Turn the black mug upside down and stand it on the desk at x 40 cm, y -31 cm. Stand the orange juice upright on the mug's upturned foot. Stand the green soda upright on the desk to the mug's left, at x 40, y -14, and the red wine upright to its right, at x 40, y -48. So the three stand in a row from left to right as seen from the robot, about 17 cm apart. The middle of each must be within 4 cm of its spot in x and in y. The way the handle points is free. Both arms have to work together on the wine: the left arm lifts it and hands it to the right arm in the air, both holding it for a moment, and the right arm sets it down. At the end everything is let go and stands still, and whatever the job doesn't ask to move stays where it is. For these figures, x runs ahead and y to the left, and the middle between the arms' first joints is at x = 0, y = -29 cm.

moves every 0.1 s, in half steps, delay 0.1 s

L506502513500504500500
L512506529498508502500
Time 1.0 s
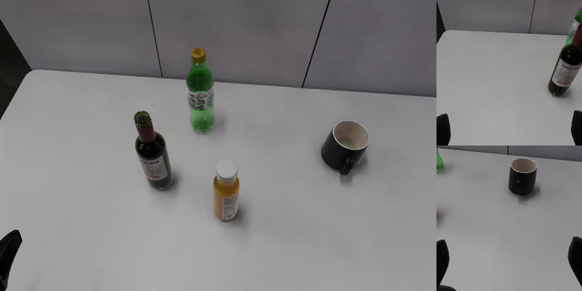C556 R568613271492548587600499510099 L421608289509549587600495493100

L525510553498514502500
L535512572498520504500
L532510565500518504500
L540508566502518502500
L545510569502518502500
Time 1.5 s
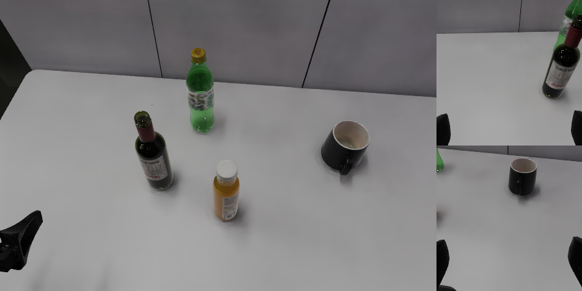C556 R568613271492548587600499510099 L426610299516551585599497483100

L552512576502520502500
L539508556504514500500
L543506553506514499500
L549508558506514499500
L557510570506516499500
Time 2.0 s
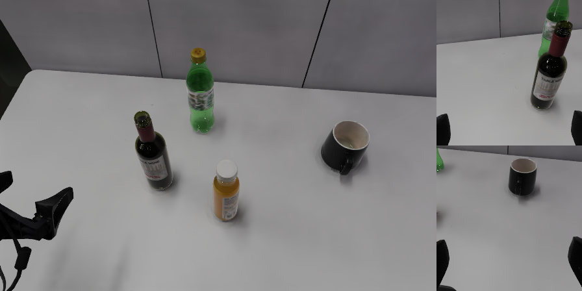C556 R568613271492548587600499510099 L434612312526550582596498471100

L540506549506510499500
L544504549508510497500
L553506552510512497500
L564508561512516497500
L568506560513516494500
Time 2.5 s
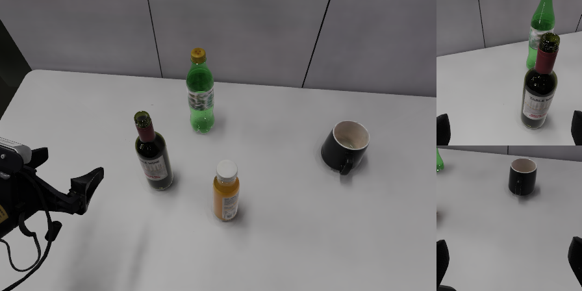C556 R568613271492548587600499510099 L444614323533548581593500462100

L563504553513514494500
L556500546513512494500
L540494533512508497500
L536492528509506495500
L531496524507504495500
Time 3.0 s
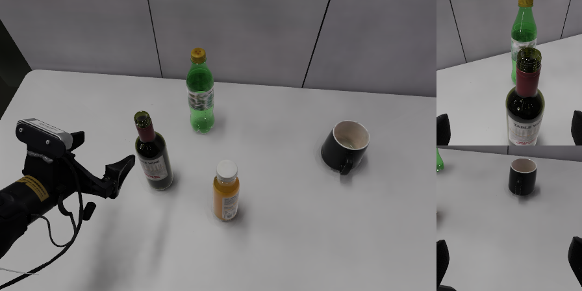C556 R568613271492548587600499510099 L454618331541543580589501454100

L529496525507504495500
L525496521508504497500
L523494519508504497500
L518494514506502497500
L518494514506502497500
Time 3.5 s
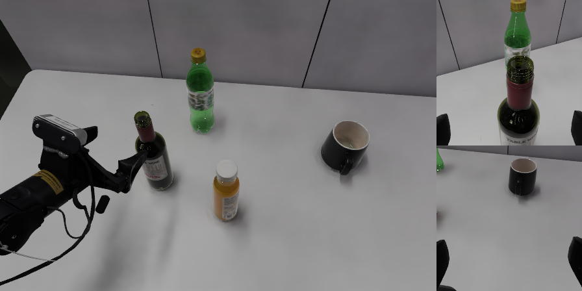C556 R568613271492548587600499510099 L459619334544540580588501452100

L518494514506502497500
L518496514505502495500
L514494512506502497500
L509494509
L509492507
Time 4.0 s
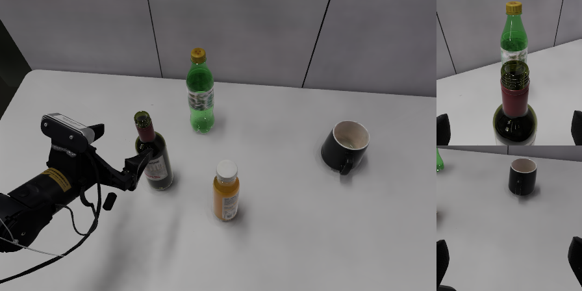C556 R568613271492548587600499510099 L461619336545539581587502451100

L507492505
L507492505
L507494505
L507492505
L507492505
L505494505
L505494505
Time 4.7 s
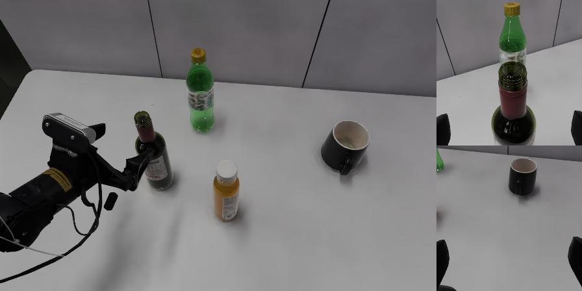C556 R568613271492548587600499510099 L461619336545538580587502450100

L505494505
L505494505
L505494505
L505494505
L503494506
L502494504
L502494504
L502494504
L502494504
L502494504
L502496504
L502494504
L502496504
L502496504
L502498504
L502498504
R498502514498496500500 L507502511
R498506531498492498500 L514508518
R491508558498488496500 L522514532
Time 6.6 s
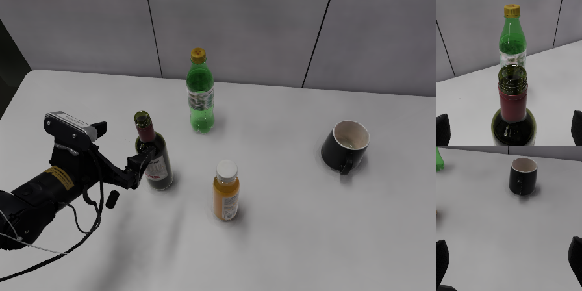C556 R568614272491548587599500511099 L462619337545538581587502450100

R487508576500486496500 L527516541502502498500
R488504566502490496500 L522512536
R482502569503490496500 L520508530
R477502573503490496500 L518508528
R471504578505488495500 L518508528
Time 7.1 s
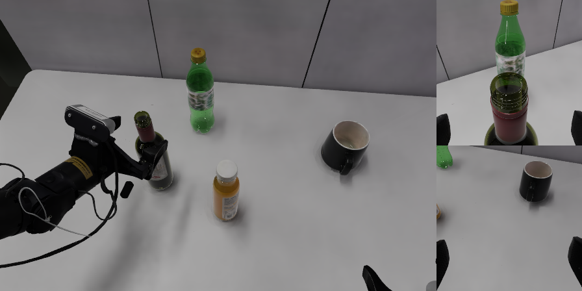C556 R565616284484551585598498520099 L467623343546538580586502449100

R466504581508488497500 L513506525502500498466
R462504581510488497500 L510504519502500498466
R465504575510492499500 L508502515500500498479
R463504575512490501500 L505500509500500498460
R459506576514490502500 L503498506500500498460
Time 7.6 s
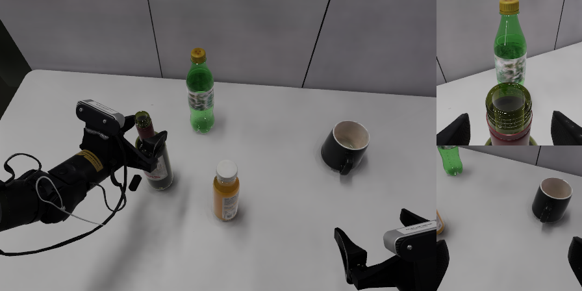C556 R558618300478549584596496528099 L469625347547538580586502449059

R462504565514490502500 L500500504500500500460
R458504566517488504500 L500500502500500500479
R454504570517488506500 L500500502500500500483
R461502557515490506500 L500500502500500500483
R462502555517490508500 L500500502500500500483
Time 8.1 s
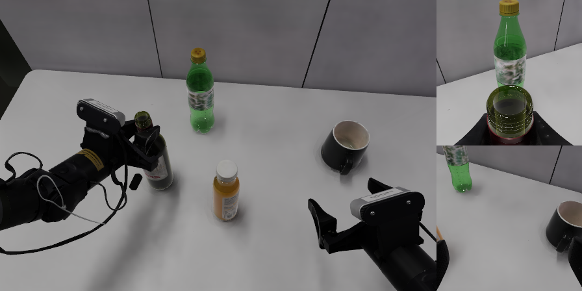C556 R550621313470542586594496534099 L469624347547538580586501449030

R461502557518490512500
R462498553518490514500 L503470506506500497490
R467498544516490512500 L505440509511500493490
R476492533513494510500 L505434509513500492490
R483488526511496509500 L506408513513498494490
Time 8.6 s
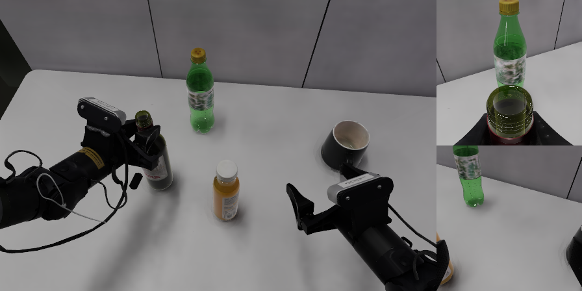C556 R543625322463534586592499540099 L469624348546539579586501449030

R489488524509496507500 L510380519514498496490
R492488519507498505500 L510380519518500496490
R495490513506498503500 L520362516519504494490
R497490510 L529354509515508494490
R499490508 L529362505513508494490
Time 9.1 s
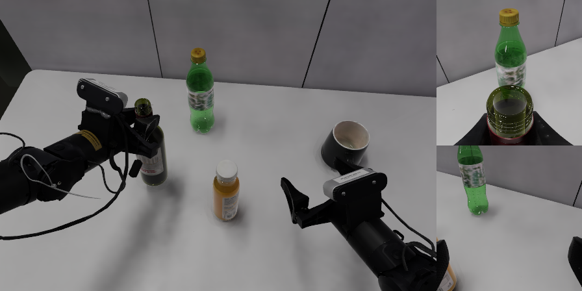C556 R541624324460530586591501542099 L470617349545546577585503448030

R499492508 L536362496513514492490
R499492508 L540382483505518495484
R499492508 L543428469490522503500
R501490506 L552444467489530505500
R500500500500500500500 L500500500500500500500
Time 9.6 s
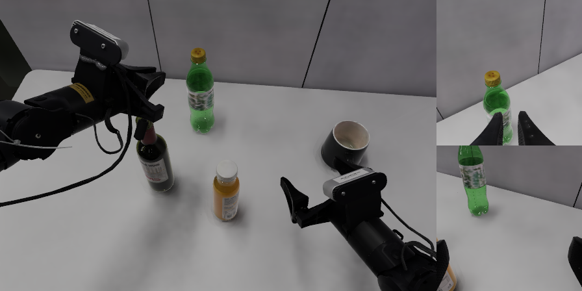C556 R541624325460530587591501542099 L478592349554540574580504440012

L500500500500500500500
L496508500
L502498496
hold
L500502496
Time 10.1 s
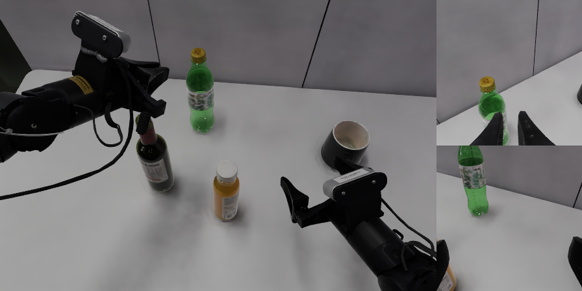C556 R541624325460530587591501542099 L479591349555540574579504439012

L500502496
L494510487496500500540
L487518477496498500540
L473536461496496500540
L461550448496494500540
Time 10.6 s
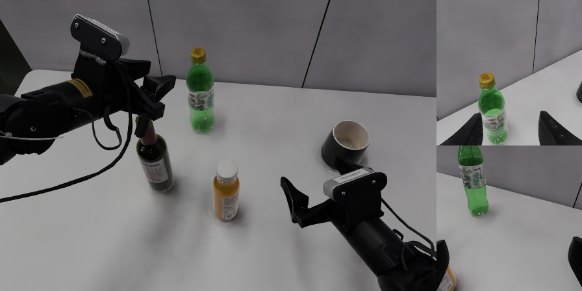C556 R541624325460530587591501542099 L478592348554541573579504439052

L469536457500496500540
L467538462502494498524
L463544462504494498508
L459552461502492496500
L460554471503490496500
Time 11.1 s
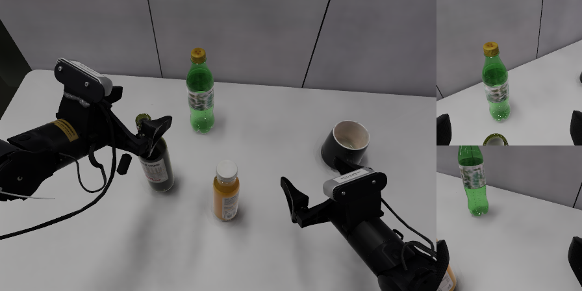C556 R541624325460530587591501542099 L471603339551542575582503442098

L465550480503490496500
L470542488505492495500
L475530491503492496500
L481524494503494494500
L485520496503496496500
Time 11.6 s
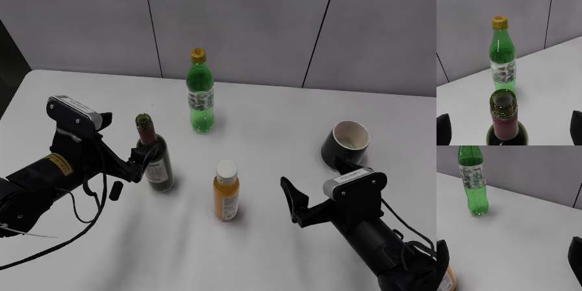C556 R541624325460530587591501542099 L465612336548541578585503447098

L488520497502496496500
L490520497
L492522499500498496500
L494520499
L494520499
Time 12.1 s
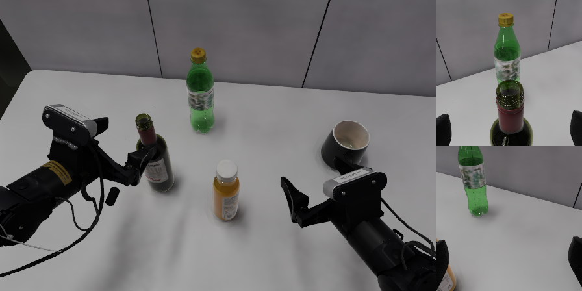C556 R541624325460530587591501542099 L464615336547538579586501448098

L494522497
L494522497
L496518497
L496512497
L496510497
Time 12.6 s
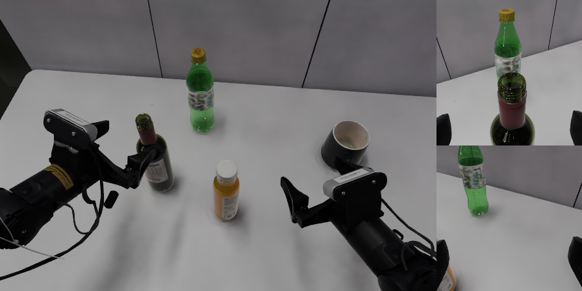C556 R541624325460530587591501542099 L463617336548538579586501448098

L496510497
L498510496
L498510496
L498510496
L498508496
L496508497
L496510497
L498508496
L498508496
L498508496
L498508496
L498508496
L496508497
L496510497
L498510496
L498508496
L498508496
L498508496
L498508496
L496508497
L498508496
L498508496
L502516504
L507522511
L517526524
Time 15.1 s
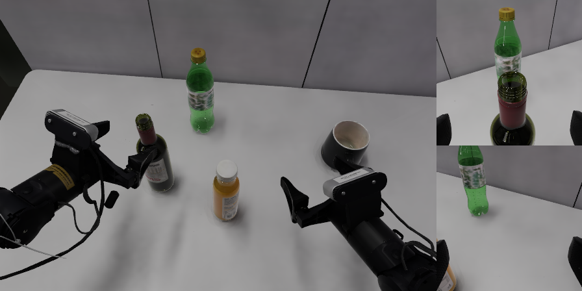C556 R541624325460530587591501542099 L463618337547538579586501448098

L520524532
L522518532
L520512528
L517508524
L515506520
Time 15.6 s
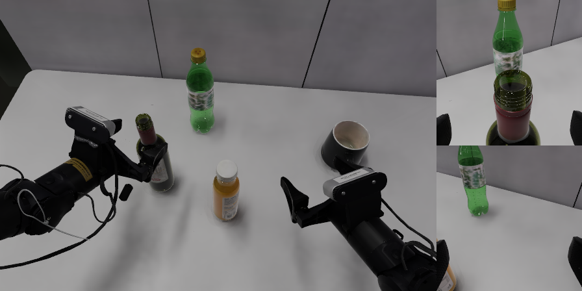C556 R541624325460530587591501542099 L467624342547539579586501449098

L512504517
L510502513
L510502513502500498467
L510502513502500498467
L507502511502500498481
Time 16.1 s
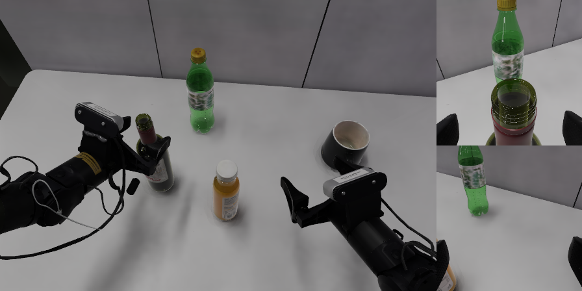C556 R541624325460530587591501542099 L469625346547539579586501449077

L505500507502500498460
L504500503502500498460
L502498502502500498460
L502498500500500498479
L500498500500500498483
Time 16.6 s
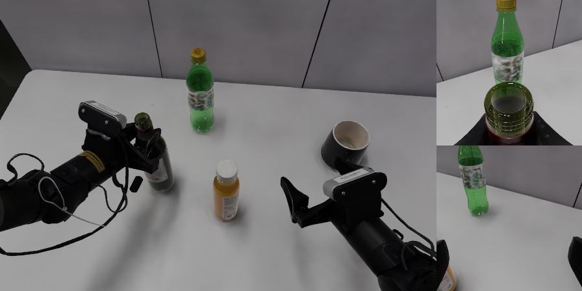C556 R541624325460530587591501542099 L470626347547539579586501449030

L500498500500500498483
L500498500500500498483
hold
hold
hold
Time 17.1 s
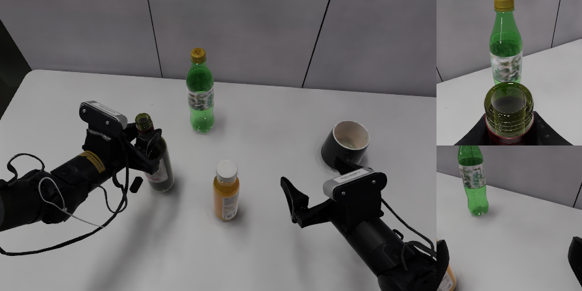C556 R541624325460530587591501542099 L470626347548539579585501448030

hold
hold
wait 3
L502476504503498496490
L503456506507498495490
L502446504507500495490
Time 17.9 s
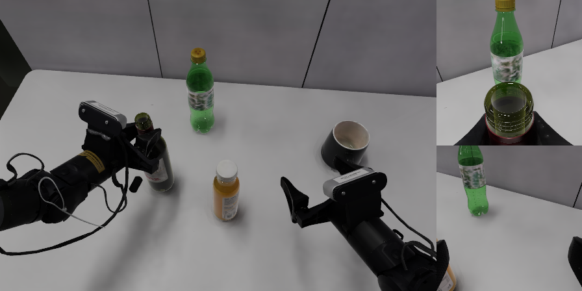C556 R541624325460530587591501542099 L470626347548539579586501448030

L502434504507500495490
L505432505512502497490
L507428507516502496490
L507428511519502494490
L510428513521502493490
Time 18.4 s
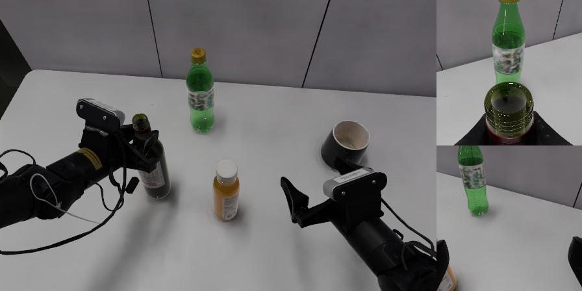C556 R541624325460530587591501542099 L469626345546545577586498450030

L510428515523502493490
L510428515523502493490
L510428515523502493490
L510428515523502493490
L512428515525502493490
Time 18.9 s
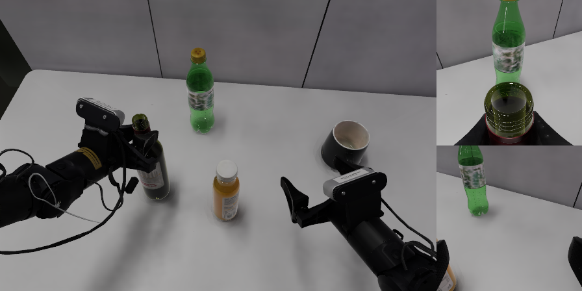C556 R541624325460530587591501542099 L468625345545546576586498450030

L512428515525504493490
L515410524525502493490
L518392534528502495490
L528368545526502497490
L536354550522504501490
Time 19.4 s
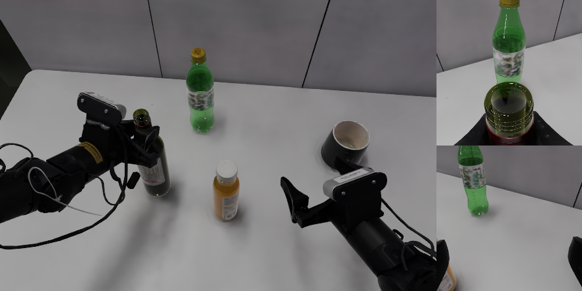C556 R541624325460530587591501542099 L470622347545546576587499450030

L554344544516512502490
L569344534510520503490
L585354522506532501490
L594366511506540501490
L598384508510544499490
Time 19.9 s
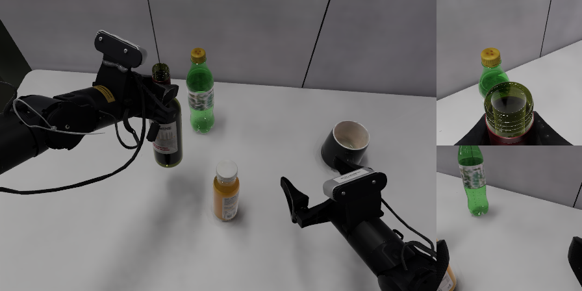C556 R541624325460530587591501542099 L481603355551550570580500440030

L596398508511542495490
L576414509513534492490
L574432511517532490490
L578444513519534488490
L578448515519532488490
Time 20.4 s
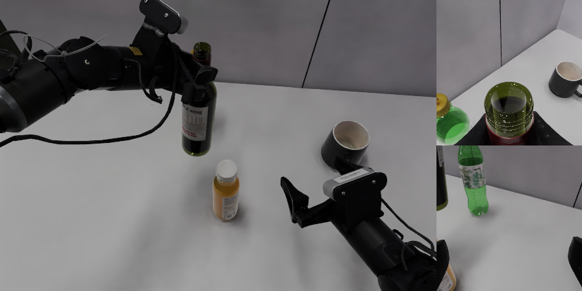C556 R541624325460530587591501542099 L499597357568552552563497422030

L581454500520530485490
L583456484520530483490
L585456473520530483490
L586456463518530484490
L583458456518528484490
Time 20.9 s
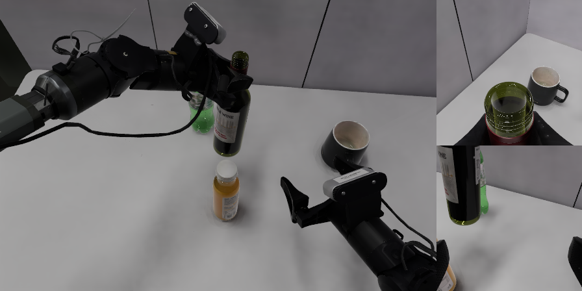C556 R541624325460530587591501542099 L515603357579548539546497411030

L579458452518528484490
L574458449516524484490
L565456452516522484490
L553450455516518484490
L536444467514512484490
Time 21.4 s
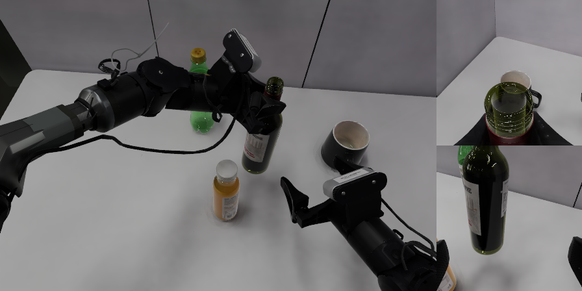C556 R541624325460530587591501542099 L529609349585545527531497405030

L529444472514510486490
L523446477512508486490
L521450477513508488490
L519450477511506489490
L517448478511506489490
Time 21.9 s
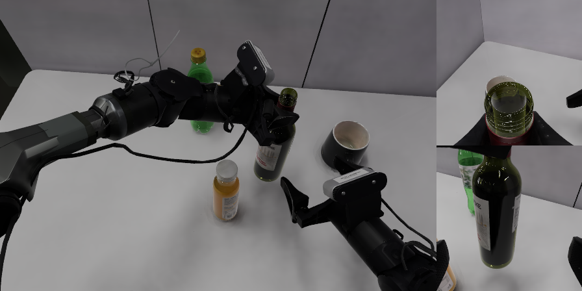C556 R541624325460530587591501542099 L534611345587543523527498404030

L514444482510506487490
L514442482510506487490
L516442482510506487490
L518444480511508489490
L514442482511506489490
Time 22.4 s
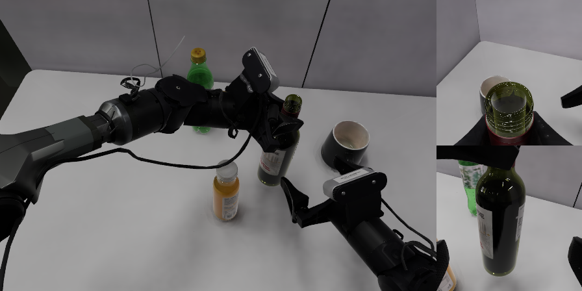C556 R541625325460530587591501542099 L536612343588543522526498403030

L510440485511506489490
L506436487512506486490
L507436489512504486490
L507436489510504487490
L505434491511504489490
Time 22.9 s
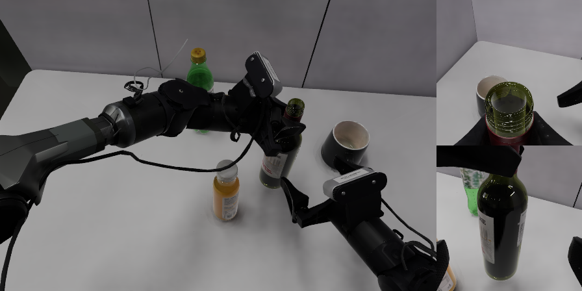C556 R541625325460530587591501542099 L536613342588543522524498403030

L505434489511504489490
L507434489509504489490
R493506509500500502500 L507434489510504487490
R488514516498500504500 L507432489510504487490
R476522535499500508500 L507432489511506489490
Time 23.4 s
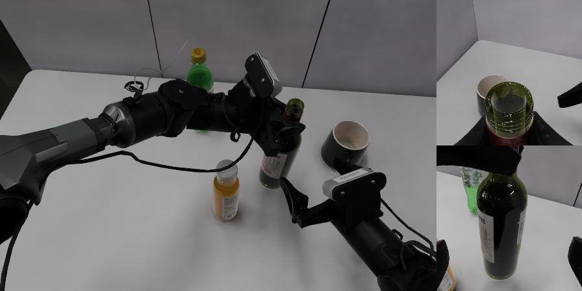C556 R541626325460531586591501542099 L536613342588543522525498403030

R468522552499500510500 L507432489511506489490
R467518562501500510500 L507432489511506489490
R471514560501500508500 L505432491512504486490
R476510551503500506500 L507430491510504487490
R484504532 L507430491512504486490
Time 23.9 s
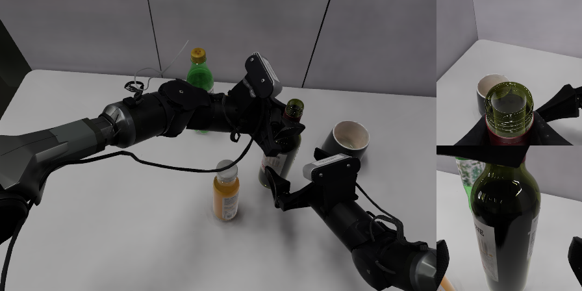C556 R535632334458532585590506542099 L536614342588543522525498403030

R487502528 L507432489510506487490
R489500526 L507432489512506486490
R487500528 L507432489510506487490
R489498526 L505432491511504489490
R491498521 L505432491511504489490
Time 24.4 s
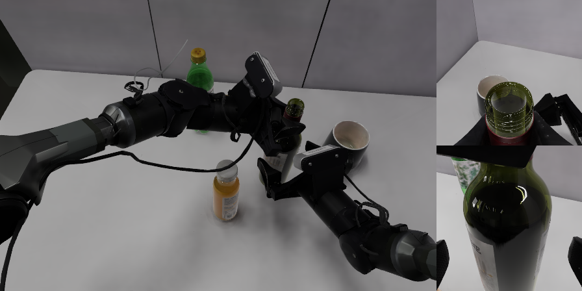C556 R533634339458532585590507542099 L536613342588543522525498403030

R494496515 L505432491510504487490
R494498515 L507432491510504487490
R494498517 L507432491510504487490
R492498519 L505432491510504487490
R494496515504502502460 L507432489510504487490
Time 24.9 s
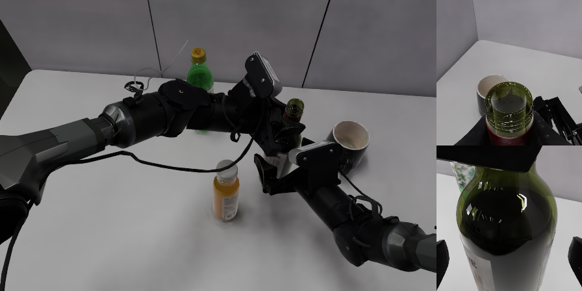C556 R531635342458532585590508542099 L536614342588543522525498403030

R497494510504502502460 L507432489511506489490
R499492506504500502460 L507432491511506489490
R499492506504500500476 L507432489510506487490
R499492506504500500481 L505432491512504486490
R499492506504500500481 L505432491513504488490
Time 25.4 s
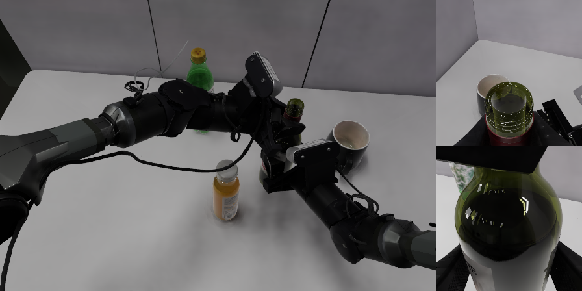C556 R531635343458531585591508541062 L536613342588543522525498403030

R499492506504500500481 L505432491510504487490
R499492506 L507432489510504487490
R498492504 L507432489511506489490
R499492506 L507432489511506489490
R499492506 L507432489510506487490
R501492506 L505432491512504486490
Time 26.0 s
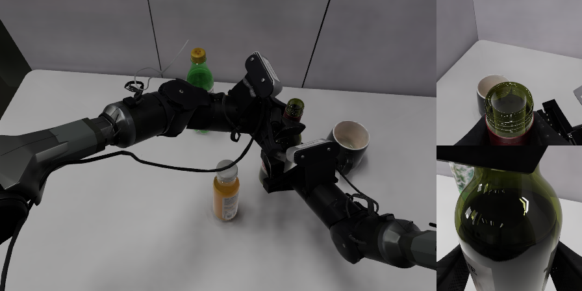C556 R531635343458531585591508541062 L536613342588543522525498403030

R501492506 L505432491513504488490
R501492506 L505432491510504487490
R498492504 L507432489510504487490
R498492504 L507432489511506489490
R498494504 L507432489511506489490
R501494506 L507432489510506487490
R501494506 L505432491510504487490
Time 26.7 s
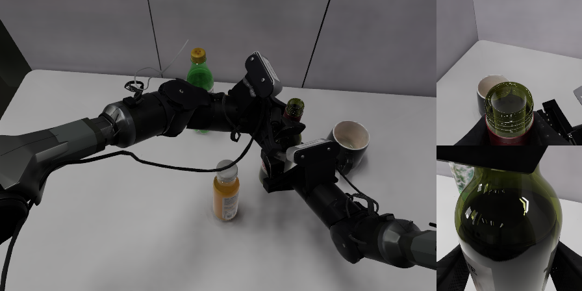C556 R531635343458531585591508541062 L536613342588543522525498403030

R498494504 L505434491513504488490
R498494504 L505434491510504487490
R498494504 L507434489510504487490
R501494506 L507432489510506487490
R500494504 L507434489511506489490
R498494504 L507434489510504487490
R498494504 L505432491510504487490
R498494504 L505434491511504489490
R498494504 L507434489511506489490
R498494504 L507434489511504489490
R500494504 L507432489510504487490
R500494504 L505434491510504487490
R498494504 L507434489511506489490
R498494504 L507434489511506489490
R498494504 L507434489510504487490
R498494504 L505432491510504487490
R500494504 L505434491511504489490
R500494504 L507434489511506489490
R498494504 L507434489511504489490
R497484506506500503490 L505460489507506493531
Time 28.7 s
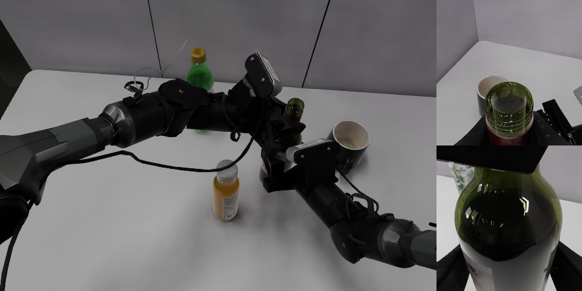C556 R531635343458531585591508541062 L536613342588543522525498403030

R497472510510500503490 L505486491506506497531
R497462510513500505490 L505492489504506500523
R494436517521500509490 L503510488502506502505
R494428519526500511490 L488500485502506502500
R494430519525500509490 L475492481504506502500
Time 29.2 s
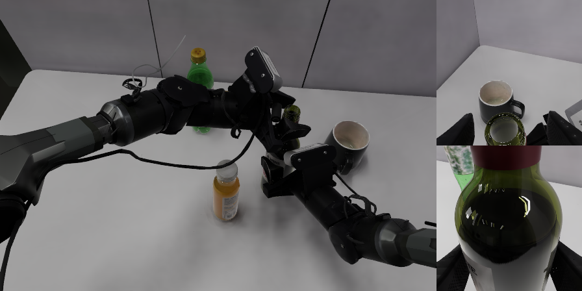C556 R531640342459538583591508541062 L537611343588541523525499403060

R492430519523500509490 L451478476504506502500
R492432517523500509490 L434462472504506500500
R494432517523500509490 L440462473504508498500
R504430520528504511490 L439464465502508504500
R517426522531508510490 L434468458501506508500
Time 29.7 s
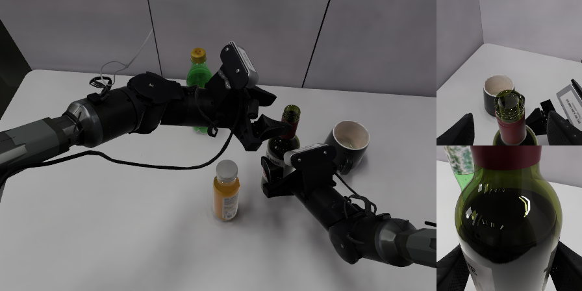C556 R531640342459538583591508541062 L527606341588541524527498404060

R521426522533508510490 L436472457497504510500
R543440523533516506490 L453476463495500513540
R565456522530522500490 L468480472492496517540
R559458521528520501490 L481490478494498515525
R551472522526518501490 L491482477496496515506
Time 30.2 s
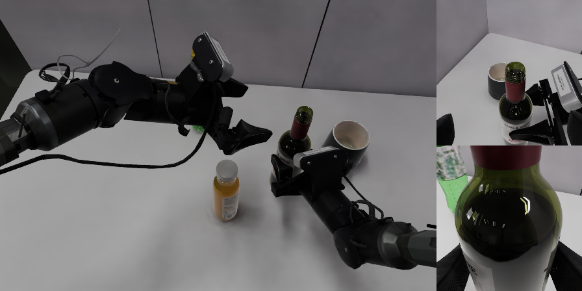C556 R538641343467534588594505534062 L516601337583548527532497405096

R543482523526516501490 L497474472498496514500
R528494519522510501490 L500468470498492514500
R518498516521506504490 L499468472499490512500
R508484515521504504490 L499476476499492510500
R503490510514502502490 L499480478501490508500
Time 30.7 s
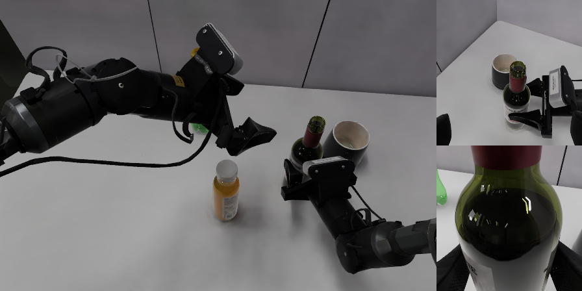C556 R545647344474532591596502527062 L516597334576556532540496409098

R504500503508502501490 L500480480503488506500
R502504502 L500482480505490505500
R502504502 L502478486506490501500
R504504500 L505474487510490499500
R504504498500500500490 L505474489510492499500
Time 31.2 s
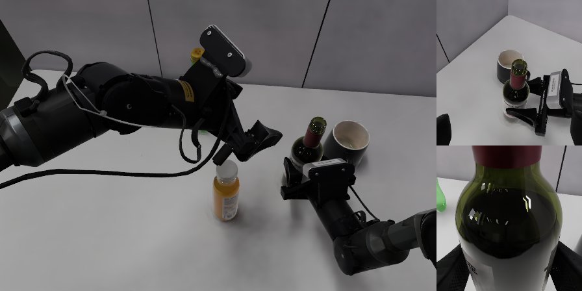C556 R545647345474527593596502526061 L517595331571559538550497413098

R504506498 L505474487510494497500
R504508498498500498490 L505476487510494497500
R504508498 L505478487509496495500
R504508498 L503482490508498497500
R504508498 L501488490508500499500
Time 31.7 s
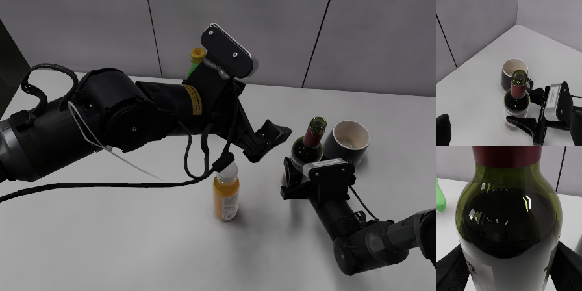C556 R545647345474527593596502526061 L518591330570555545556498417098

R504508498 L501494490506502501500
R504508498 L499496492506502501500
R504508498 L497498492506504503500
R504508498 L497498492504504503500
R504506498 L497498492504504503500
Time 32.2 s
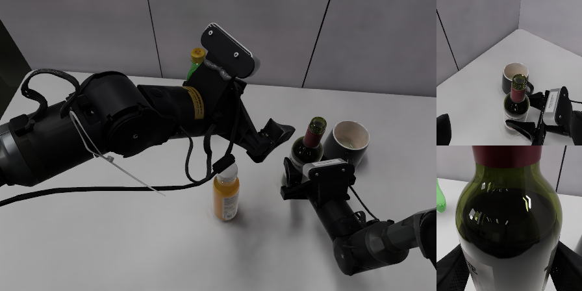C556 R545647345474526593596502526061 L519590329570554547557498418098

R504506498 L497498492504504503500
R504506498 L497498492504504503500
R504508498 L497498492504504503500
R504506498 L497498492504504503500
R504506498 L497500494504504503500
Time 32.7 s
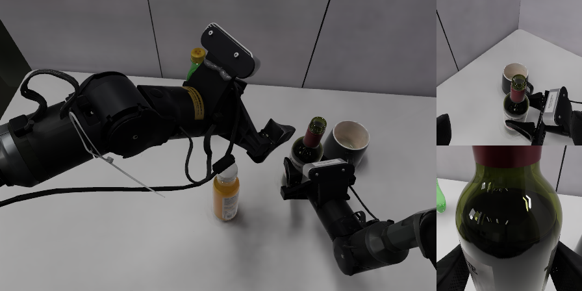C556 R545647345474526593596502526061 L519590329570554547557498418098

R504506498 L498502496504504503500
R504506498 L497502494504504503500
R504508498 L497502494504504503500
R504506498 L498502496
R504506498 L498500496
R504506498 L498500496
R504506498 L498500496
R504506498 L498500496
R504506498
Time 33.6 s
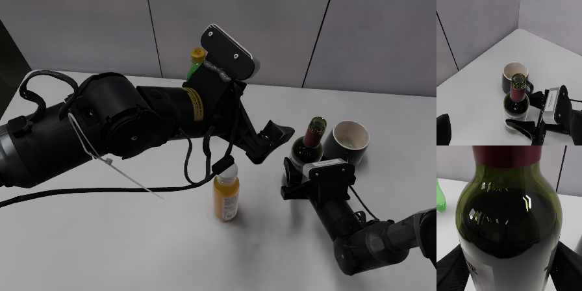C556 R545647345474526593596502526061 L518590329570554547556499417098

R504506498
R504506498
R502506498
R502506498
R502506498
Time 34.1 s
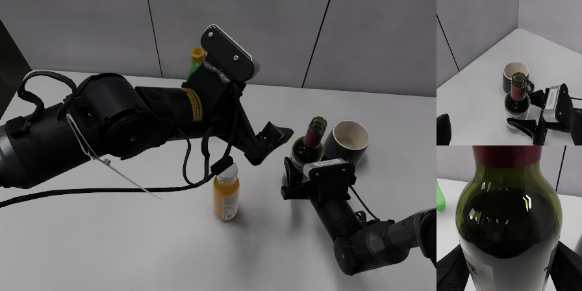C556 R545647345474526593596502526061 L518590329570554547556500417098

R500506498
R502506498498500500539
R502506498498500498539
R500502498498500500530
R494492499500498502510
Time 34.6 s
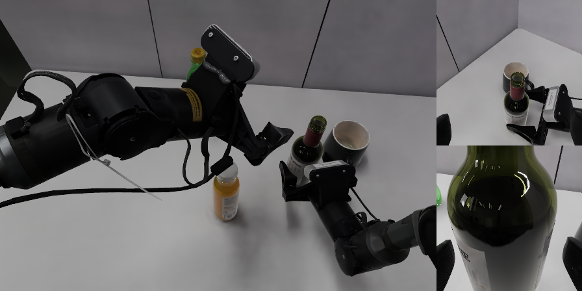C556 R546650345475529593597501526094 L518590329570554547555500417098

R492490501
R492488501
R490486501
R490486501
R490486501
R494482487
R499478474
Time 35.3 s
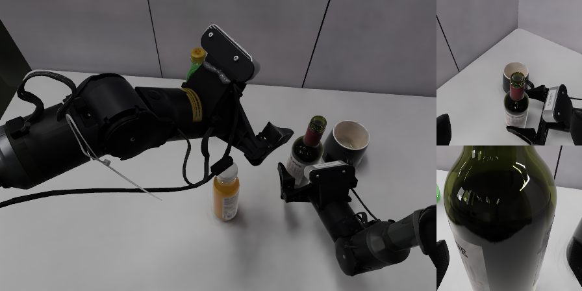C556 R547650344475530592597501525099 L518590329570554547555500417098

R510476450500500502500
R519472437496502500500
R512472452
R530472462496506497500
R550472468491512491500
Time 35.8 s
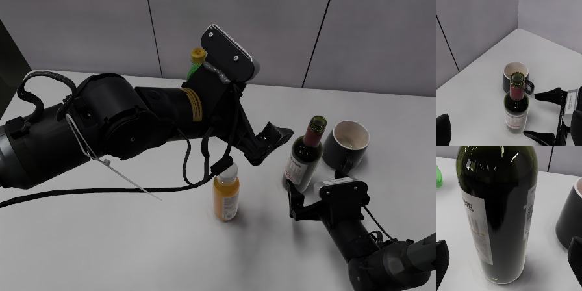C556 R550650334477536590597500525099 L518590329570554547555500417098

R564472464486514488500
R572478475480518484500
R577484487476518485500
R572488511472518485500
R563484535471514489500
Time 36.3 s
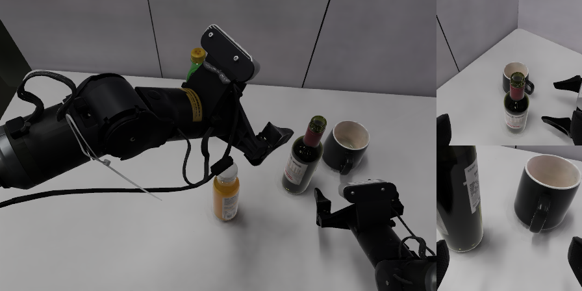C556 R565649328492551585599492515099 L518590329570554547555500417099

R551478554469510494500
R548476561469508496500
R538474566468502498500
R531476569466500500500
R519476570464494502500
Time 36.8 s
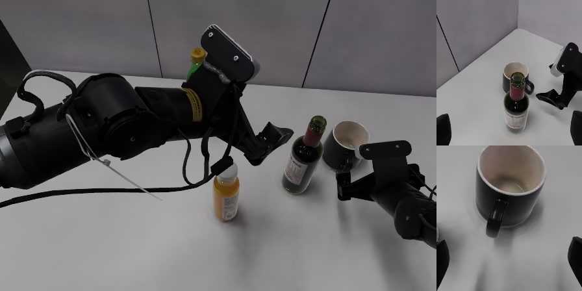C556 R577648339500571570599489511099 L518590329570554547555500417099

R512476567466492502500
R504478546478494503500
R499478540480492502500
R495476541480492504500
R495474541483492506500
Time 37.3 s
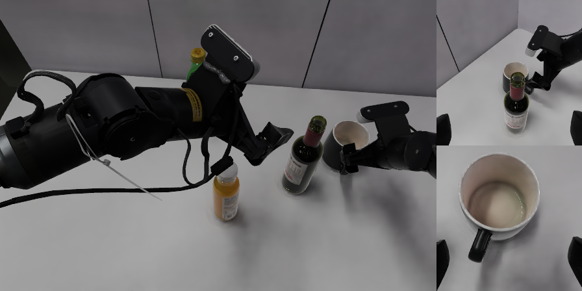C556 R580647349496585553598493519099 L518590329570554547555500417099

R492474535485492506500
R489476529489492505500
R489476526491492505500
R489476522493494505500
R489476522494494503500
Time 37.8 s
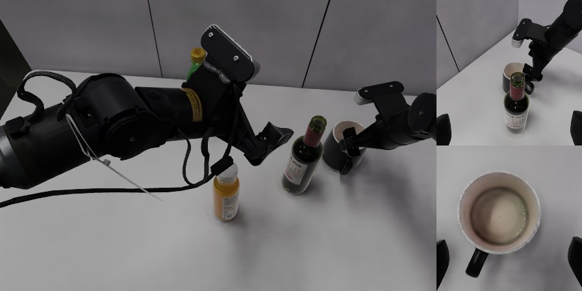C556 R579646355491591541597498526099 L518590329570554547555500417099

R489476522494494503500
R488476520494494503500
R488476518497494504500
R490476515497496504500
R490478513
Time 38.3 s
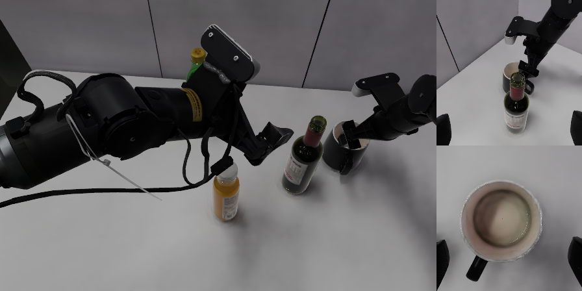C556 R579645357488593534595501530099 L518590329570554547555500417099

R491478509
R491478509
R491478509
R491478509506502501500
R491478509506502501500
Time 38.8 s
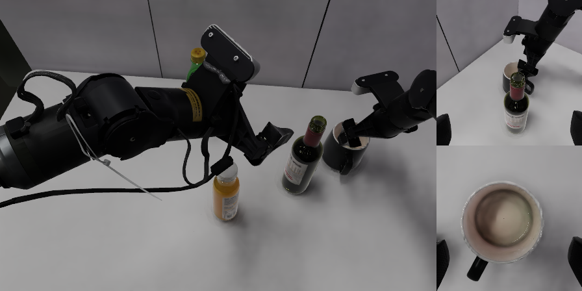C556 R579645358487594532595503531099 L518590329570554547555500417099

R491478509506502501500
R491478509506502501500
R491478509506502501500
R491478509506502501500
R493480509
R495482509
R497484506
R497486506
R497486504
R497486504
R497488504
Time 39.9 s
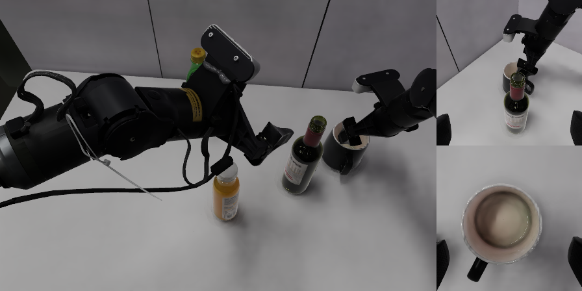C556 R579644358487594533595502531099 L518590329570554547555500417099

R497490504
R497490504
R497488504
R497490504
R497490504
R497492504
R497492504
R497492504
R493504507504500502500
R487516508506498501500
R486534514506498501500
R485546512
R489546509502496500500
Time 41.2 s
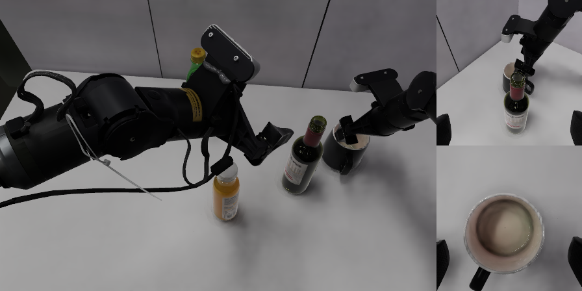C556 R577645360486592537595502530099 L518590329570554547555500417099

R491546507
R493542507
R495538507
R495536505
R494532503
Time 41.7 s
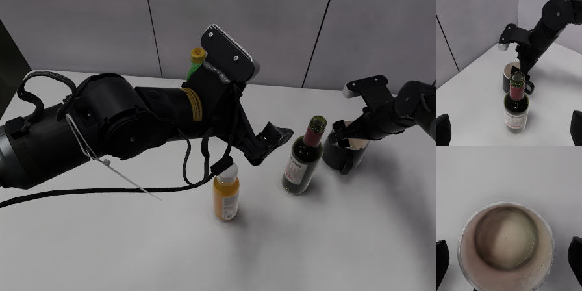C556 R576651363486591538595502531099 L518590329570554547555500417099

R495528505
R495528505
R497526504
R496520502500498500467
R498514502500498500467
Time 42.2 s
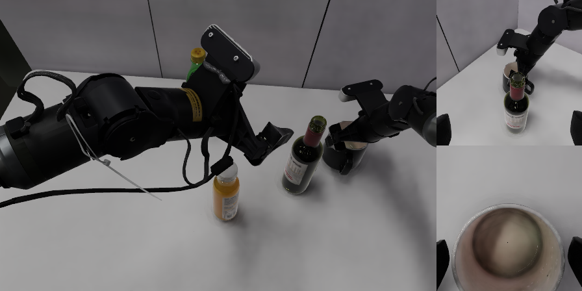C556 R575655363486592537595502531092 L518590329570554547555500417099

R498512500500498500481
R500512500500498500481
R500510500498498500481
R500510500
R498512500
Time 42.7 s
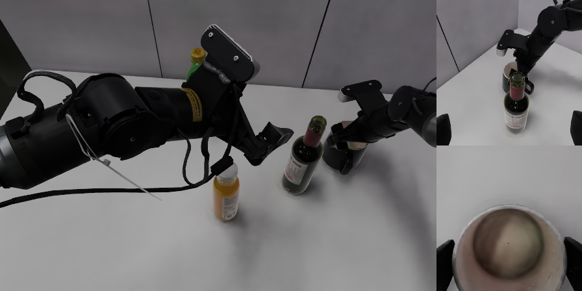C556 R575655364485592537595502532086 L518590329570554547555500417099

R498512500
R500510500
R500510500
R500512500
R498512500
R500510500
R500510500
R500510500
R500512500
R500512500
R498510498
R498510498
R500510498
R500510500
R500510500
R500510498
R500510498
R500510498
R498510498
R498510498
R500510498
R500510500
R500510498
R500510498
R500510498
R500488502502500500490 L500500500497498494500
R500466504 L498498502497494490500
R496440515507510507490 L497498506496490480500
R491414523510518515490 L495496509493486473500
R493418527514518514490 L497494508493488477500
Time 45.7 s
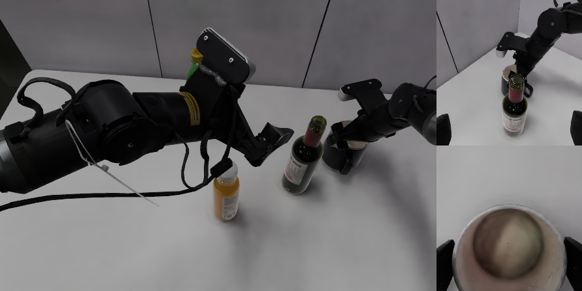C556 R575654364484592536595504531086 L518590329572550548557496418099

R490406533517522520490 L495492511492486471500
R485398538517528526490 L492492513492484465500
R481390539516532532490 L488492516489482457500
R479386541519534536490 L488492516488484453500
R476386537517534538490 L486490516488486451500
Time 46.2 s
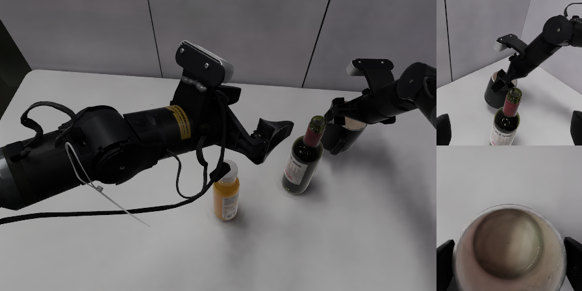C556 R571643370477587543597518515086 L517590329577537553562479424099

R476386535517532540490 L486490516486488449500
R471388528513532543490 L484490514486492449500
R466388522512530545490 L483490512488494449500
R459388513510528545490 L479490513490496451500
R453390508508524545490 L475490513490496451500
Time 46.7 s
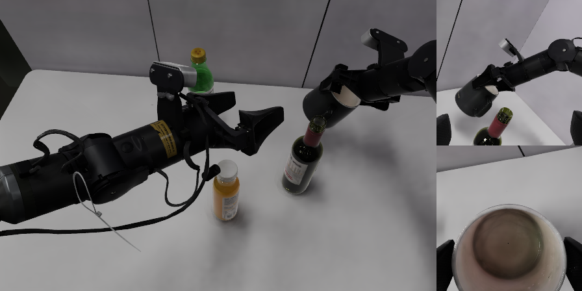C556 R565630375465578552590543495086 L514590331581515556556453432099

R445394499504522548490 L470492518486496449500
R441396493502520548490 L464496519484498452500
R432400486498518549490 L456498521482498452500
R427400483496516549490 L450502522480498454500
R424404475492514549490 L444502523479500456500
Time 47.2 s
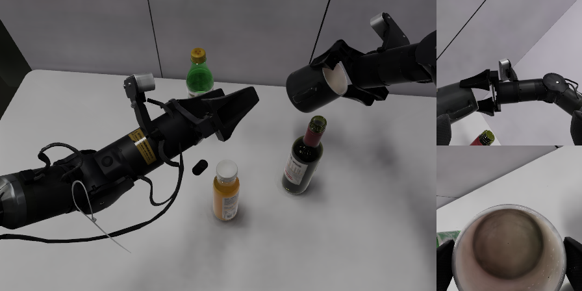C556 R555619375452569555571567478086 L507587334581491558536429439099

R424406471490512550490 L441500525479500456500
R423410465488510550490 L440502523479500460500
R423416461486510548490 L440502521480500464500
R424420457484508548490 L448504520482500470500
R426422455482508549490 L454502518485500476500
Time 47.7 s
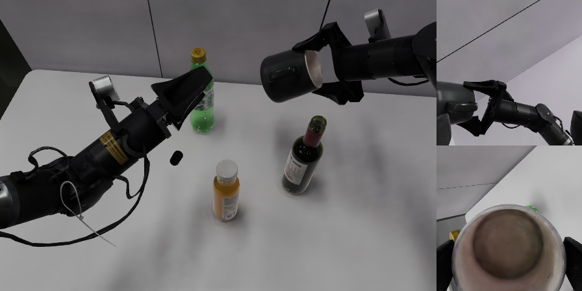C556 R541609370438558552546581463086 L495586338575477562514414450099

R430424456480508547490 L465502512488500481500
R432426456480508547490 L475504509490500487500
R434428458478508547490 L485504506495500493500
R436428457476508547490 L493504505
R439428459475508545490 L497504504
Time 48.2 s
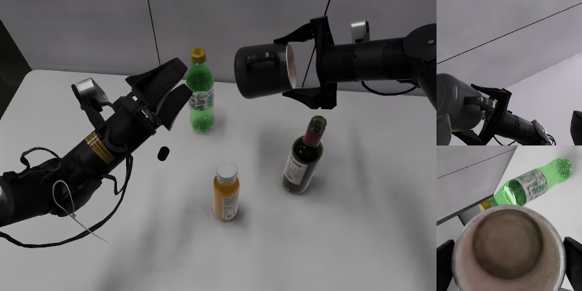C556 R529602363427548548519582446086 L489586340572472563504410456099

R441428459475508545490 L497506504
R445430460473508546490 L497506504
R447430462473508546490 L497506504
R451432466473510544490 L498508504
R454432467473510544490 L498506504
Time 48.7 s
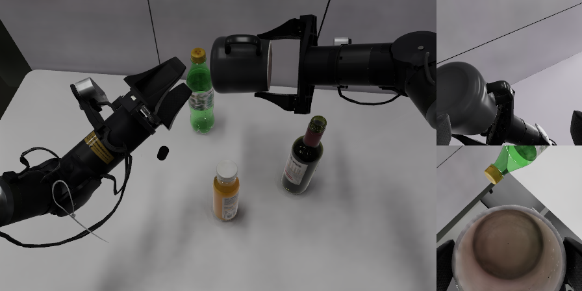C556 R518597357418538544494570429086 L489585340572471563503410456099

R458432471473510542490 L498508504
R465436474475508539490 L498508504
R473440477482506532490 L498506504
R479444478485506528490 L498508504
R481446480487506524490 L498508504
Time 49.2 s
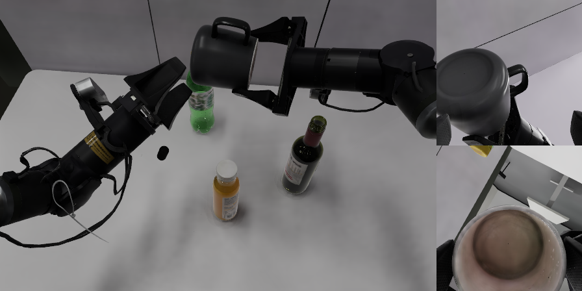C556 R510592354415529543476551418086 L489585340572471563503410456099

R481448480487506524490 L498506504
R486450482492504519490 L498508504
R486452482492502521490 L498506504
R486450482491502521490 L498506504
R488450481492502521490 L498508504
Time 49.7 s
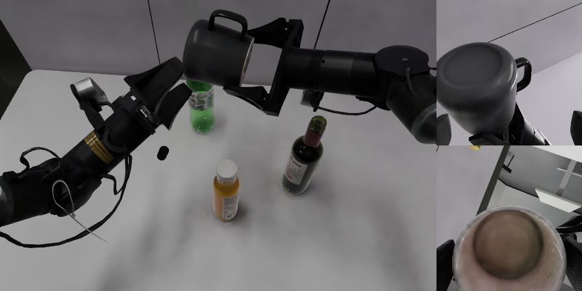C556 R508591353414525544468540414086 L489585340572471563503410456099

R488450481494502519490 L498508504
R492452483500500514490 L498508504
R494454485501500510490 L498506504
R496456484503500510490 L498506504
R496456484505500509490 L498506504
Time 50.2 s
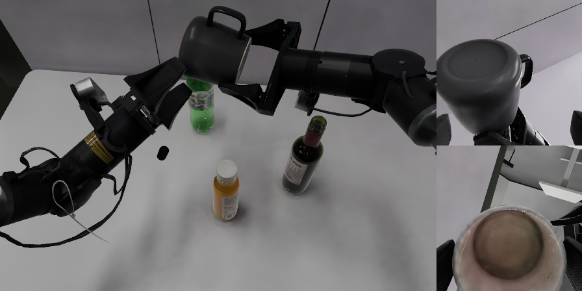C556 R506590352414523545464533413086 L489585340572471563503410456099

R496456484505498507490 L498506504
R496456484507498507490 L498506504
R496456484507498507490 L498506504
R496456484507498507490 L498506502
R496456484507498507490 L500506502
R496456484507498507490 L500506502
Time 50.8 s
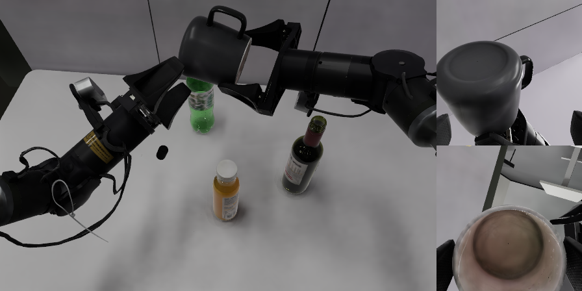C556 R506590352414523545463533413086 L488585340572472564503410456099

R496462486505498505490 L500504502
R497474490 L500504502
R497486494 L502504502
R500490496 L502504502
R500492498 L502504502
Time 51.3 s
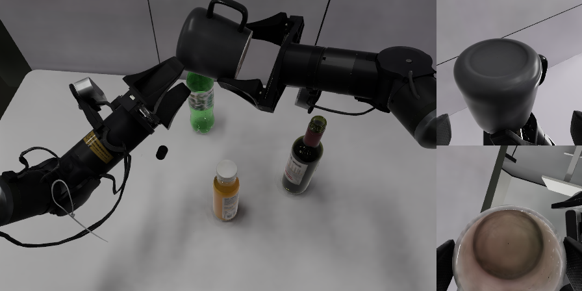C556 R506586351413520546463534414086 L488585340572472564503410456099

R500492498 L502504502
R500490496 L502504500
R500490496
R498492498
R498492498
R500490496
R500490498
R500492496
R498492496
R500492496
R500492496 L507502511
R500492498 L517506520500502500500
R500492496 L530498531
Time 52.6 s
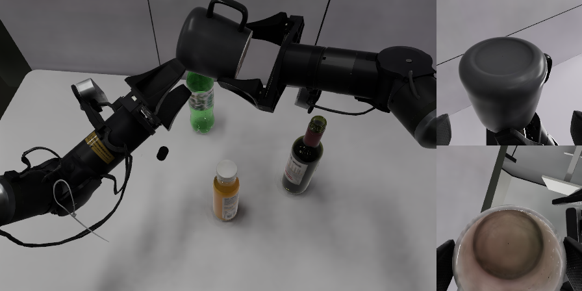C556 R506586351413520546462534414086 L489587341572473564504410457099

R500492496 L539486538
R500492496 L543478537
R498492496 L543480535500502498500
R500492498 L534486528
R500492498 L527488525
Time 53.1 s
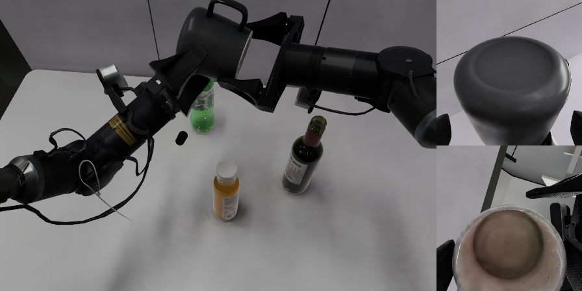C556 R506586351413520545463534414086 L496586348573472562503410456099

R500492498 L523488521
R498494498 L521486520
R500494498 L516488518
R500494498 L514490516
R500494498 L514490516
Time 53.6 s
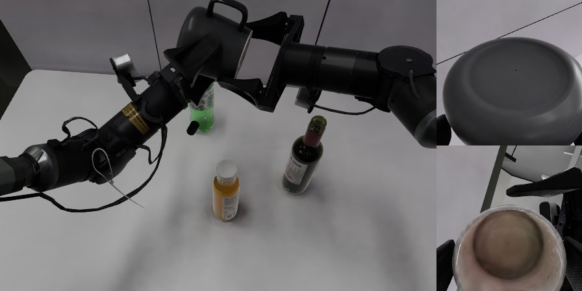C556 R506585351413520545463534414086 L500585351573472562503410456099

R500494498 L516490516
R500494498 L514492514
R500494498 L509494511498500498468
R500494498 L505494507498500498468
R498494496 L503500508496498498477
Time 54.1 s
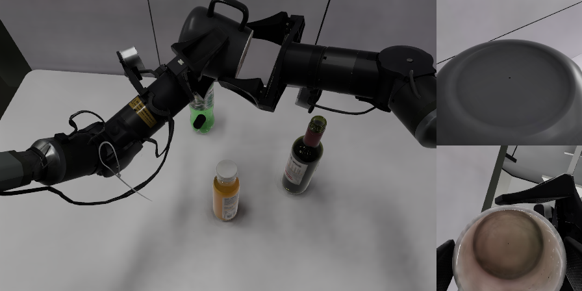C556 R506586351413520546462533414086 L503583353573471562503411455090

R498494496 L501500508496498498477
R498494496 L501502508496498500477
R498494496 L501502506
R498494496 L501502506
R498494496 L501502508
R498494496 L501502508
R498496496 L501502506
R498498496 L501504506
R498498496 L501504506
R498498496 L501504506
R498498496 L501504506
R498498496 L501504506
R498498496 L501504506
R496498497 L501504506
R496498497 L501504506
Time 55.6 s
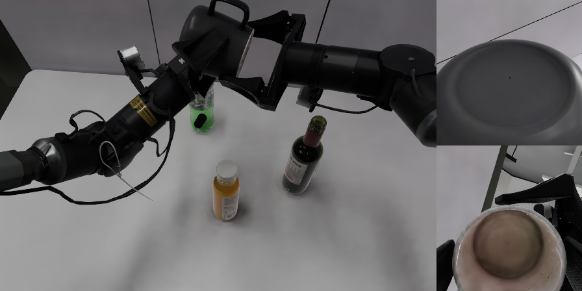C556 R507585351413520546462534414086 L503583353573471562502411455091

R496498497 L499504506
R496498497 L498504504
R494498497 L498504504
R494498497 L498502504
R496498497 L498504504
R494498497 L498504504
R496498498 L498504504
R494498497 L498504504
R496498497 L498504504
R496498497 L498502504
R494498499 L498502504
R494498497 L498502504
R494498497
R494500497
R494506499500498500515 L498494502500500498490
R494512499500498498515 L496486500502500496490
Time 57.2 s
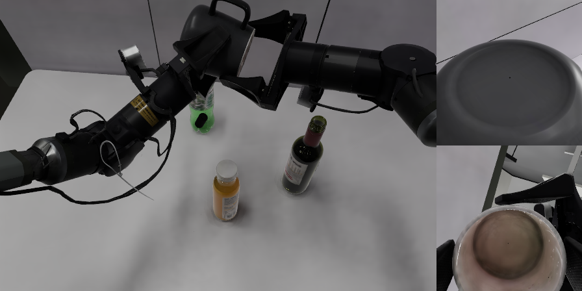C556 R507585351413520546462533414087 L503583353573471562502410456091

R509512493500498498511 L496484498503500496490
R534532498495504493500 L494456487515502490490
R559536489497504488500 L494446485519502490490
R576534479496504486500 L494448485519502490490
R572538483496504486500 L494448485519502490490
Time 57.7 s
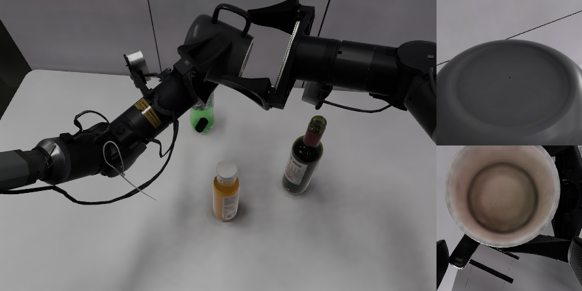C556 R509578346411515543464535414099 L504588355573478565506407463091

R561544490505506475500 L494448483519502492490
R552548496514508466500 L494448483519504492490
R542550501523508457500 L496448482519504492490
R539548505525508455500 L496448482519504490490
R536548514527510454500 L498448480519504492490
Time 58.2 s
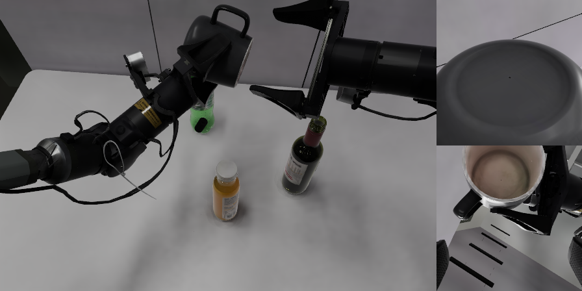C556 R517574339412519544471551419099 L503589355573479566506407464091

R533542520529512456500 L498448480519504492490
R531536526531512456500 L496460480520504496490
R532534528533512456500 L496470480520504502490
R530532529533512456500 L494494481524506513490
R532532528533512456500 L492514483525508523490
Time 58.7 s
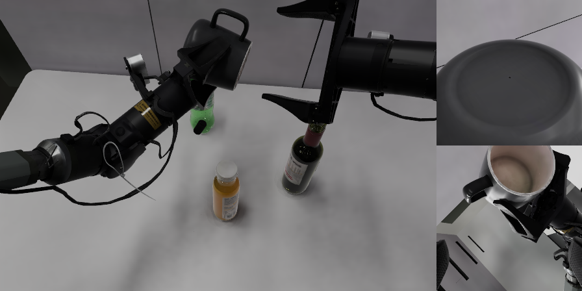C556 R519573337418528550486574435099 L503592356573482566509407465091

R532532530531512458500 L490530481526510531490
R532532530529512458500 L489538479526512535490
R530534533522512465500 L493518479527512525490
R530534533522512465500 L493518479527514525490
R530532533524512465500 L494522481527516527490
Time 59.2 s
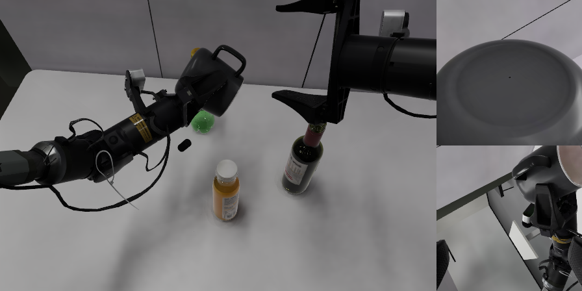C556 R521571336424533556502588452099 L500607355578500562530413462091

R528532533522512467500 L494512483527516521490
R530532533524510465500 L494520483527518523490
R530534535526510463500 L494526483527520525490
R530534535520510467500 L496514484527520521490
R530534535522510465500 L496520486529524521490
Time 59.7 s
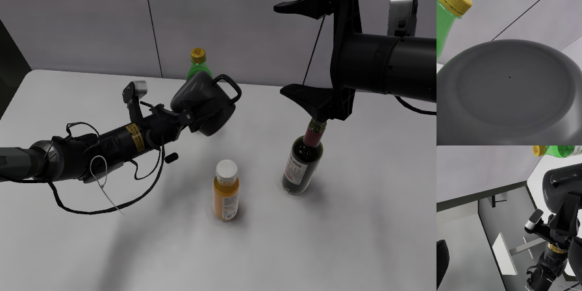C556 R522569336429535562518593468099 L496621354581514557545423454091

R530534533526508463500 L497526490531526522490
R528534533522508467500 L501510490528524515490
R528536533524508463500 L503510496532530514490
R528538533525508459500 L504512503536534516490
R526540533518510466500 L508492503533530508490
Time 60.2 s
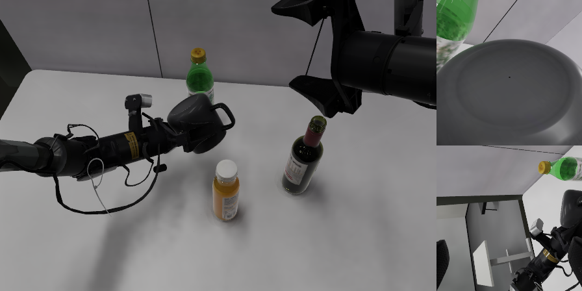C556 R523568336434535566534593484099 L492636355583528548554437444091

R528536533520508463500 L512494501533534506490
R530536533523508461500 L516498500535538508490
R532532532531506454500 L524502495539546509490
R532530532532504452500 L527504491539548509490
R534528532532504450500 L537498485541550507490
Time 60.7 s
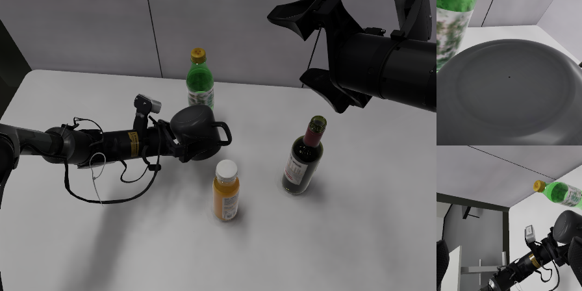C556 R525567336440537571552585500099 L492647357586536536551454427091

R534528532532502448500 L542492485541550507490
R536526532530502448500 L548486482541550505490
R536524532530502448500 L550482480539550503490
R536524532530502448500 L553480475536548502490
R536520532530502448500 L553478473534546502490
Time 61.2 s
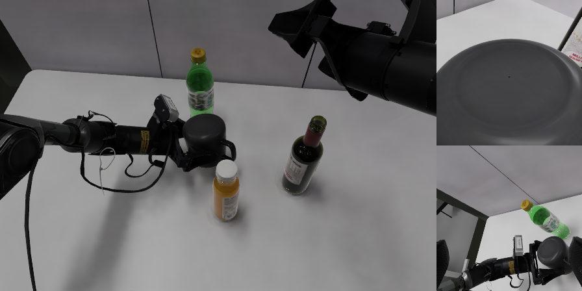C556 R528566336447537576573566518099 L497655358588542521534476409091

R536520532530502446500 L551478474532542500490
R536520532530502446500 L547480474530540498490
R538518532530502446500 L541486477526536499490
R538518530527502444500 L538488479524534499490
R536518530524502449500 L530494480520528496490
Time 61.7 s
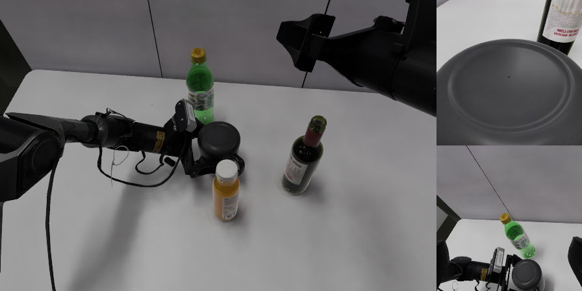C556 R532564337455537581587538531099 L503660356588547510515492401091

R534518530521502455500 L524494483515524494490
R528518529518502464500 L520492485511518493490
R523518527514502470500 L518486486509516491490
R522520528511504474500 L516488484507514491490
R520522528509504477500 L514492482505512491490
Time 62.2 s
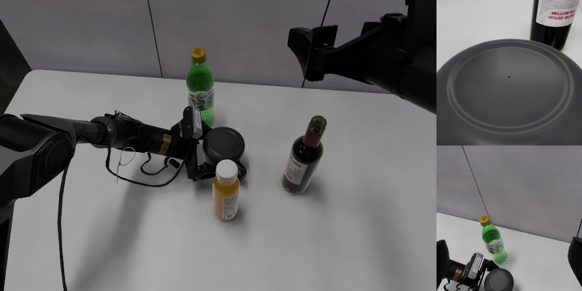C556 R535563337461537584592516536099 L505664356588547506507500400091

R520522528509504477500 L512496482501510492490
R518520528509504479500 L512500482501510492490
R518520528509502479500 L510504481501510494490
R515520526508502483500 L510504481502510496490
R513522527506502485500 L508502481502510496490
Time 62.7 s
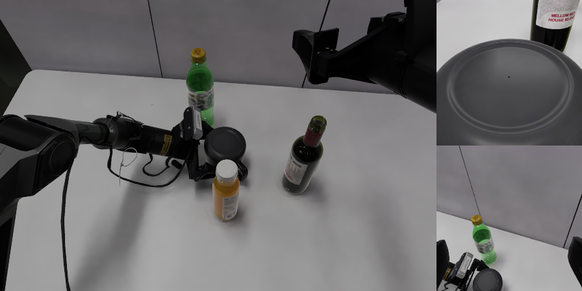C556 R536562337463538585593508536099 L506664356589545506507501400091

R511522525505504489500 L506502481500510498490
R511522527505504489500 L506502479500510498490
R509522527505504489500 L506502479500510498490
R509522527505504491500 L506502479500510498490
R511522527505504491500 L506502479500510498490
R511524527503506492500 L506502479500510498490
R511524527503504492500 L506502479500510498490
R511524527503504492500 L504502481500508498490
R511524527503504490500 L504502483500508500490
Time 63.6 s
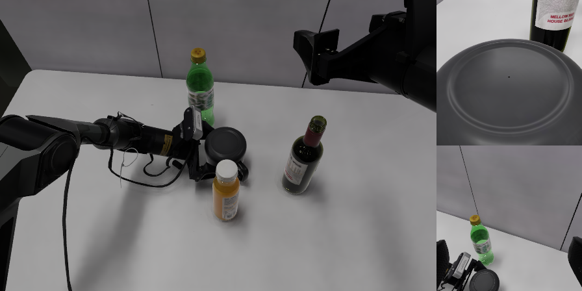C556 R537562337464537585593505537099 L507665356590544506506501400091

R509524527503504490500 L504502485500506500490
R509524525503504492500 L502502486
R509524527503504492500 L502502486
R509524527503504492500 L502502486
R509524527503504492500 L502502486
R509524527503504492500 L502502486
R509524527503504492500 L502502486
R509524523503504492500 L503502488
R508520519501504494500 L503502490
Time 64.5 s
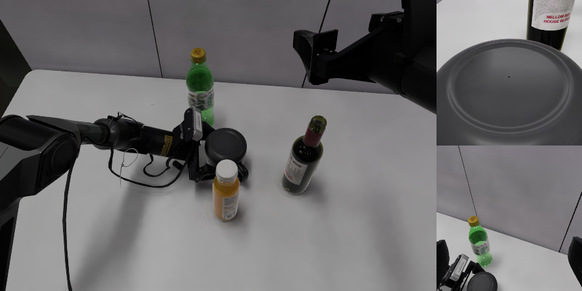C556 R537563338464536586593504537099 L507664355590543504504501400091

R505514511 L501502492
R505508509 L501502494
R503506508 L501502494
R503506508 L502502496
R503508508 L502502496
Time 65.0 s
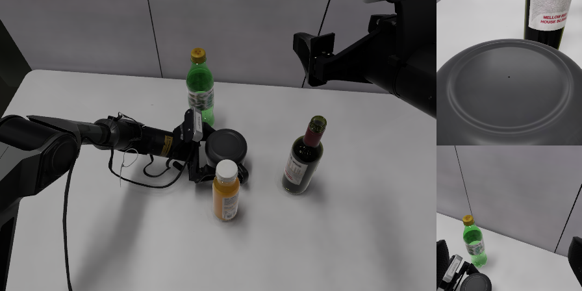C556 R537564339466536587593501536099 L507664355590543504503501400091

R498520504498500498500 L501502494500502500514
R492534503 L501502494500502500510
R483558496498496498500 L487496495500502500508
R476572489498494498500 L474484501
R478556489500494500500 L474480505
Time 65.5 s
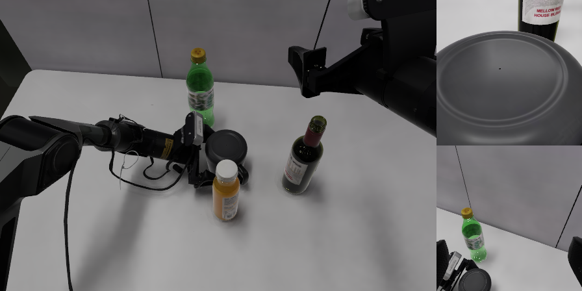C556 R536571339466539585593501537099 L507666353590544501501501400099

R480552484502494502500 L463464509500494498500
R478556483502492502500 L451450512502490496500
R475566479502492502500 L443442515503490494500
R473572477502492500500 L448434522505482491500
R473572475502492502500 L455430528505474489500
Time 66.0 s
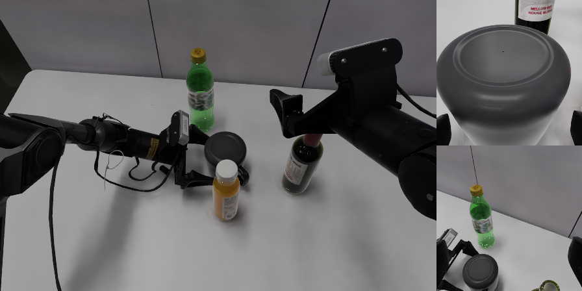C556 R532586336462540583591501542099 L499663352589545503503500400099

R475570475504492502500 L461428531506468487500
R477570475504490502500 L466430536506462487500
R475570473504490503500 L469436540507460489500
R475570473504490503500 L467442542507460491500
R473572473506490503500 L467446544507458495500
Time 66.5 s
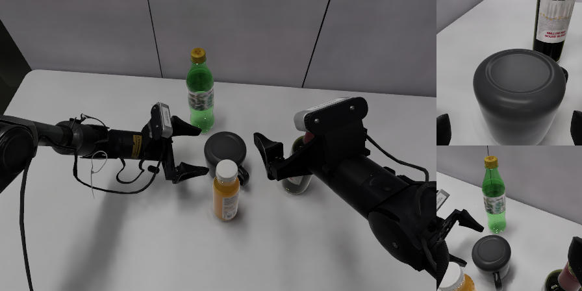C556 R527602330456540580588501547099 L493654353590539519520501402099

R473574473506492501500 L467448546508458497500
R473578477506492501500 L469450546508458497500
R473580479504492502500 L475452543508460497500
R471580477502490502500 L481454541508460499500
R471578477502490502500 L483454540508462499500
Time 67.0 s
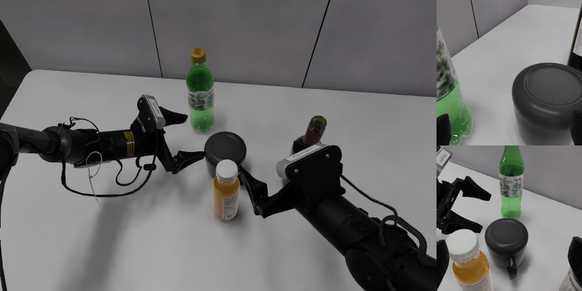C556 R522618324451537579585501553099 L489648359583538541542505410099

R469578476502490502500 L483454542506458499500
R469574478502490502500 L485454542504456500500
R476560483500492502500 L486458536502460500500
R480550486500494502500 L484458536500460498500
R482544488500494502500 L483458538500462496500
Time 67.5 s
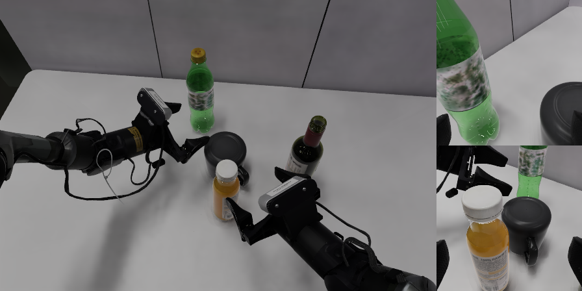C556 R516632320446536576581500558099 L488643364570538560562509422099

R482540486498494500500 L482460536499464494500
R489528489 L484464530499474494500
R491522491 L486462530499474492500
R495520493498496500500 L488458532499474490500
R495520493 L488456532501474490500
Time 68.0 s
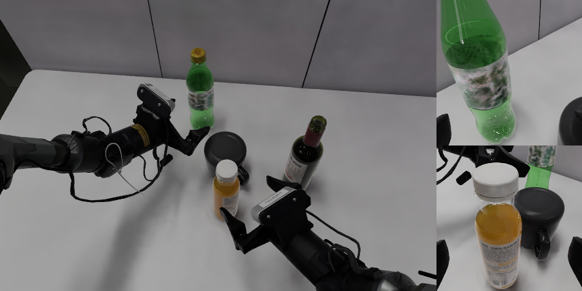C556 R514638319443536574580500561099 L486642368559541570574507434099

R497518492 L489458528501478490500
R497514494 L489458528501478488500
R499510494 L491458527499478488500
R500508496 L491458525501480488500
R500508496 L491460523501484490500
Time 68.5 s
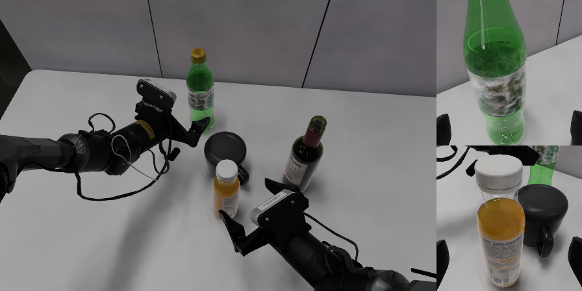C556 R513639318443536574579500561099 L485640371551541576582504443099

R500508496 L492462521501486490500
R499506494 L494464517501488490500
R500506496 L496464515501492492500
R500506496 L495466513503494492500
R500506496 L495466513503494492500
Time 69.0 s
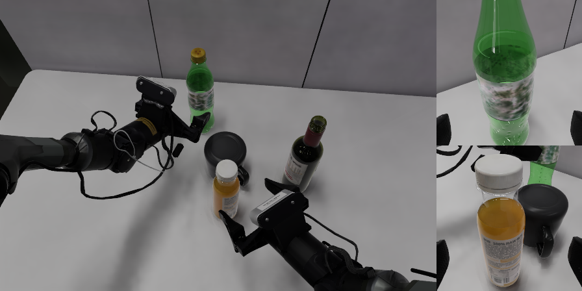C556 R513639318443536574579500561099 L485639372547541578585502447099

R500506496 L495466513503494492500
R500508496 L495466513505494491500
R500506496 L495466513505494491500
R500504496 L495466513503494492500
R500504496 L495466513503494492500
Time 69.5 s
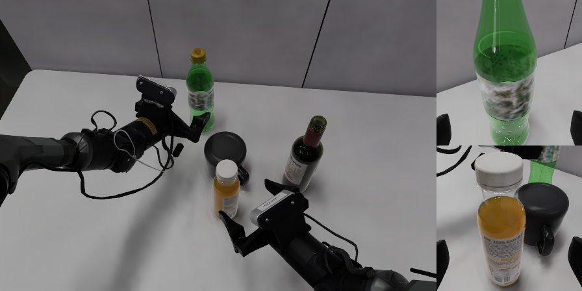C556 R513640318443537573579501561099 L485639372547541578585502447099

R500504498 L495466513505496491500
L495466513505496491500
L495466513505494493500
L494466513503494492500
L495466513505496493500
L495466513503494492500
L495466513503494492500
L495466513505496491500
L495466513505496491500
L495466513503496494500
L494466513503494492500
L494466513503494492500
L494466513505494491500
L495466513505494491500
L495466513505496493500
L495466513503494492500
R491504507 L501464524505494491500
R482508514 L506462535507494489500
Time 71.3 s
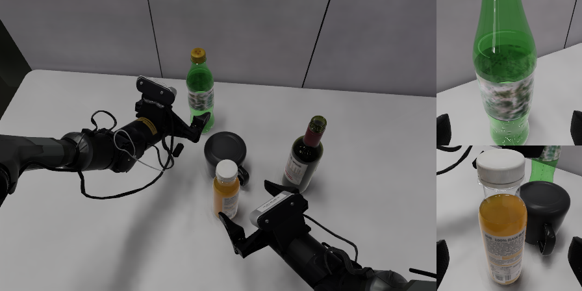C556 R513641318443537573579501562099 L485639372547541578585502447099

R468514534 L517468554507494489500
R458514549504498502500 L524484568505492489500
R456514556 L525492570503494492500
R460512553 L522498564501494492500
R469506542502500502488 L514494549499494494491
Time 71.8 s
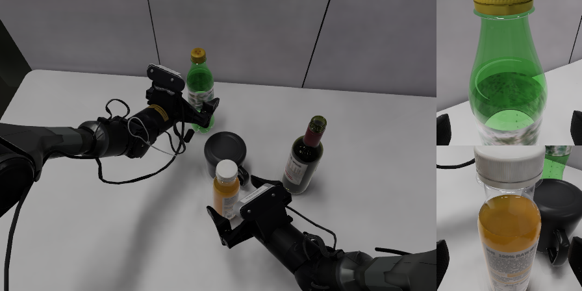C556 R507646324442538572578501563099 L490638382548537580585502448099

R476502533502500502488 L509492539499494494491
R486498520502500502460 L501486526501494494460
R491496511502500500460 L498482518501494494460
R495494507500500500460 L495478513501494494460
R497492506502500502479 L495476513501496492477
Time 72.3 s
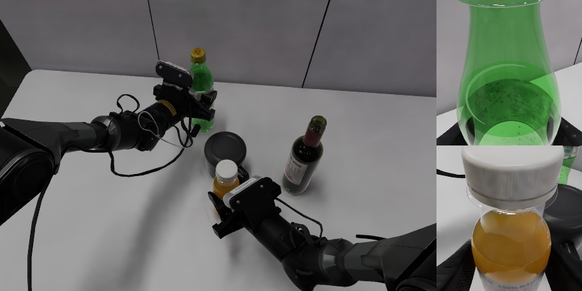C556 R503647328442538572578501563053 L493641386547538580586502448058

R497494506502500502482 L495476513501496492481
R497494506502500500483 L495476513501496492482
R495492507502500500483 L494476513501494492482
R495492507 L494476513501494492482
R497494506 L495476513501494492490
R497494506 L495476513501496494490
R497494506 L495474513501496494490
R497494506 L495476513501496492490
R495486509502500504490 L496460517505494489490
R494478513505502505490 L496446519508494487490
R493460511507500505490 L496426519510494487490
R493442511509500505490 L498404518510496487490
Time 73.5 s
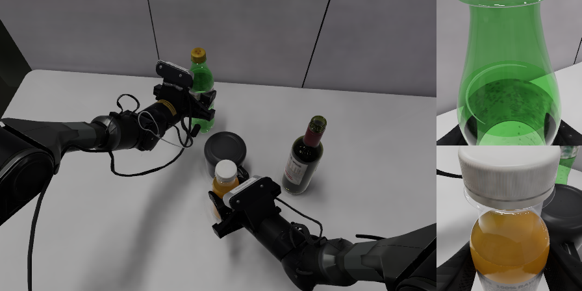C556 R503647328442538572578501563052 L493641386547538580586502448055

R497414510507502505490 L479400496511494489490
R497388512509502507490 L463396474509494489490
R496390515511502509490 L461396477512492486490
R500386514511502509490 L458400473516492486490
R505384511511502507490 L454404467518492486490
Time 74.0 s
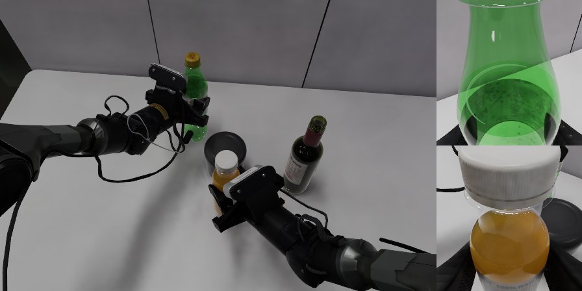C556 R504638327442540571578501563052 L489640379546544577586502448055

R509374511511504507490 L446408456518492486490
R508396513511504507490 L459406479520492483490
R503398526511504507490 L461412481520492483490
R503396538511506507490 L461416475522492483490
R501386544511508507490 L457422463520494483490
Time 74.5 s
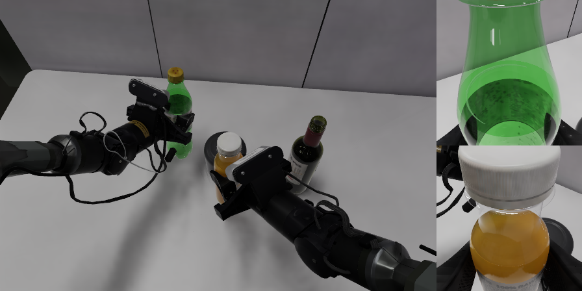C556 R505626328443541571578501562052 L480639367544547576586502449055

R500390563513510508490 L453432459520492483490
R497402577511510509490 L451438460520492483490
R499420571511510509490 L461436477520492483490
R499448577509510507490 L468448486520492483490
R500468583509510505490 L470466488518492486490
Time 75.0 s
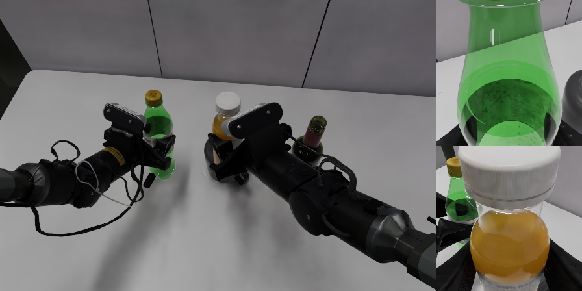C556 R504615340446540574581502558052 L471641355543547577587502450055

R502484584509510505490 L480482498516492486490
R503488574511510505490 L485496506513494488490
R502478552513506506490 L490496513509494491490
R500476536513504508490 L490498515505494491490
R501472528515504508490 L490502513503494494490
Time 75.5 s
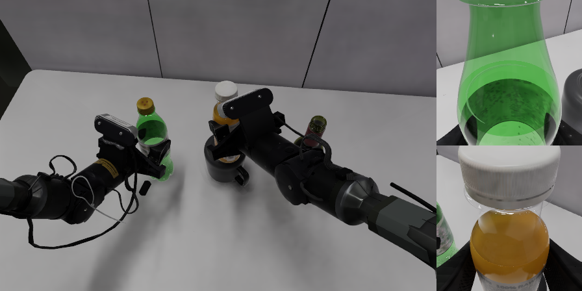C556 R504623351451545575584501554052 L469641352545539580587502450055

R499472524515502508490 L489506511501494494490
R500466520515502508490 L489506509499494494490
R502472516513502506490 L489506507498494496490
R502478514511502507490 L489504505496494497490
R501484512509502505490 L489506505496494497490
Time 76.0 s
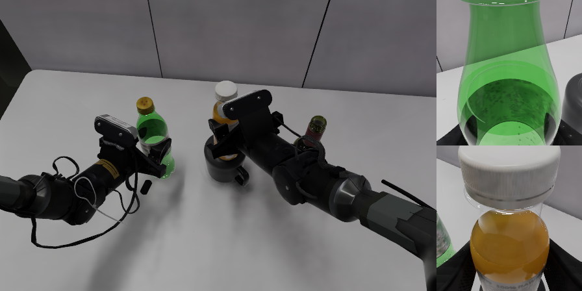C556 R504624353451542576584501554052 L470641353545537581587502450055

R503490510509502505490 L489506505496494497490
R503490508506502503490 L489506505496494497490
R505494507506502503490 L489506505496494497490
R505500505 L489506505496494497490
R505500505 L489504505496494497490
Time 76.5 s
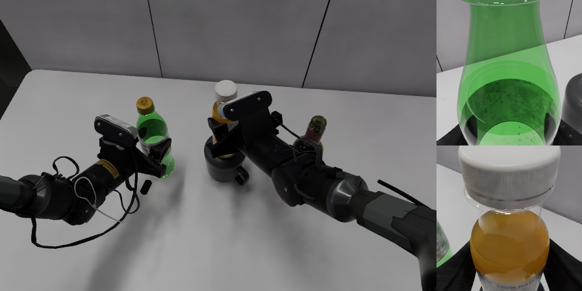C556 R504624354450539578585501553052 L469641353545537581587502451055

R504500503 L491504505498494498490
R504498503 L492504503
R504498503 L494504503
R504498503 L494506503
R504500503 L494506503
R504500503 L494504503
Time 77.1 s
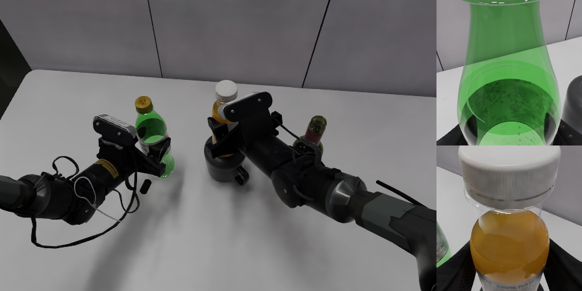C556 R504624354450537578585501553052 L469641354545536582587501451055

R504498503 L494504501
R504498503 L494506501
R504500503 L494506501
R504500503 L494506501
R504498503 L494504501
R504498503 L494504501
R504500503 L494506501
R504500503 L494506501
R504500503 L494504501
R504500503 L494504501
R504500503 L494506501
R504498502 L494506501
R504500502 L494504501
R504500502 L496504500
R504500502 L494506501
R504500502 L494506501
R504500502 L494504501
R504498502 L494504501
R504498502500500500540 L496506500496498502540
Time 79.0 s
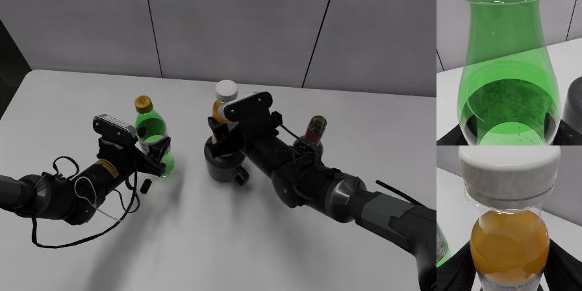C556 R504624354450537578585501553052 L469641354545536582588500452055

R504500502500500500540 L494506501496498502540
R502500500500500500538 L496502500498498500535
R498500498500500500518 L498490502502500500515
R496500497500500500505 L500488504
R498500496 L500486504
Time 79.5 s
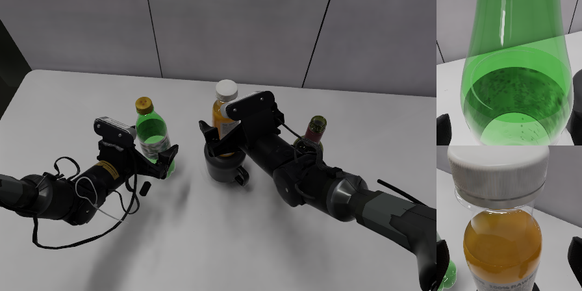C556 R505624355451537579585501552099 L468643353544539581588500453098

R496498497 L500486504
R495500495 L500486502
R495500495 L502486502
R495500495 L502486502
R502494484 L497480492
R509488471 L492476481
R522474449 L483468464
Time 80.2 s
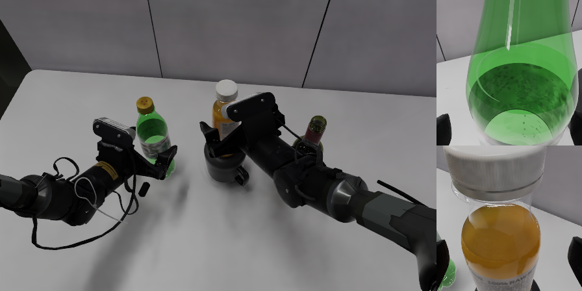C556 R505625354451538579585501552099 L467644353543540581588500453098

R530460436 L478456452506500497500
R525460443 L481458460506500497500
R522456447 L481460460506500497500
R518452451 L479462462506500497500
R517454454 L479464462506500497500
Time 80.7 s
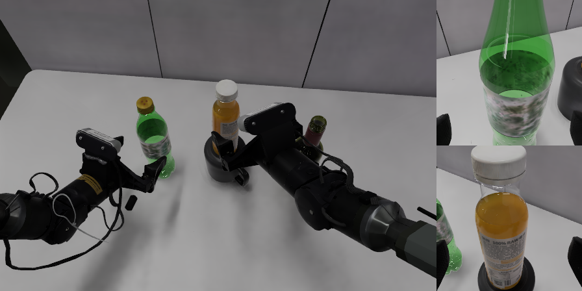C556 R511618345451536580586501552099 L463640344543541581588500453098

R512466464 L487468473506500497500
R509472471 L489472477506502497500
R507476473 L492472481506502497500
R507476473 L492474481506502497500
R505480475 L496474484506502497500
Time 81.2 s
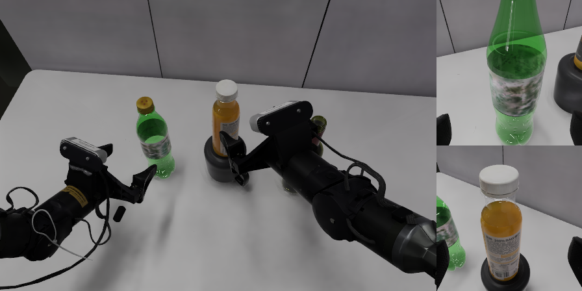C556 R514611340452536580586501551099 L459638338543540581588500453098

R503482477 L496476486506500497500
R500488482 L499478490506500497500
R500488482 L499478490506502499500
R500486482 L499478490506502499500
R500484482498496498500 L497478488506502499500
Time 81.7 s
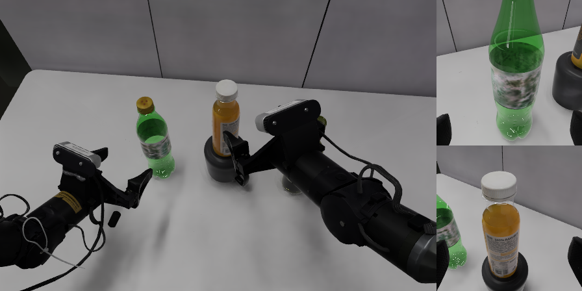C556 R516608338452536580586501551099 L458637335543540581589499454098

R498488484 L499480492506502497500
R496492486 L502480496506502497500
R495492489 L504480500506502499500
R495492491 L504480502506502497500
R495492491 L504480502506502499500
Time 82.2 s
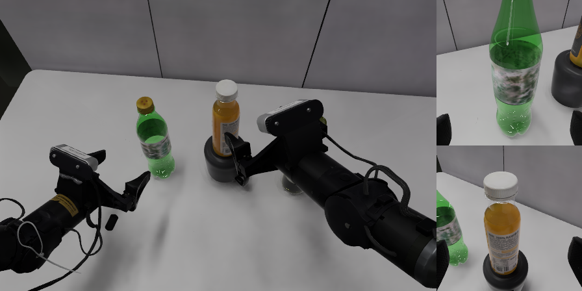C556 R516607336452537579586501552099 L457637334543541581589499454098

R495492491 L504480502508502499500
R495492491 L504480502508502497500
R495492491 L504478502508502497500
R497494492 L504478502508502497500
R498496496 L504478502508502497500
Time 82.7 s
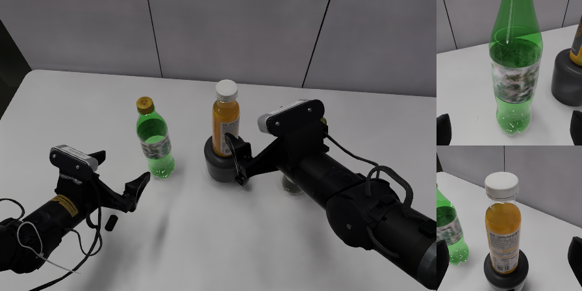C556 R516607336451537579585501552099 L457637334543541581589499454098

R498496498 L504478503508502497500
L504478503508502497500
L504478503508502497500
L504478503508502497500
L504478503508502497500
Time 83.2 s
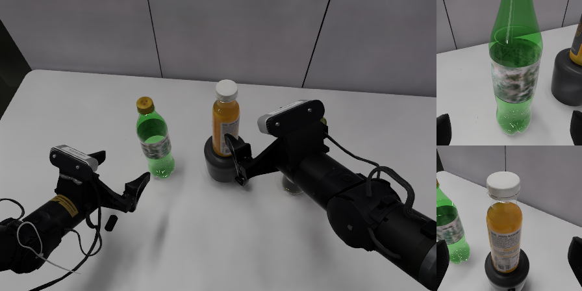C556 R516607335451537579585501553099 L457637333543541581588500453098

L504480503508500497500
L504480503508500497500
L504480503508502497500
L504480502506500497500
L504480502506500497500
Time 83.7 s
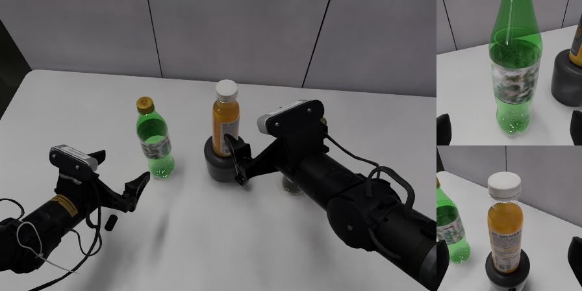C556 R516607335451537579585501553099 L457637334543541581588500453098

L504482502506502499500
L504484503
L504484503
L502486502
L502484504
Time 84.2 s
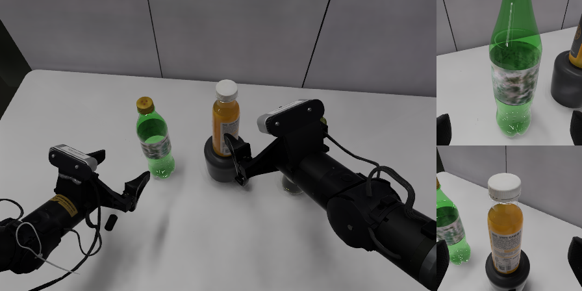C556 R516606335451537579585501553099 L457636334543540581589499453098

L504484503506500499500
L504484502506502499500
L504484503506502499500
L504484503
L504484503506502499500
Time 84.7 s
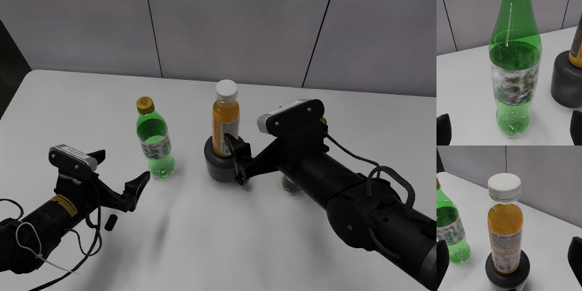C556 R516606335451537579585501553099 L457636333543540581589499453098

L504484503
L504484503
L504484502506502499500
L504484503
L504484503
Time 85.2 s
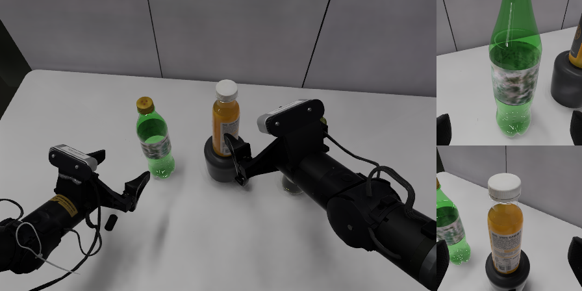C556 R516606335451537579585501553099 L457636333543540581589499453098

L504484503
done
